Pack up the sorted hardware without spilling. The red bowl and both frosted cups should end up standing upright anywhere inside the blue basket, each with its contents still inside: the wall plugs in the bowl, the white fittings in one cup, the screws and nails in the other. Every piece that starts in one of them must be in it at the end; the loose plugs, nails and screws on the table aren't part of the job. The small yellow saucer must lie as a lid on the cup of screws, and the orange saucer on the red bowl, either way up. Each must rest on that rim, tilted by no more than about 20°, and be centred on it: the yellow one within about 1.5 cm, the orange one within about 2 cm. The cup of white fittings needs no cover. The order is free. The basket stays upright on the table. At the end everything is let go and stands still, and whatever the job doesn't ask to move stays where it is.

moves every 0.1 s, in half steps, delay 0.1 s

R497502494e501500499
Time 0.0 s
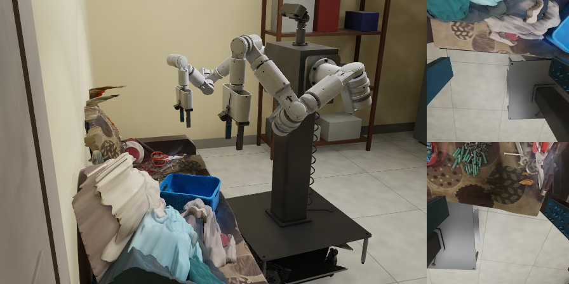C521 R460672772502600500462501592094e488633815 L517629581496600502466497594094e563595561

R487512482496498502500e501502496
R475522463490494505500e504506493
R464532445488492507500e505508486
R457540429485492508500e505510480
R451546421483492509500e505510477
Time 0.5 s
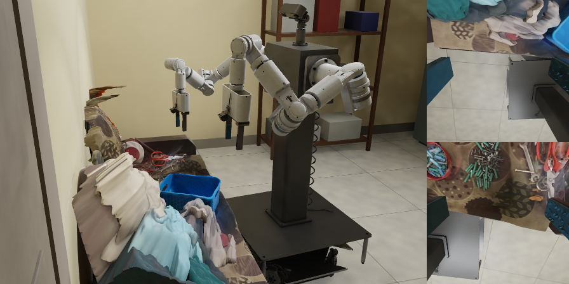C521 R453677762499600491458508591094e488634812 L517629581496600502466497594094e563595561

R443554414483490512500e506510473
R441558411482490513500e508512471
R439560413483490515500e508512471
R438560414485490519500e507510469
R441562420488490522500e509512470
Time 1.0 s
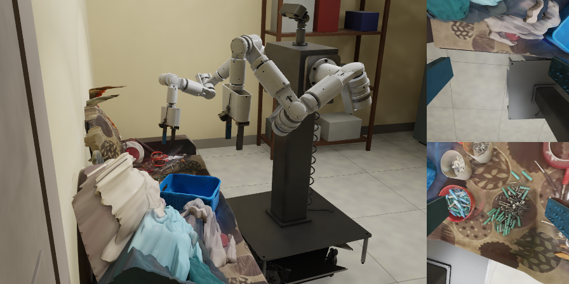C521 R438691738489596474450517585094e490637805 L517629581496600502466497594094e563595561

R445562427491490522500e509510470
R448556435491490522500e510510471
R453552445494492521500e510510474
R463548455496492521500e509508476
R468540464496492519500e508506480
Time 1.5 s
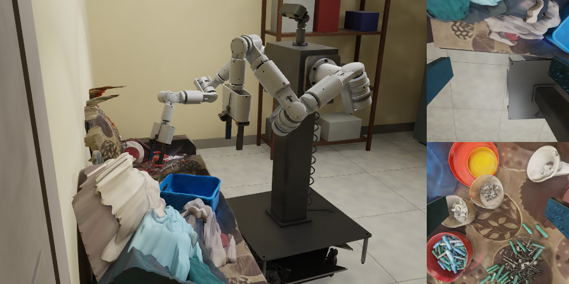C521 R424706720474590464440514579094e492639797 L517629581496600502466497594094e563595561

R475530471499494516500e505504483
R482522481500494511500e504502487
R490514490502496507500e503502494
R497506497e501502499
hold
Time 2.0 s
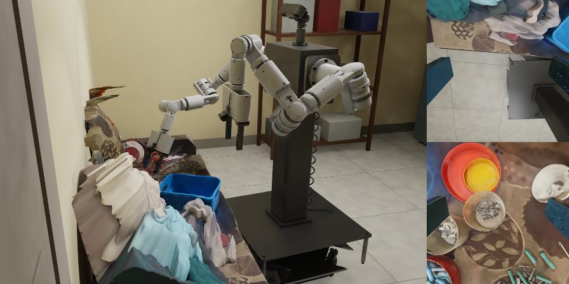C521 R419713715467587462436509577094e494640794 L517629581496600502466497594094e563595561

hold
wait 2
R493512502500498500492
R489522500500498500492
R490524499500500500484
R496526499499500501484
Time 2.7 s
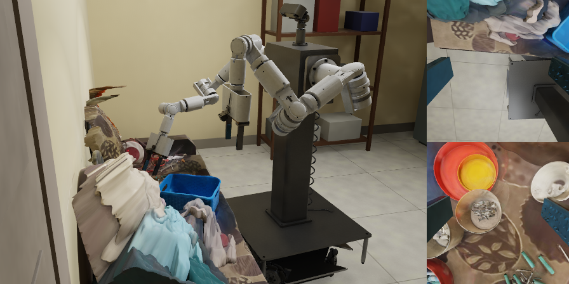C521 R418717715467587463435508576083e494640792 L517629581496600502466497594094e563595561

R497526500499500501484
R496522499500500500484
R499524499501500499484
R499520499500500500484
R500518500500500500484
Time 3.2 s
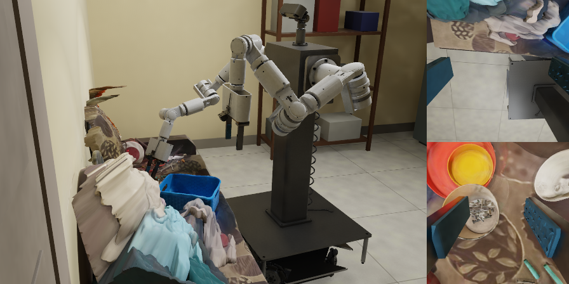C521 R417723715467587463435508576049e495640789 L517629581496600502466497594094e563595561

R500516500500500500484
R500510500500500500484
R500510500501500501484
R500512500501500501490
R500508500
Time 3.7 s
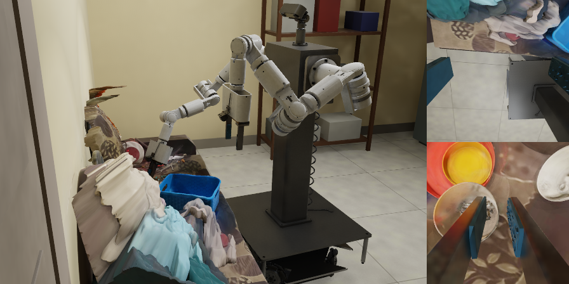C521 R417726714466586463436508576018e495640787 L517629581496600502466497594094e563595561

R500502500500500500489
R500500500499498501493
R500500500500498500493
R499500501500500500494
hold
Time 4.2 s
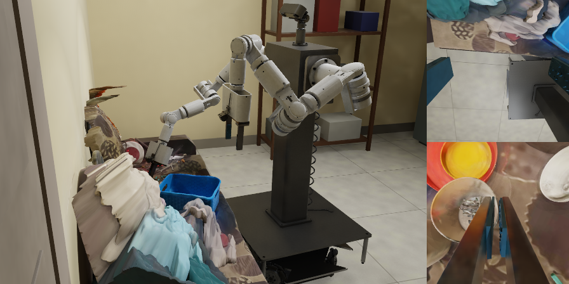C521 R417727714466586462435508576004e495641787 L517629581496600502466497594094e563595561

hold
hold
R500494500
R500488500
R499480501
R499476501
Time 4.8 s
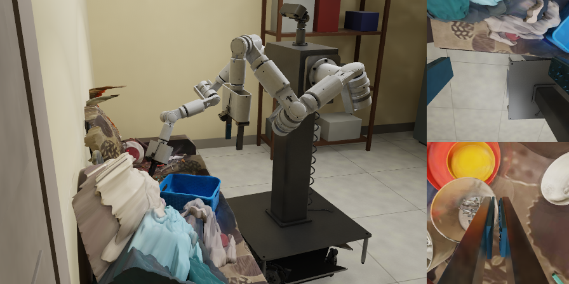C521 R417725713466586461435509576004e495641787 L517629581496600502466497594094e563595561

R499474501
R500484500
hold
hold
hold
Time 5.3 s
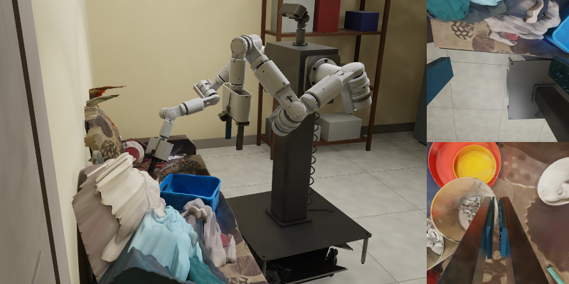C521 R418721713467586462435509576004e494640789 L517629581496600502466497594094e563595561

R501490496e499498501
R511458480499500499497e494494503
R524424462e490490507
R538402456497498500497e486486512
R551396463e486484515
R561402475e485482513
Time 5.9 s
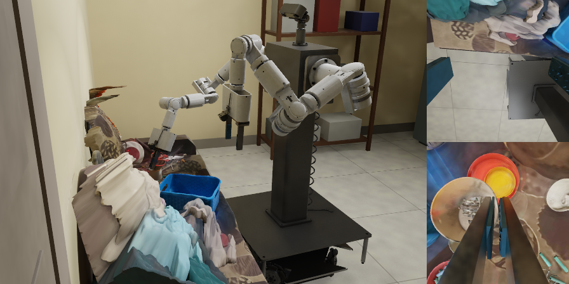C521 R424704705468586460435510575004e492638791 L517629581496600502466497594094e563595561

R560414485504498501497e486482512
R552436497504500501497e490486507
R533462500e495492506
R511486500e497498503
hold
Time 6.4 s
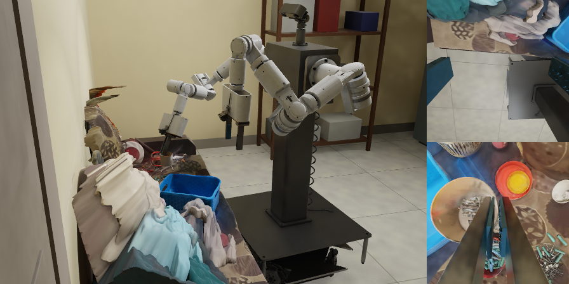C521 R437687703467586461435509575004e490635793 L517629581496600502466497594094e563595561

hold
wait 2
R508504486e502502489
R531514447500496500497e513506457
R563522400500492497497e526510420
R596524362500488497497e539508391
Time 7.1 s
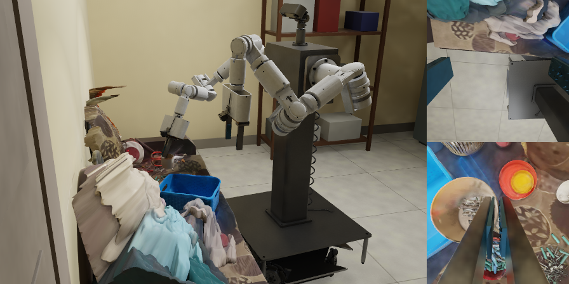C521 R441689696468587462434508575004e492635787 L517629581496600502466497594094e563595561

R617518346500484500497e550502380
R625506352500484500497e558494382
R626496363499484501497e560488392
R605490393499486504497e553486418
R566490436500492503497e534490449
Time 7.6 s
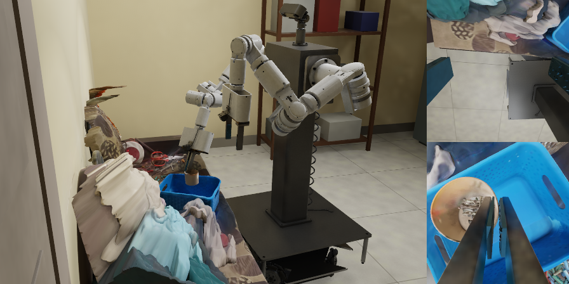C521 R471691659473586458425508565004e504635760 L517629581496600502466497594094e563595561

R527494474e513494480
R504498496
hold
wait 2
R499512499
R497526500
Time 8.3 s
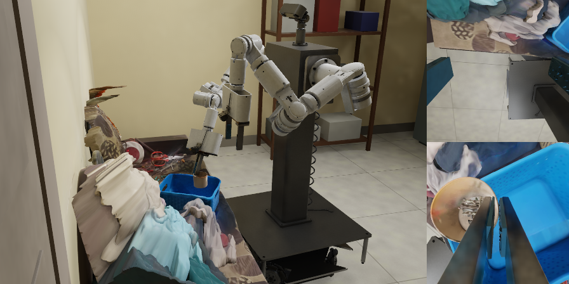C521 R477691653473586457423508563004e508634754 L517629581496600502466497594094e563595561

R497528500
R499528501
R499528501
R497528500e495500506
R497526500e495498506
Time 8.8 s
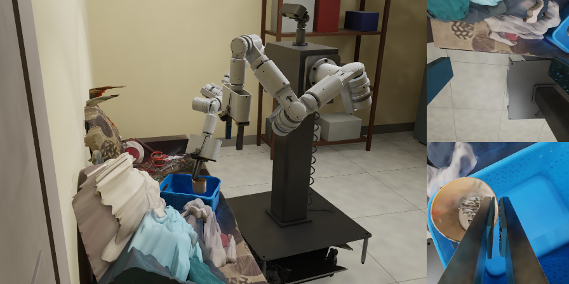C521 R477698653473586457423508564004e510635755 L517629581496600502466497594094e563595561

R497526500
R499528501
R500528500
R500528500
R500528500
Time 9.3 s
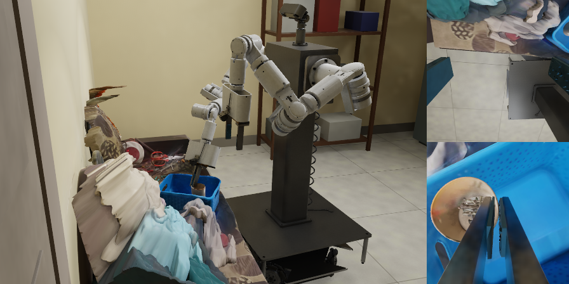C521 R475705654473586457424508564004e510636755 L517629581496600502466497594094e563595561

R499524499
R500520500
R500524500
R500528500
R500528500e499498499
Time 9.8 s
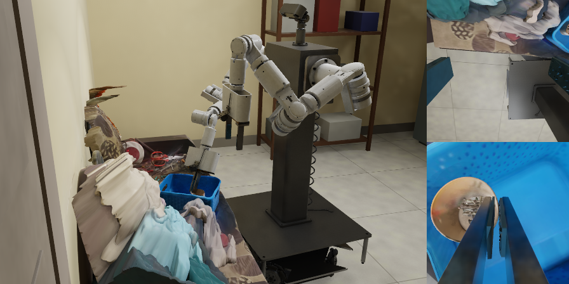C521 R475713654473586458424507564004e511637755 L517629581496600502466497594094e563595561

R500526500e497498500
R501524501
R501520499
R501512499
R500508500
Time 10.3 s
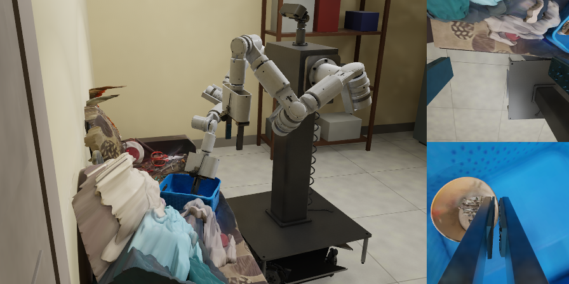C521 R475719655473587458424507564004e512637754 L517629581496600502466497594094e563595561

R500510500
R500510500
R500510500
R500506500500498500514
R501502499500498500513
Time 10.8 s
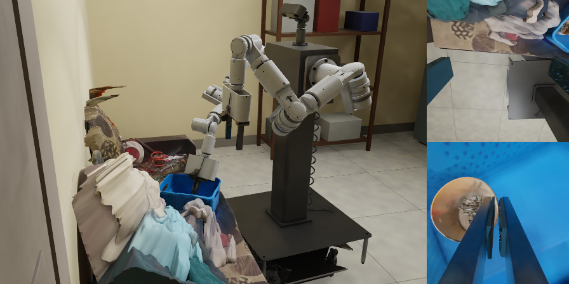C521 R475721654473586458423507564005e513637753 L517629581496600502466497594094e563595561

R500500500500500500508
hold
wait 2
R500488500
R500476500
R500472500
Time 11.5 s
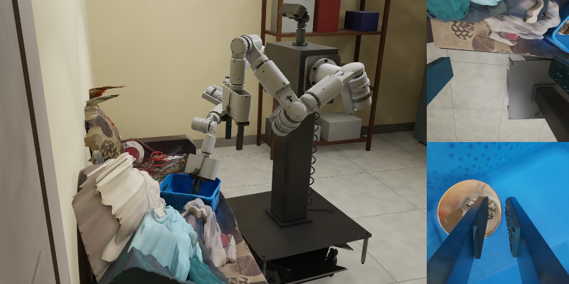C521 R476719654473586457423508563016e513637754 L517629581496600502466497594094e563595561

R500474500
R500474500
R500484500
hold
hold
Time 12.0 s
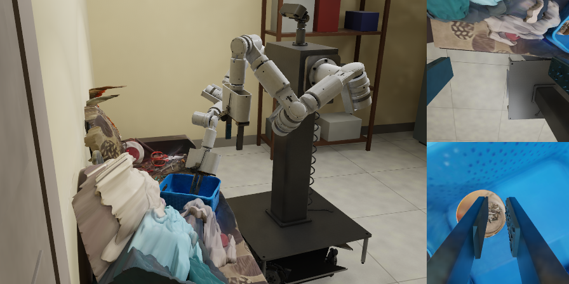C521 R476713653474586457423508563016e511637755 L517629581496600502466497594094e563595561

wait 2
R489498509e493504510
R463488534499502499500e477508533
R434476567499506499500e457512564
R417466595e445508585
R412452612e440504602
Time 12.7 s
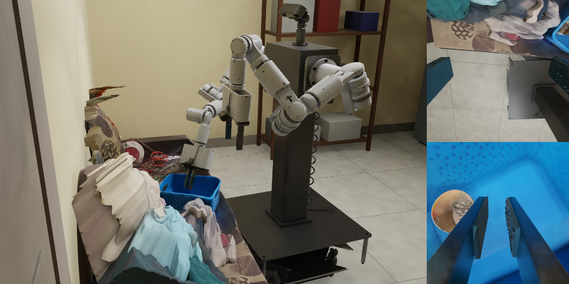C521 R467710663473586457424509565016e505638764 L517629581496600502466497594094e563595561

R420444620e443498608
R437444614500498500500e454494602
R455458595501496501500e466492583
R476472557e480492550
R488492524e494496519
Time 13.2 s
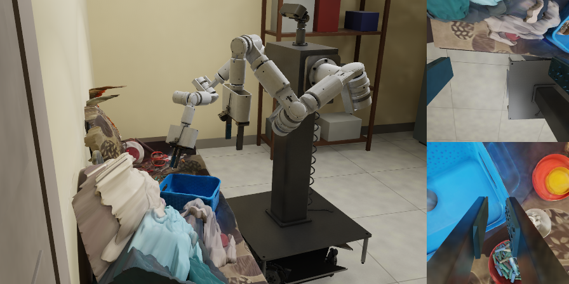C521 R450697690473586457423508564016e493638788 L517629581496600502466497594094e563595561

R499498504
hold
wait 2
R493506504503502500500e500498497
R478524512506504497500e498496490
R461542521507508493500e498494484
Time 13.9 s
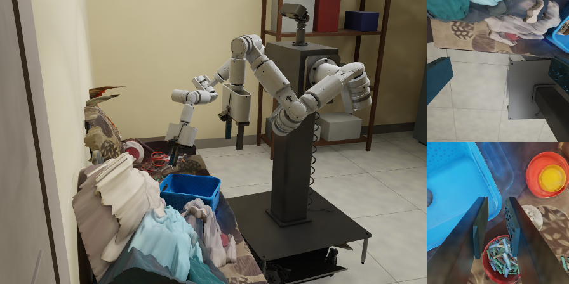C521 R448698693474587458424508564016e492637789 L517629581496600502466497594094e563595561

R454556531510512490500e497490480
R452566543514514488500e496488475
R460566545512514487500e496488475
R473560543511512488500e497490480
R481548537508510491500e498492484
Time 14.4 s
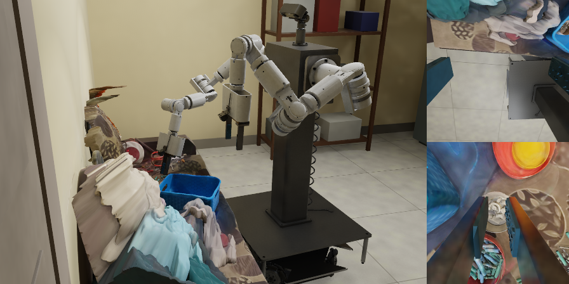C521 R437714704479593471433507573016e491634784 L517629581496600502466497594094e563595561

R492528523505506494500e500496492
R497510509e500498497
hold
hold
hold
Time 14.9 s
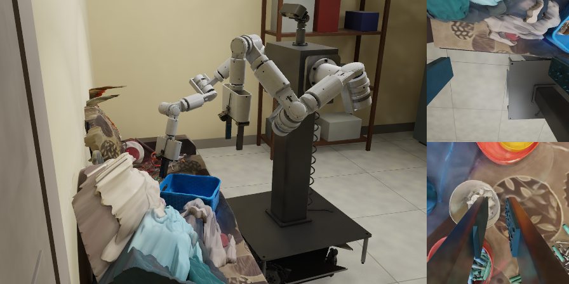C521 R435719708481595475436507576016e491633781 L517629581496600502466497594094e563595561

hold
R499510499
R499520499
R500520500
R500520500
R500518500
R500516500
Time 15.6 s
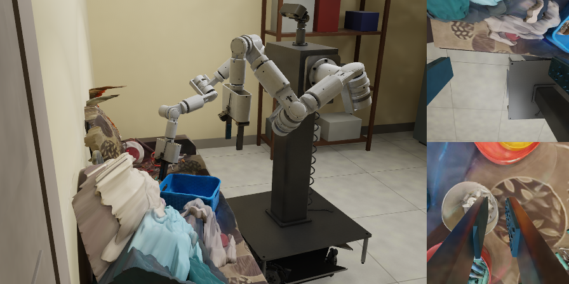C521 R435723707481595475436507576016e492633780 L517629581496600502466497594094e563595561

R500510500
R500510500
R500512500
R500506500
R500502500500500500493
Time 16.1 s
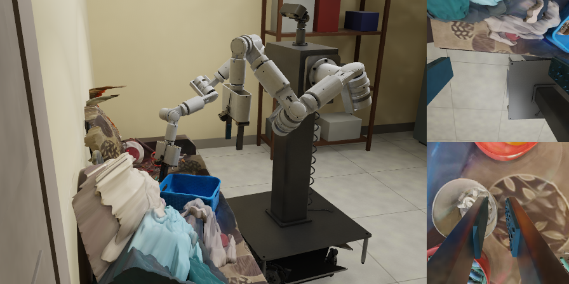C521 R434726707481595475436508576016e492634778 L517629581496600502466497594094e563595561

R500502500500500500493
R501500499500500500492
R501500499500500500493
hold
hold
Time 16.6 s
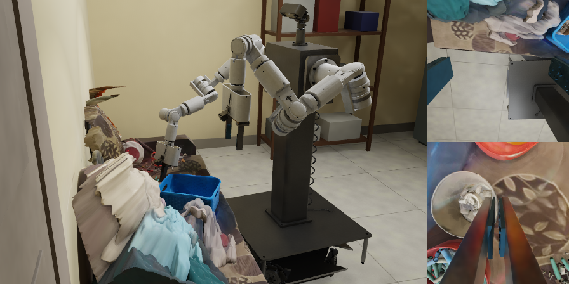C521 R435726707481595475436507576003e493634778 L517629581496600502466497594094e563595561

hold
R500494500
R499488501
R499480501
R500474500
R499474501
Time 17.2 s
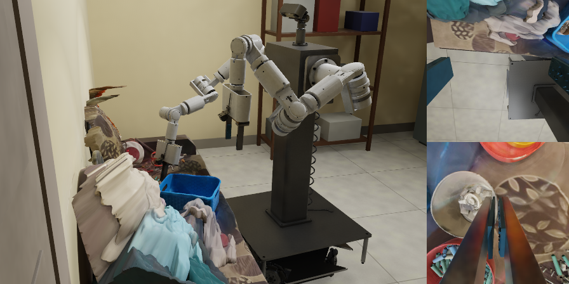C521 R436724706481595474435508576003e492634779 L517629581496600502466497594094e563595561

R499484501
hold
hold
hold
R501490499e497500506
R501462496497500500498e493494513
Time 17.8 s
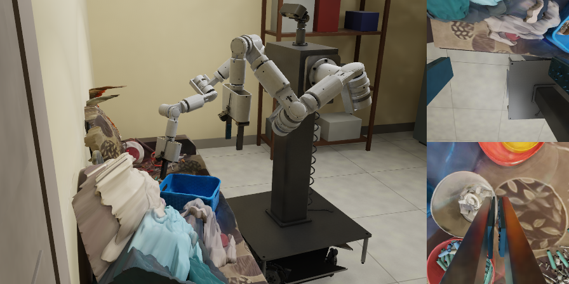C521 R436720706481595474435508576003e491633781 L517629581496600502466497594094e563595561

R501430493e485488522
R508410497499500499498e480480525
R516398504e477478530
R524398512e480478533
R528414520e483480530
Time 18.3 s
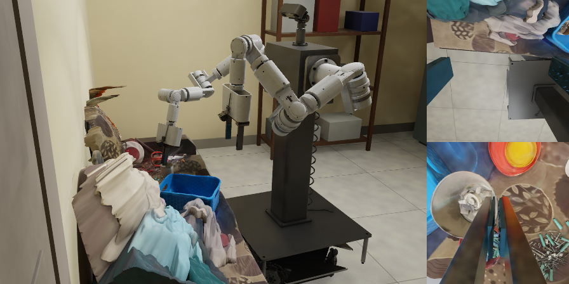C521 R439699706482595473436510576003e487629786 L517629581496600502466497594094e563595561

R525434520503500503498e485482525
R516462515e491488513
R506484508e496496504
R499498501
hold
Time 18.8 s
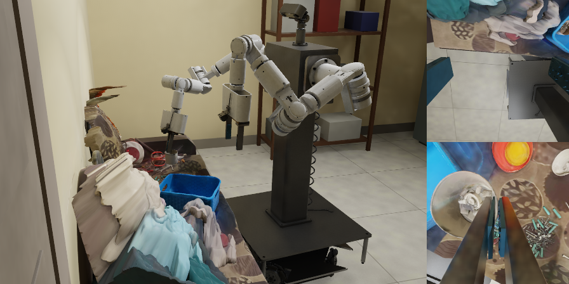C521 R443687709481595474435508576003e485626790 L517629581496600502466497594094e563595561

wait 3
R516504480501492499498e504502484
R557514430501476499498e515508449
R608520376500458497498e531512411
R648518345499446499498e546512387
R662512348500444500498e556508385
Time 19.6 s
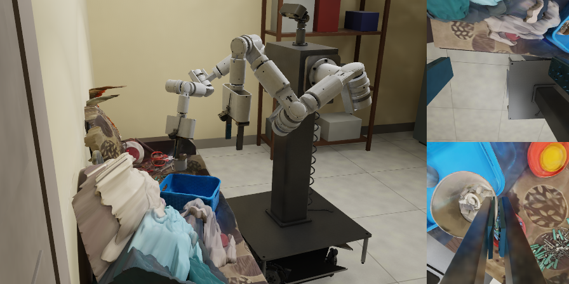C521 R458690692488595471420508560003e488627779 L517629581496600502466497594094e563595561

R643504379500452500498e554500405
R596496420497470500498e538498439
R543498466497488500498e516500477
R507502496
hold
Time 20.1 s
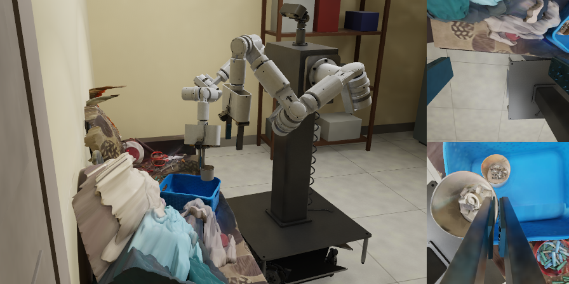C521 R484690669497595468406508533003e498628760 L517629581496600502466497594094e563595561

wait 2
R500512500
R500524500
R501526499
R501526499
R500528500
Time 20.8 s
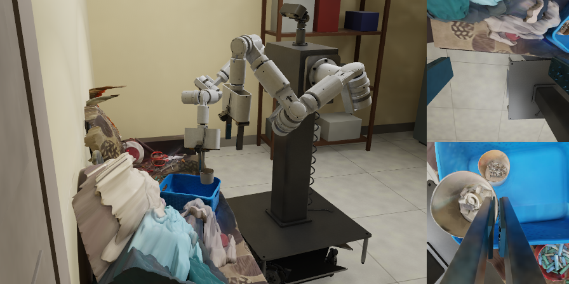C521 R483695669497595468406508533003e499629761 L517629581496600502466497594094e563595561

R500528500
R500528500
R500528500
R501526499
R501526499
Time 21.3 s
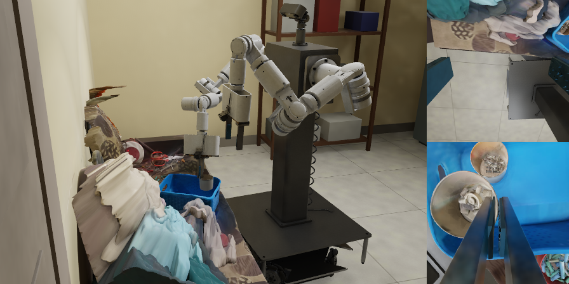C521 R483703670497595468406508534003e501632761 L517629581496600502466497594094e563595561

R501528499
R500528500
R500522500
R500520500
R500524500
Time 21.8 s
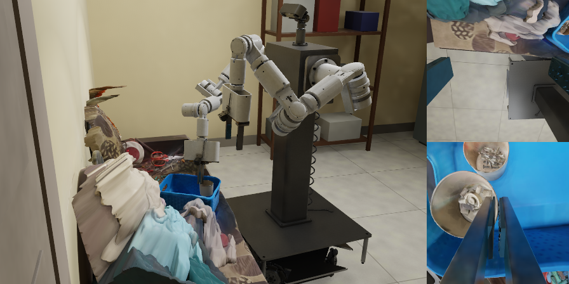C521 R483709670497595468406508534003e503634761 L517629581496600502466497594094e563595561

R500526500
R501526499e501498496
R501526499e501498496
R500524500
R500522500
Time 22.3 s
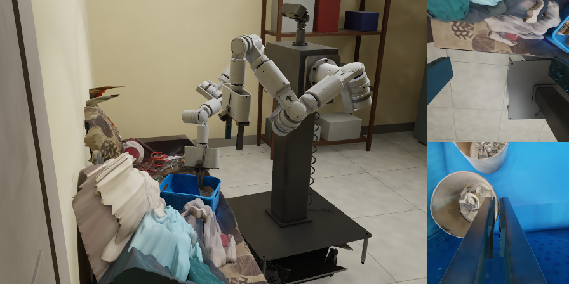C521 R483717670496595468406508534003e504635761 L517629581496600502466497594094e563595561

R500514500
R500510500
R500510500
R500510500
R501510499
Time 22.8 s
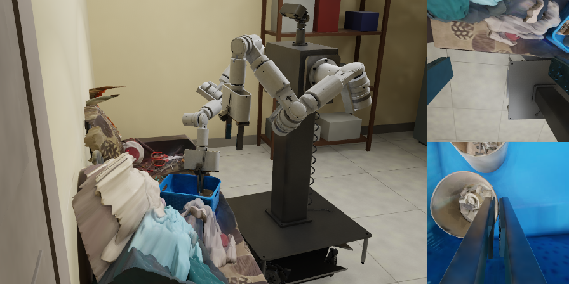C521 R483720670496595468406508534003e505635760 L517629581496600502466497594094e563595561

R501506499500500500514
R500502500500500500514
R500500500500500500509
hold
hold
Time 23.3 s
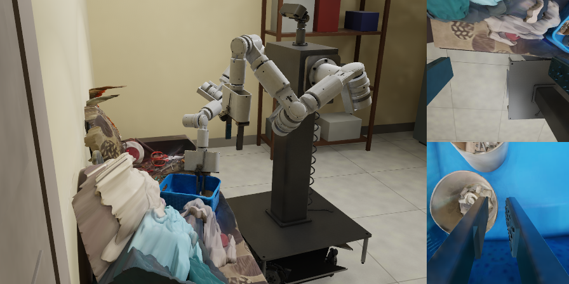C521 R483721670496595468406508534016e505635760 L517629581496600502466497594094e563595561

hold
R500488500
R500476500
R500472500
R499472501
R499474501
R499486501
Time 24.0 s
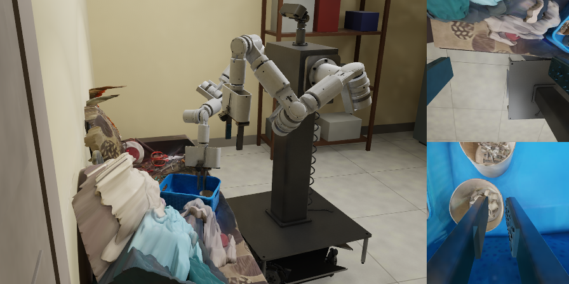C521 R484715669497595468406508533016e504635760 L517629581496600502466497594094e563595561

R500496500
hold
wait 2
R496492504e496498504
R488470516e485496516
R477442530499502499500e470492532
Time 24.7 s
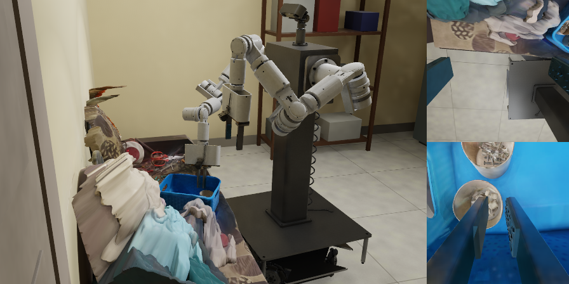C521 R483712670497595468406508533016e502634762 L517629581496600502466497594094e563595561

R469422545e462490544
R469412559500502497500e459486552
R475412567500500500500e459484555
R478420570e462484555
R485440560503498503500e473486540
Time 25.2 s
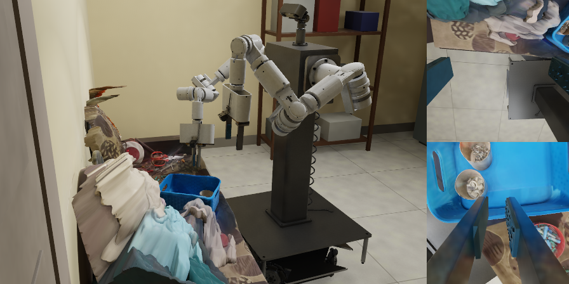C521 R477691684497594467406509534016e493631773 L517629581496600502466497594094e563595561

R491464538e484490523
R498486514e493494510
hold
hold
hold
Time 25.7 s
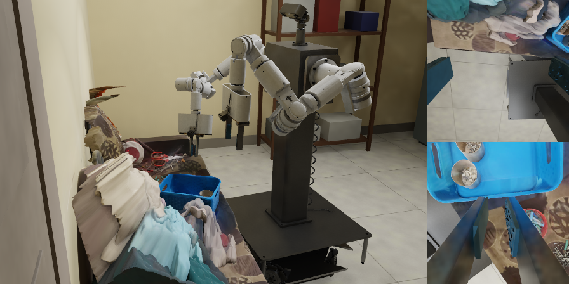C521 R475684691496595468406508533016e490630780 L517629581496600502466497594094e563595561

hold
R496510502500504500500e504506501
R489538506502514504500e514524505
R481572515503528508500e529546510
R479596522502536513500e544562517
R481604529500538514500e554570521
R486602533499538516500e560570524
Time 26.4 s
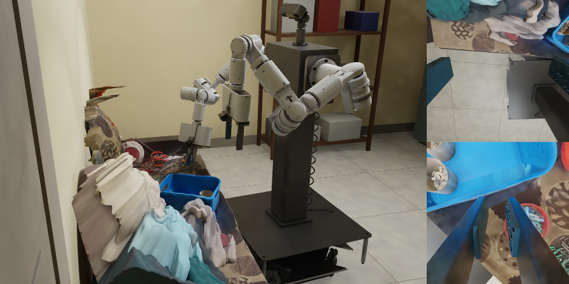C521 R470700695482594472416501554016e496639782 L517629581496600502466497594094e563595561

R495594534498536517500e564564525
R502574530496528516500e559554522
R505554524496522513500e550542520
R505532515497512506500e532524513
R503512506e511510505
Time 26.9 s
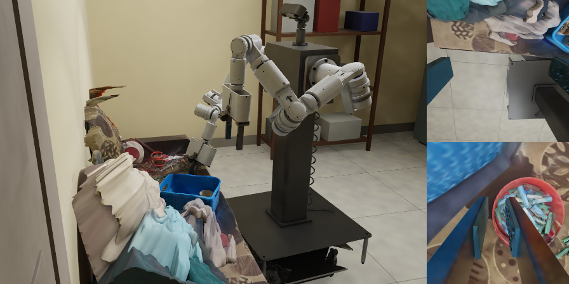C521 R469720702464590477435493575016e510653787 L517629581496600502466497594094e563595561

hold
hold
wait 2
R499512499
R497522497
R498524496
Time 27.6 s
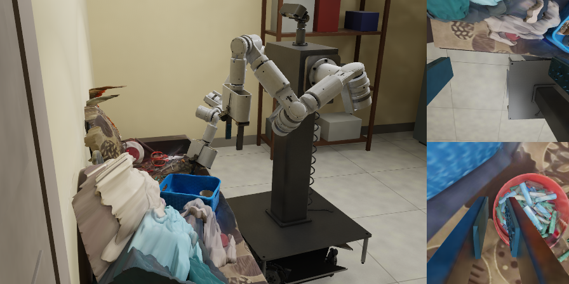C521 R469722702463590477435493576016e512654787 L517629581496600502466497594094e563595561

R499514499
R500512500
R500516500
R501516501
R503510500
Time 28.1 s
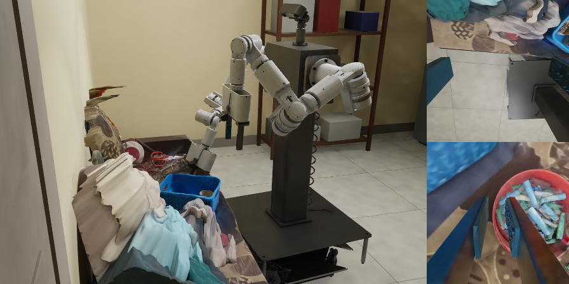C521 R468727702463590477435493576016e513655787 L517629581496600502466497594094e563595561

R500510500
R500512500
R500508500
R500502500500500500493
R500500500500500500493
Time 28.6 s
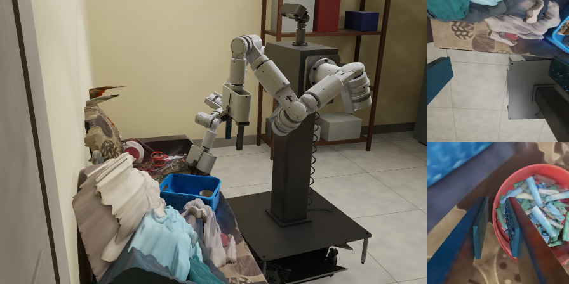C521 R468729702463590477435493576014e514655787 L517629581496600502466497594094e563595561

R500500500500500500491
R500500500500500500493
hold
hold
hold
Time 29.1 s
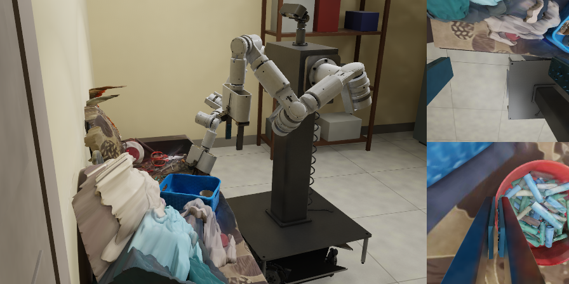C521 R468729702463590477435493576002e514655787 L517629581496600502466497594094e563595561

R501494499
R500488500
R500480500
R500474500
R500474500
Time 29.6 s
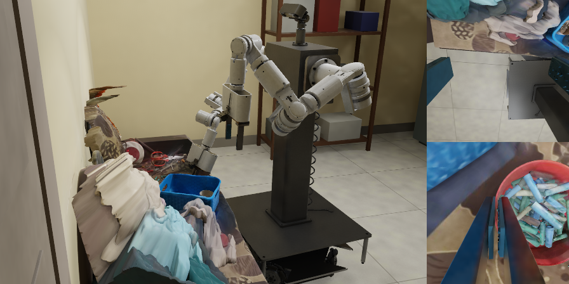C521 R469726702463590477435493576002e514655787 L517629581496600502466497594094e563595561

R500484500
hold
hold
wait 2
R498482496e494496497
R497436486500492500498e479484494
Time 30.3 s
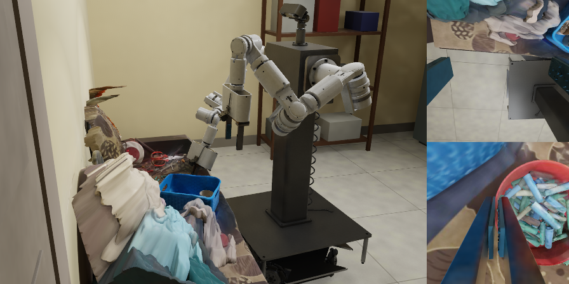C521 R470723701463590476435493575002e512654786 L517629581496600502466497594094e563595561

R501390479499484499498e463472490
R506368479497480500498e454464487
R511378488500480503498e457464487
R510424498501486501498e473474491
R504472501e490490496
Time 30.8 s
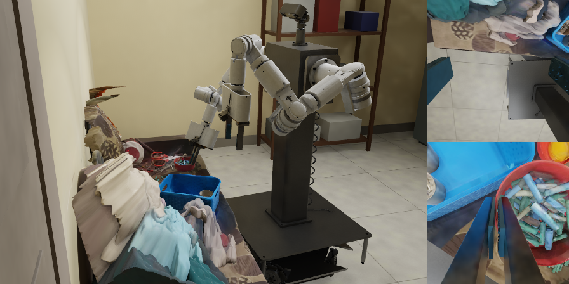C521 R471695697467589470424493565002e504647784 L517629581496600502466497594094e563595561

R500494500
hold
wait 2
R498500490e501498490
R493500463500496500498e500492470
R488500431500492500498e501482446
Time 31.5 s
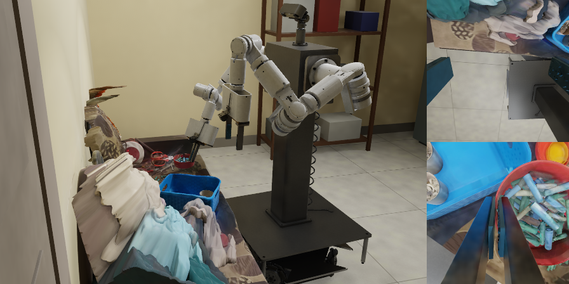C521 R471694696468590471423493564002e503645782 L517629581496600502466497594094e563595561

R487496406497488500498e505472428
R492496394497484500498e509468420
R501496397500484500498e513462419
R507496411500486500499e513462427
R510496427500488500499e512468443
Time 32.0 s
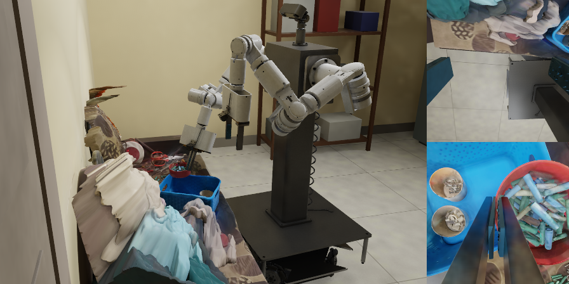C521 R469694672472590466416493553002e504638764 L517629581496600502466497594094e563595561

R511496456500492500499e510480466
R504498484e504492487
R501498496
hold
hold
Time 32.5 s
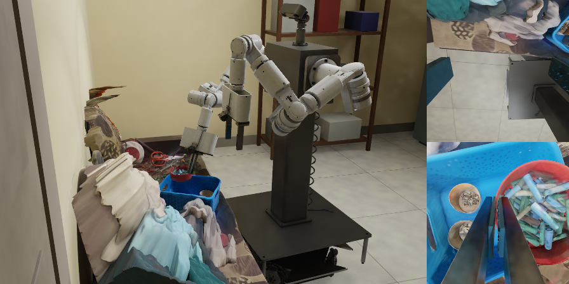C521 R471693663474590465413494549002e507634757 L517629581496600502466497594094e563595561

hold
R500512500
R500524500
R500528500
R499528501
R500526500
R500528500
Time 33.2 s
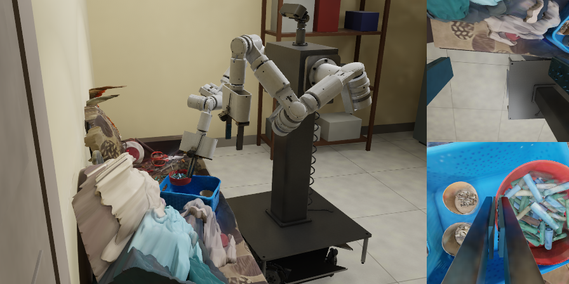C521 R471699663473590464413494549002e507636757 L517629581496600502466497594094e563595561

R500528500
R500528500e496500504
R500528500e495498506
R500528500
R500526500
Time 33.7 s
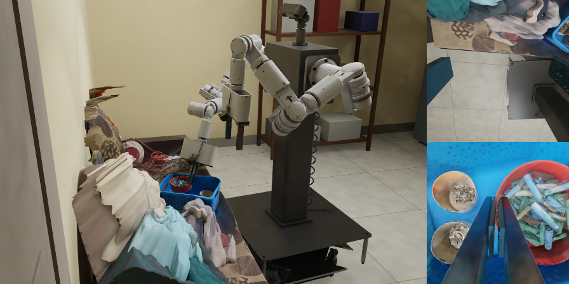C521 R471707663474590465413494549002e508637758 L517629581496600502466497594094e563595561

R501526499
R501524499
R500520500
R500522500
R500526500
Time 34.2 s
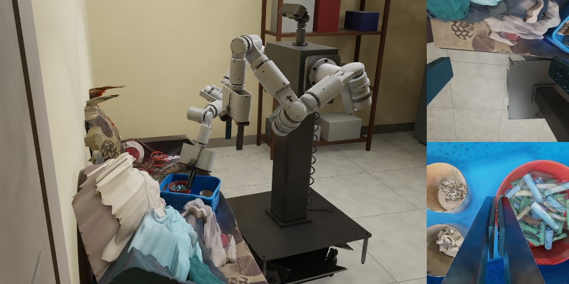C521 R470713664473590465413493550002e509638758 L517629581496600502466497594094e563595561

R501528499
R501526499
R500524500
R500522500
R500512500
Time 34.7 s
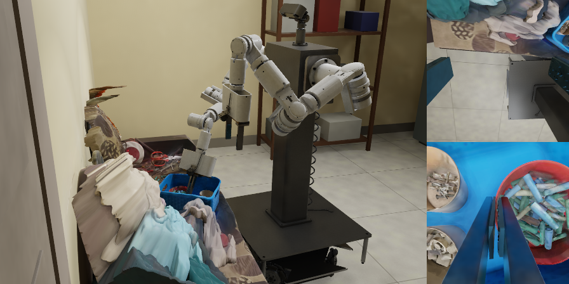C521 R470720664473590465413493550002e511638757 L517629581496600502466497594094e563595561

R500506500
R500508500e493494502
R501510499e494494500
R500510500
R500504500500500500515
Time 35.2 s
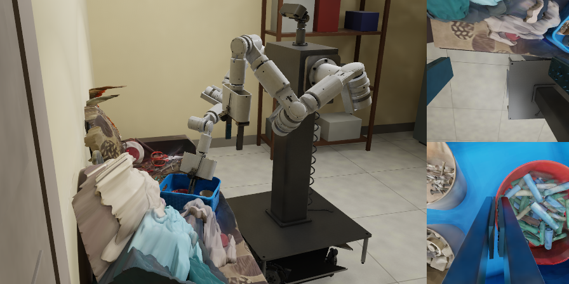C521 R470724664473590465413493549002e511638757 L517629581496600502466497594094e563595561

R500502500500500500515
R500500500500500500509
hold
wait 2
R500488500
R500476500
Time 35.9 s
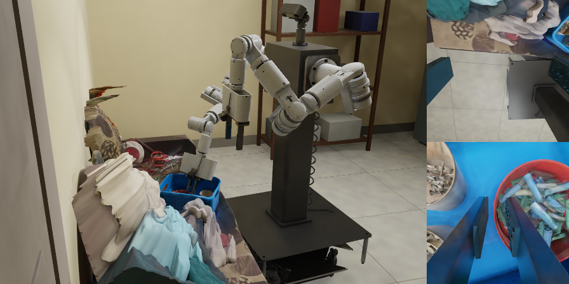C521 R470723664473590465413493549016e511638757 L517629581496600502466497594094e563595561

R500472500
R500474500
R499474501
R499484499
R500498500
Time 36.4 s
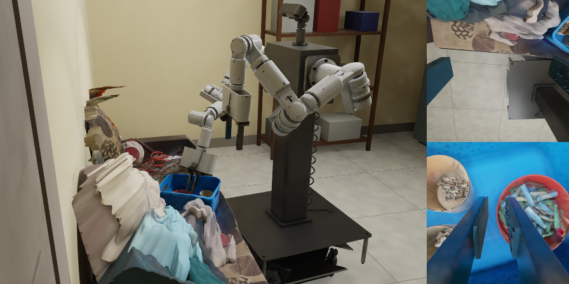C521 R471716663473590465413494549016e509638758 L517629581496600502466497594094e563595561

hold
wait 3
R488492507e492500509
R456472527499500504500e473502532
R420448554496498507500e453502562
R398426580496496510500e438498587
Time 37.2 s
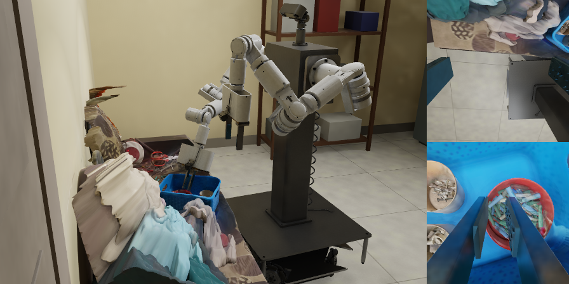C521 R465712667472589464413492549016e505637763 L517629581496600502466497594094e563595561

R394408598496496513500e433488604
R407402605498494514500e438482607
R430410599499490513500e449478598
R452424584500490511500e462478582
R473454555502496507500e479484549
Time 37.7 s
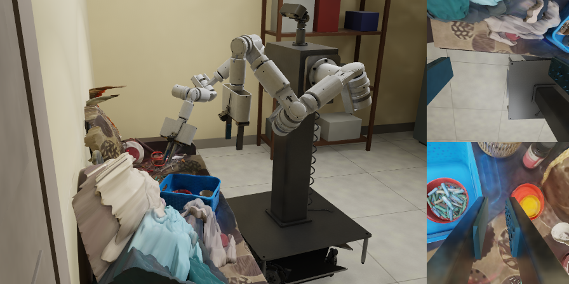C521 R442688691465584459411483543016e491634787 L517629581496600502466497594094e563595561

R489486523e492494517
R497498503
hold
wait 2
R496502496e503502497
R480510487497498503500e507510490
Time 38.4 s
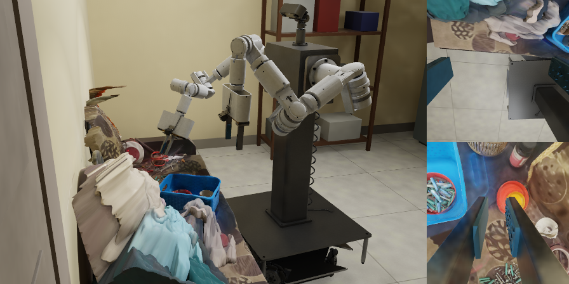C521 R439684697463584459411481542016e489633792 L517629581496600502466497594094e563595561

R460520476493496504500e516518482
R445536473492496506500e523526475
R438552475492496506500e529530469
R439570486493496507500e533530465
R448588497497498509500e536532465
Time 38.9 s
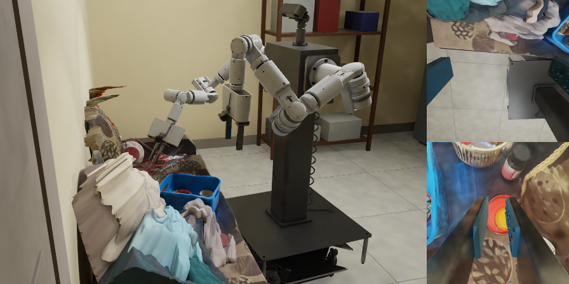C521 R425693691460579453410478539016e493638786 L517629581496600502466497594094e563595561

R462600508502500507500e537530463
R478600515503498506500e534526469
R495592517504498504500e529520475
R505578518504500501500e523516481
R506548511e514508488
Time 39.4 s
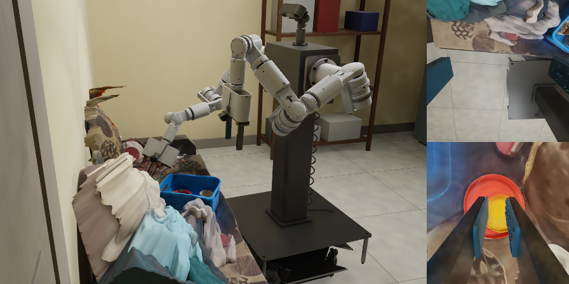C521 R418718694456577454411472536016e502645779 L517629581496600502466497594094e563595561

R503518503e505502494
hold
hold
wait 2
R496510496499502504493
R490520493496504510493
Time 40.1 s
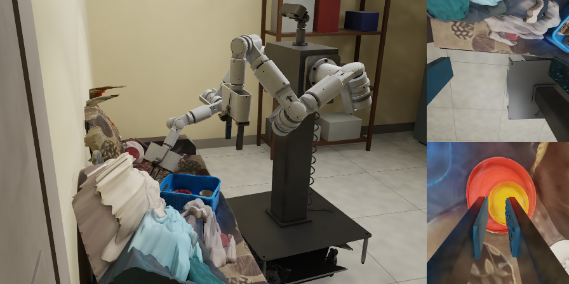C521 R419723695456577454411471537013e504646777 L517629581496600502466497594094e563595561

R490524490496506510492
R493516493496506507493
R498518496
R500526500
R499524499
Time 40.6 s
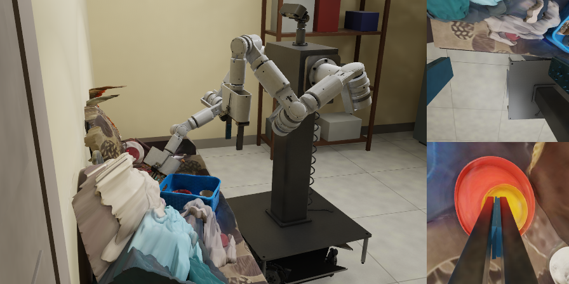C521 R417729694449573454415466540000e506646774 L517629581496600502466497594094e563595561

R501520499
R500514497
R507508507507500493500
R515502517512500484500
R516500521514498485500
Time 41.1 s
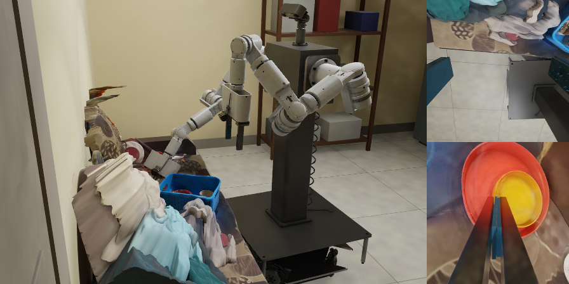C521 R418732694453576456414470540000e504643771 L517629581496600502466497594094e563595561

R516502521511498485500
R516500521509498487500
R518500522511500488500
R519504523511500488500
R518502522508500488500
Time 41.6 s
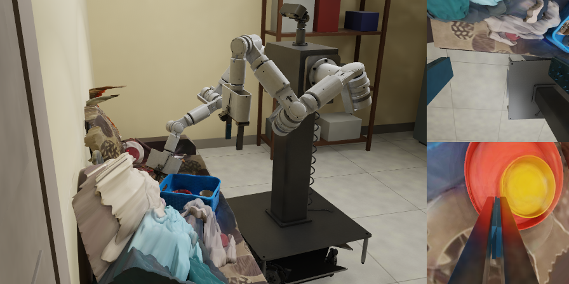C521 R424733699464586464409478536000e501641772 L517629581496600502466497594094e563595561

R516502521507500490500
R516502521505500494500
R516502521
R516500521
R521502522500498497500
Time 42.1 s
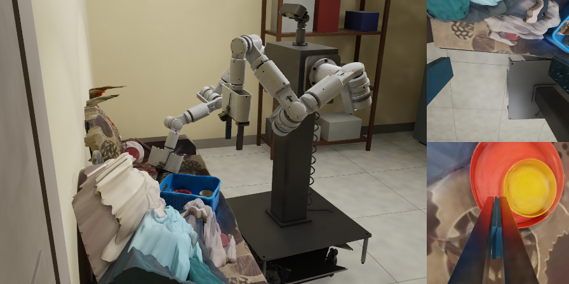C521 R428732704469589467408481535000e501642775 L517629581496600502466497594094e563595561

R519504523
R516504521
R519504523
R519504523500500497500
R519504523
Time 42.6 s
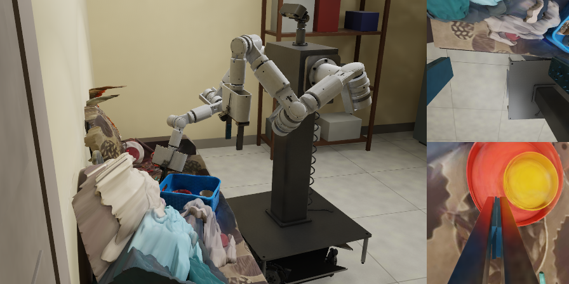C521 R432733709470590467408482534000e504648784 L517629581496600502466497594094e563595561

R521504522
R521504522500500497500
R516502521
R506490511
R500480500
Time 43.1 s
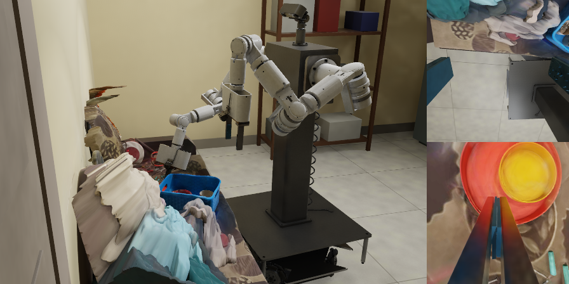C521 R437733715472590467407484534000e506651790 L517629581496600502466497594094e563595561

R494474495
R493478488497510497516
R494482480494522495516
R494490486496518496511
R495488482496516499500
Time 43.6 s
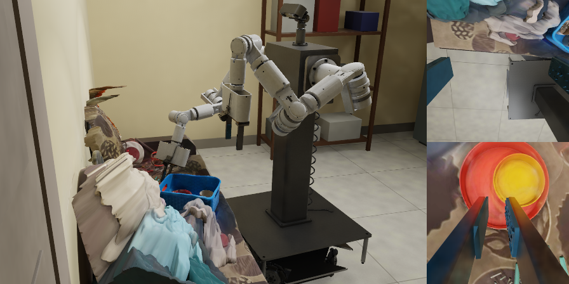C521 R436728713472590468411487543015e506651789 L517629581496600502466497594094e563595561

R494484478494522497500
R497490483496518496500
R497490483496518496500
R494486480494522497500
R495486482494516497500
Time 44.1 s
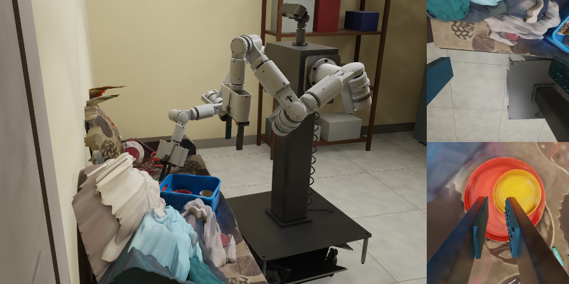C521 R435725708468590469420492560015e506650783 L517629581496600502466497594094e563595561

R498494493499506499500
hold
hold
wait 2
R494508492492500506500
R487516485482498513500
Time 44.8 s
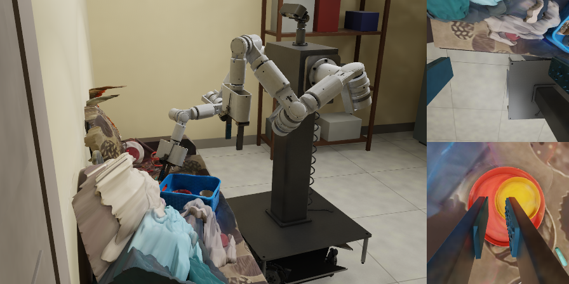C521 R433723706466589468423494564015e507650781 L517629581496600502466497594094e563595561

R485520486481498515500
R490524493490500507500
R494524495
R497522494
R498516496
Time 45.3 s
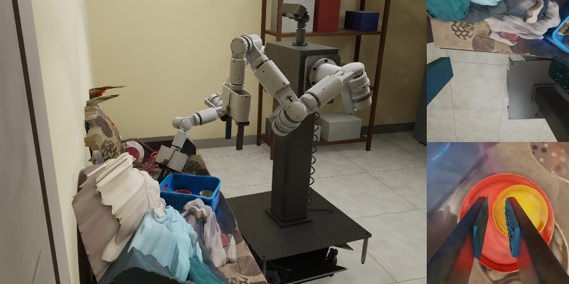C521 R431730704461583461423494564015e511653784 L517629581496600502466497594094e563595561

R499516499
R499516501
R500510500
R499506499
R500508500
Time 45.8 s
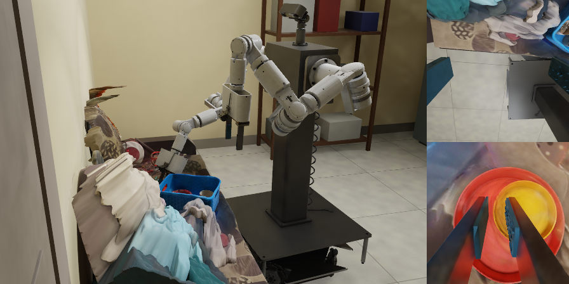C521 R431734704461583460423494564015e511653783 L517629581496600502466497594094e563595561

R500508500
R500506500
R500502500500500500493
R500500500500500500493
R500500500500500500491
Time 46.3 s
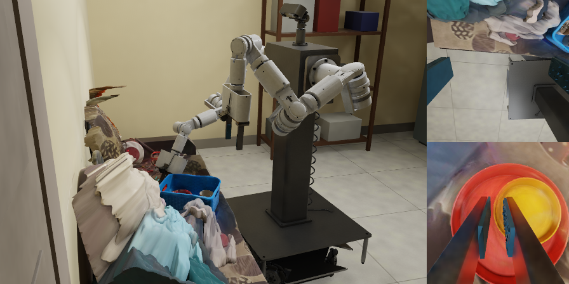C521 R431735704461583460423494564010e511653782 L517629581496600502466497594094e563595561

R500500500500500500493
hold
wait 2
R500494500
R500488500
R500480500
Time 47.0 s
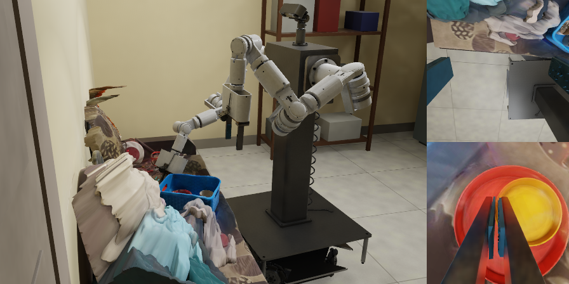C521 R431734703461583460423494564002e511653782 L517629581496600502466497594094e563595561

R500474500
R501472499
R500484500
hold
hold
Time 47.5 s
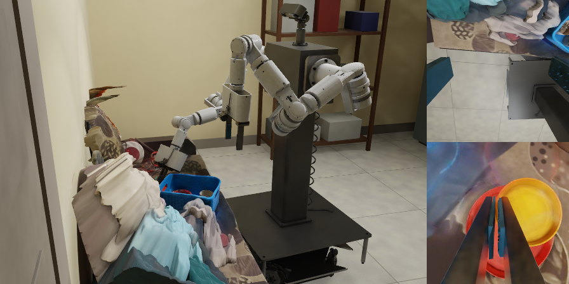C521 R430727702460582459423495564002e510653783 L517629581496600502466497594094e563595561

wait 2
R501478490499496501498e493496504
R510424466496488502498e476486514
R531370447496478502498e457472523
R558354447499472501498e447462527
R572382467503472500498e454466526
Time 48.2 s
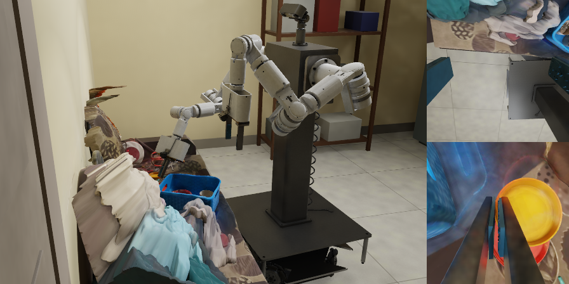C521 R436709694465581453416495554002e505650786 L517629581496600502466497594094e563595561

R558430488506480500498e469474518
R523474496501492501498e488490507
R503496500
hold
hold
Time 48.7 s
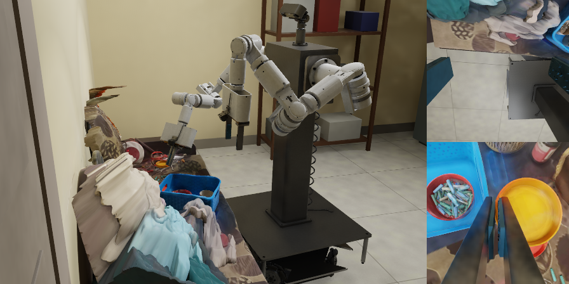C521 R445696691470582451410494544002e499645789 L517629581496600502466497594094e563595561

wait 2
R516502477501496499498e504498481
R563510422500484497498e514498444
R609512366499470499498e525496411
R639508343500464500498e536488391
R635498358499466501498e538484401
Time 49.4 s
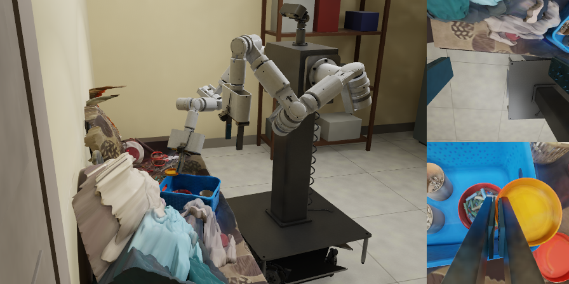C521 R461700673479583448405495530002e502644779 L517629581496600502466497594094e563595561

R592494411499476501498e526488437
R537494463500490500498e510494474
R505498494
hold
hold
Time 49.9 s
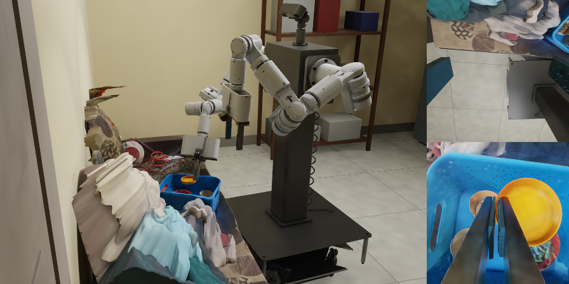C521 R478698656487583445401495516002e508642765 L517629581496600502466497594094e563595561

hold
R508506494
R518512487
R521512484
R519510482
R518512484
R519514485
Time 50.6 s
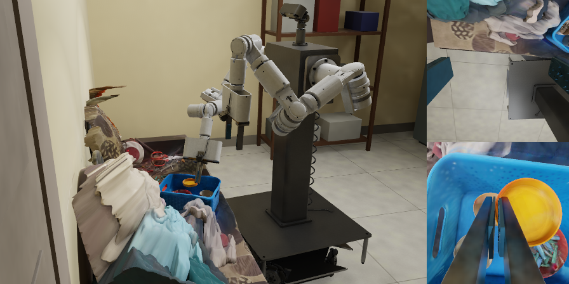C521 R481701654486583446402494516002e510642763 L517629581496600502466497594094e563595561

R519516485
R519514485
R518516487
R517520488e501496496
R514520488e500494494
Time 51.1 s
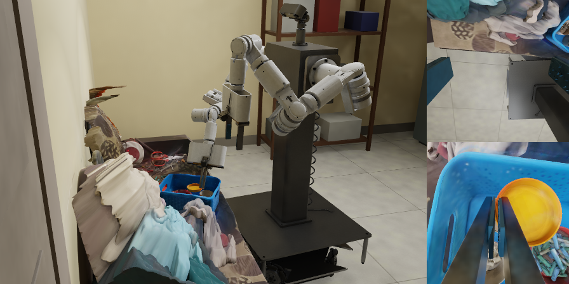C521 R486706650486583446402494516002e513643760 L517629581496600502466497594094e563595561

R514520488
R511520491
R505522494
R503524497
R501522499
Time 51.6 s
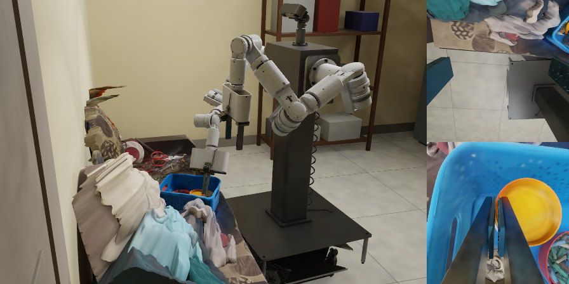C521 R488711648486583446402494516002e515642758 L517629581496600502466497594094e563595561

R500516500
R500510500
R500508500
R500510500e492496503
R500510500e492496503
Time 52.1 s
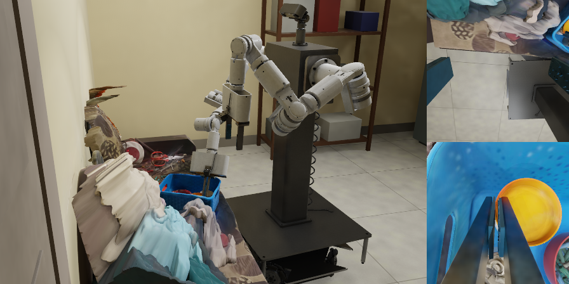C521 R488715648486583446402494516002e515643758 L517629581496600502466497594094e563595561

R501508501500500500515
R500502500500500500515
R500500500500500500509
hold
hold
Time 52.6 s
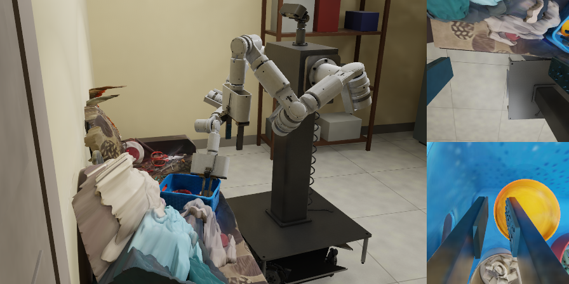C521 R488717648486583446402494516016e515642758 L517629581496600502466497594094e563595561

hold
R500488500
R500476500
R500474500
R500472500
R500474500
R500484500
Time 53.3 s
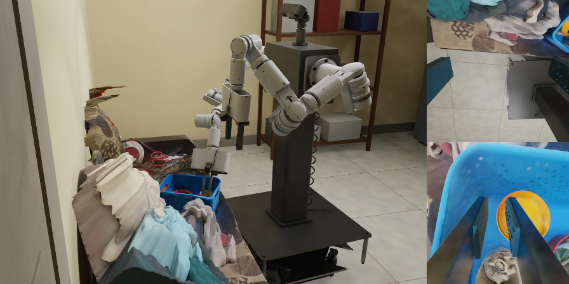C521 R489710647486583445401494516016e514642758 L517629581496600502466497594094e563595561

R500496500
hold
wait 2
R488500510e493502510
R458500542501502499500e474506536
R421496582501504499500e453508568
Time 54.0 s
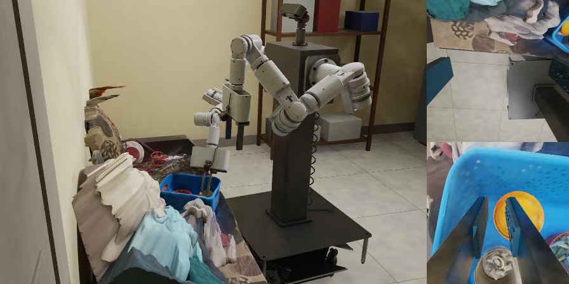C521 R487709649487583445401495516016e511642762 L517629581496600502466497594094e563595561

R393486614500506497500e439506597
R381474635e433498615
R384458647e435486625
R401448646501500501500e445478626
R424444631500498503500e458474615
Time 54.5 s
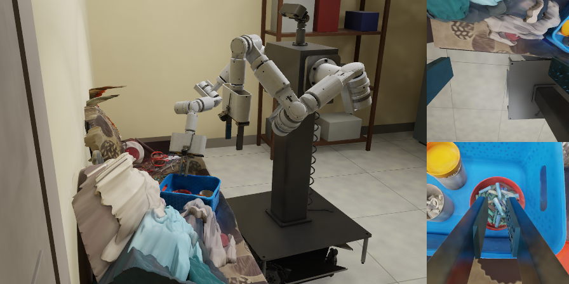C521 R460701681486583446402496518016e497641787 L517629581496600502466497594094e563595561

R448452602500496503500e472476591
R471470563e485484557
R488488524e495494523
R499498504
hold
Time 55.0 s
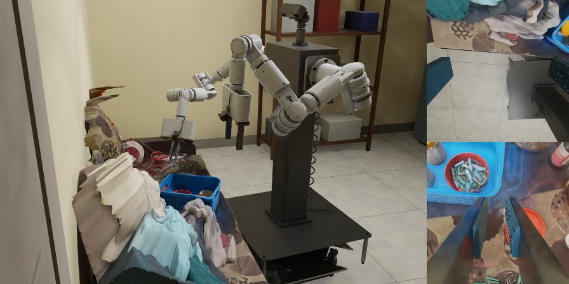C521 R450693700486583446402494517016e491637804 L517629581496600502466497594094e563595561

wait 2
R492514500500506500500e504504496
R470550497504520498500e509512476
R455592496510532495500e517518450
R458620501514538494500e523524437
R473624508515536495500e528522435
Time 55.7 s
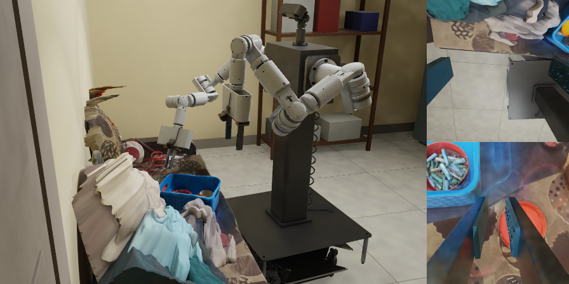C521 R442706700478586453406495534016e493639798 L517629581496600502466497594094e563595561

R490608510514526497500e527518445
R499566507507514498500e517510467
R501526501503506500500e507504487
R501504499
hold
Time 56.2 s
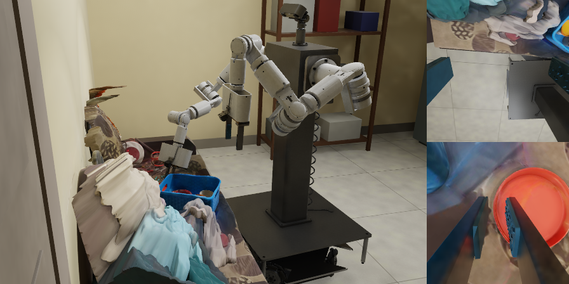C521 R441726702474590465413494549016e498643788 L517629581496600502466497594094e563595561

hold
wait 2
R499512499
R497522494
R498524493
R500514494
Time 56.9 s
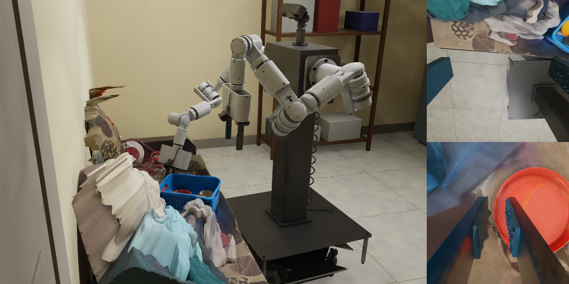C521 R440729701473590465413494549016e498643786 L517629581496600502466497594094e563595561

R500514497
R499516499
R500516500
R501510499
R501508499
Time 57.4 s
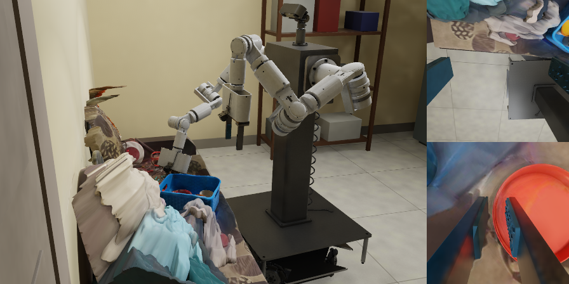C521 R440733701473590465413493549016e499643784 L517629581496600502466497594094e563595561

R500508500
R500506500
R500506500
R500502500500500500493
R501500499500500500493
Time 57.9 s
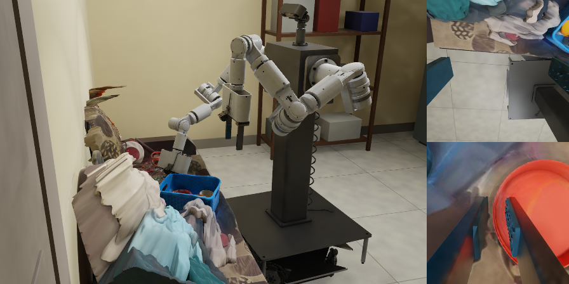C521 R440734701473590465413493549014e500643783 L517629581496600502466497594094e563595561

R501500499500500500491
R500500500500500500493
hold
hold
hold
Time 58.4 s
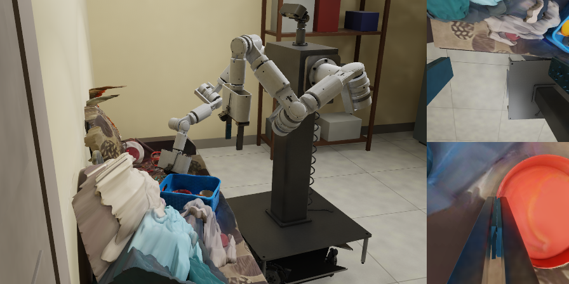C521 R440734701473590465413493549000e500643783 L517629581496600502466497594094e563595561

hold
R500494500
R500488500
R501482501
R500474500
R499472501
R499486501
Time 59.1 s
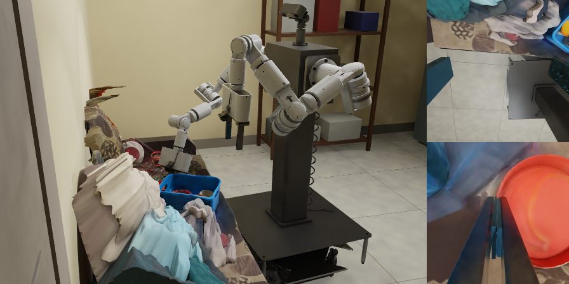C521 R441730699474589464413494549000e499643784 L517629581496600502466497594094e563595561

hold
hold
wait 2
R501484496e497498503
R504446487499500499500e488490507
R508404483e478480512
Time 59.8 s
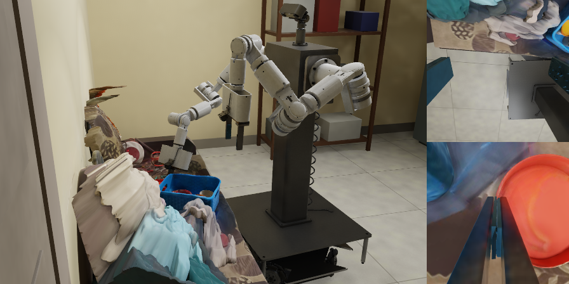C521 R441726699474590464413495549000e498642785 L517629581496600502466497594094e563595561

R514382488e474474516
R520378497e472472518
R521400506e475476518
R514442508e485484510
R506476503e494492503
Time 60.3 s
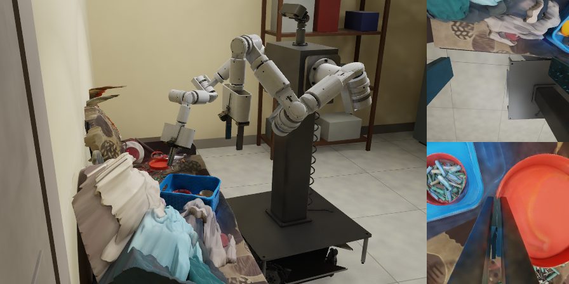C521 R446698697474589463413495549000e492636789 L517629581496600502466497594094e563595561

R501496501
hold
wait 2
R516504477e508502477
R553512423e526510431
R581514387e542510397
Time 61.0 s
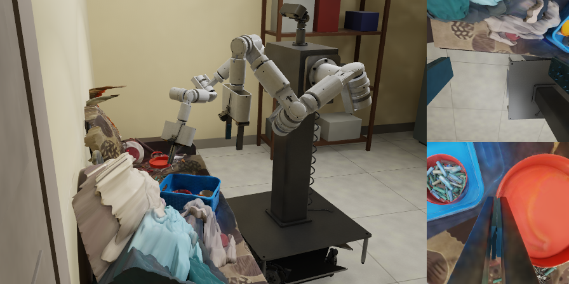C521 R448697695473590465414494550000e492636787 L517629581496600502466497594094e563595561

R575504403e538506415
R533498459e519500463
R507498493
hold
hold
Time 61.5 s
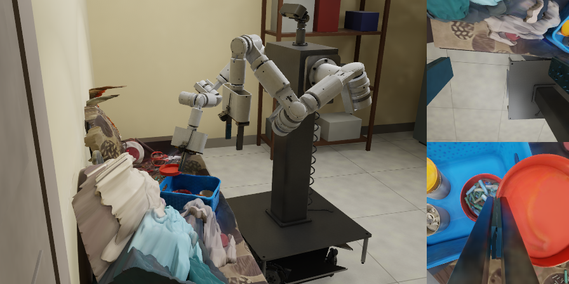C521 R460698679474589463413495549000e498637773 L517629581496600502466497594094e563595561

hold
R507502490
R513502480
R515500478
R518498475
R516502477
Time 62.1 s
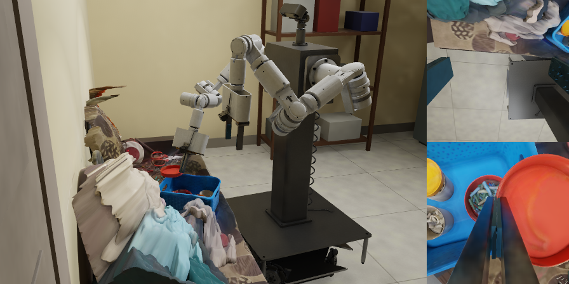C521 R462698676474590464413495549000e500637770 L517629581496600502466497594094e563595561

R516504477
R516502477
R516502477
R518506475
R516508477
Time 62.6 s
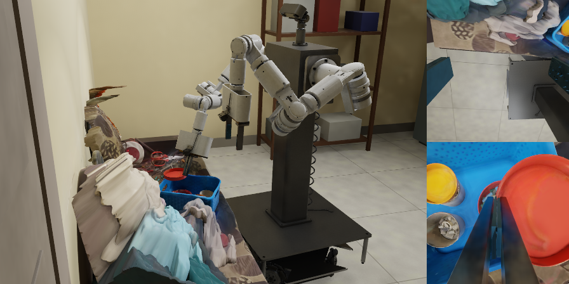C521 R466700670474590464413495549000e502637765 L517629581496600502466497594094e563595561

R516510480
R516510480
R514516483
R509520487
R509522487
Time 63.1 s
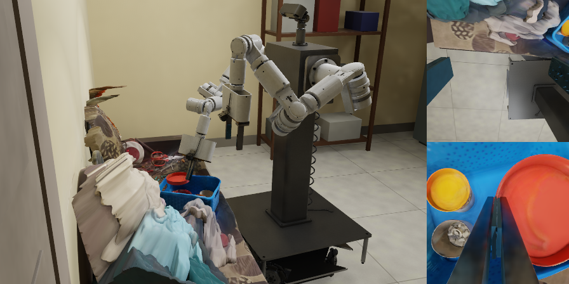C521 R469703665474589464413494549000e505636760 L517629581496600502466497594094e563595561

R507516490
R504518496e498494496
R500526500e499496499
R497526500
R501526499
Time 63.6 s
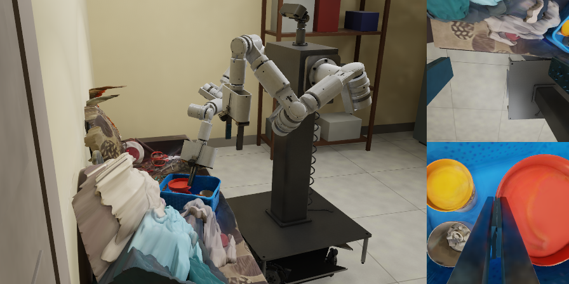C521 R471709664474590464413494549000e507637759 L517629581496600502466497594094e563595561

R501526499
R501528499
R500528500
R500520500
R500514500
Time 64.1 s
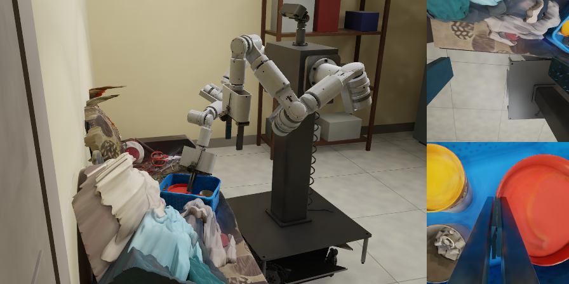C521 R470716664474590464413494549000e508638759 L517629581496600502466497594094e563595561

R501510499
R501510499
R500510500
R500504500501500501516
R500500500501500501516
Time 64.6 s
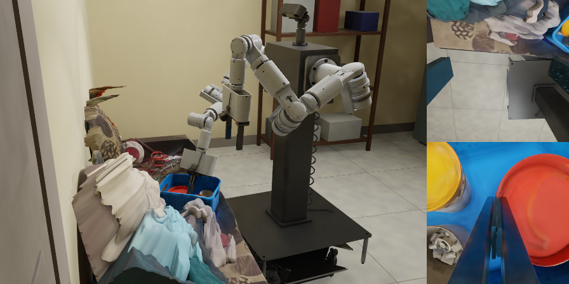C521 R470719664473589464413494549003e509638758 L517629581496600502466497594094e563595561

R501498499500500500510
R500500500
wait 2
R500488500
R501476499
R500474500
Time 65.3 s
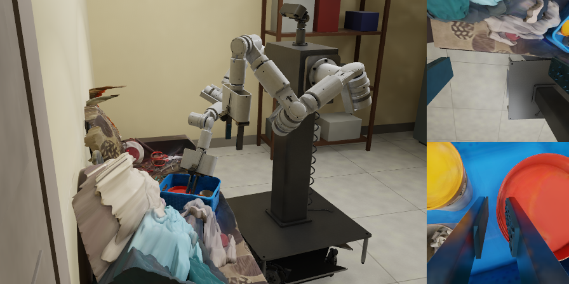C521 R471718664474590465413494549015e509638758 L517629581496600502466497594094e563595561

R500474500
R500472500500500500540e482488505
R499472501500500500540e482486505
R497472500500500500540
R499472499500500500540
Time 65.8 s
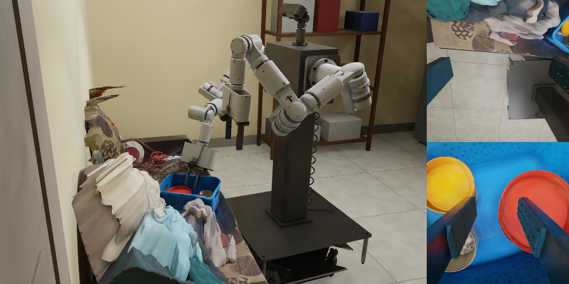C521 R472710663474590464413494549046e506636759 L517629581496600502466497594094e563595561

R500484500500500500540
R500496500500500500528
R500500500500500500514
hold
hold
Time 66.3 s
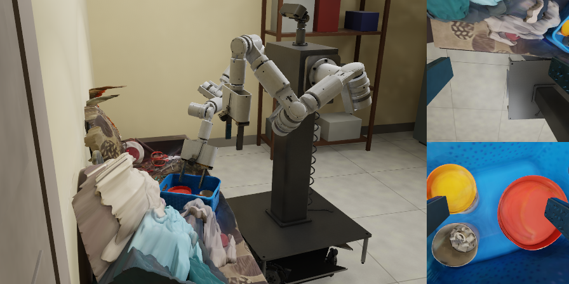C521 R472707663474590464413494549093e505635759 L517629581496600502466497594094e563595561

hold
R500484500e496498502
R499448501e487490502
R497410506e480482503
R499390513e476478505
R501400517e478478506
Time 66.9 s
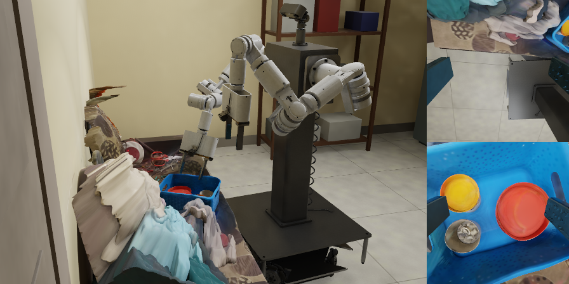C521 R472694664474590464413494549093e503632759 L517629581496600502466497594094e563595561

R499434516e485484505
R499474507e493494502
R501496501
hold
hold
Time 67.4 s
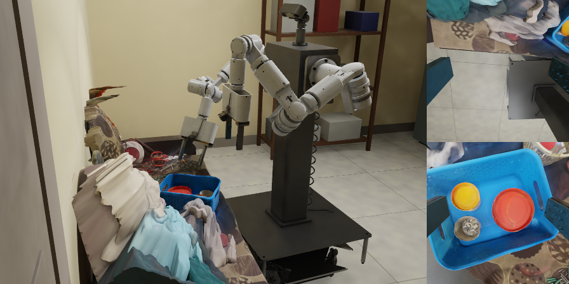C521 R471682666473589464413494549093e500629759 L517629581496600502466497594094e563595561

hold
hold
hold
hold
hold
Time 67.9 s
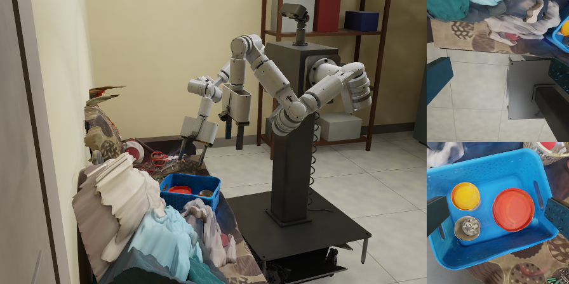C521 R471682666473589464413494549093e500629759 L517629581496600502466497594094e563595561

hold
hold
hold
hold
hold
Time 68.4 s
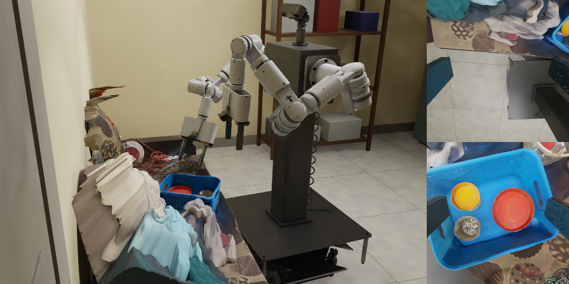C521 R471682666473589464413494549093e500629759 L517629581496600502466497594094e563595561

done
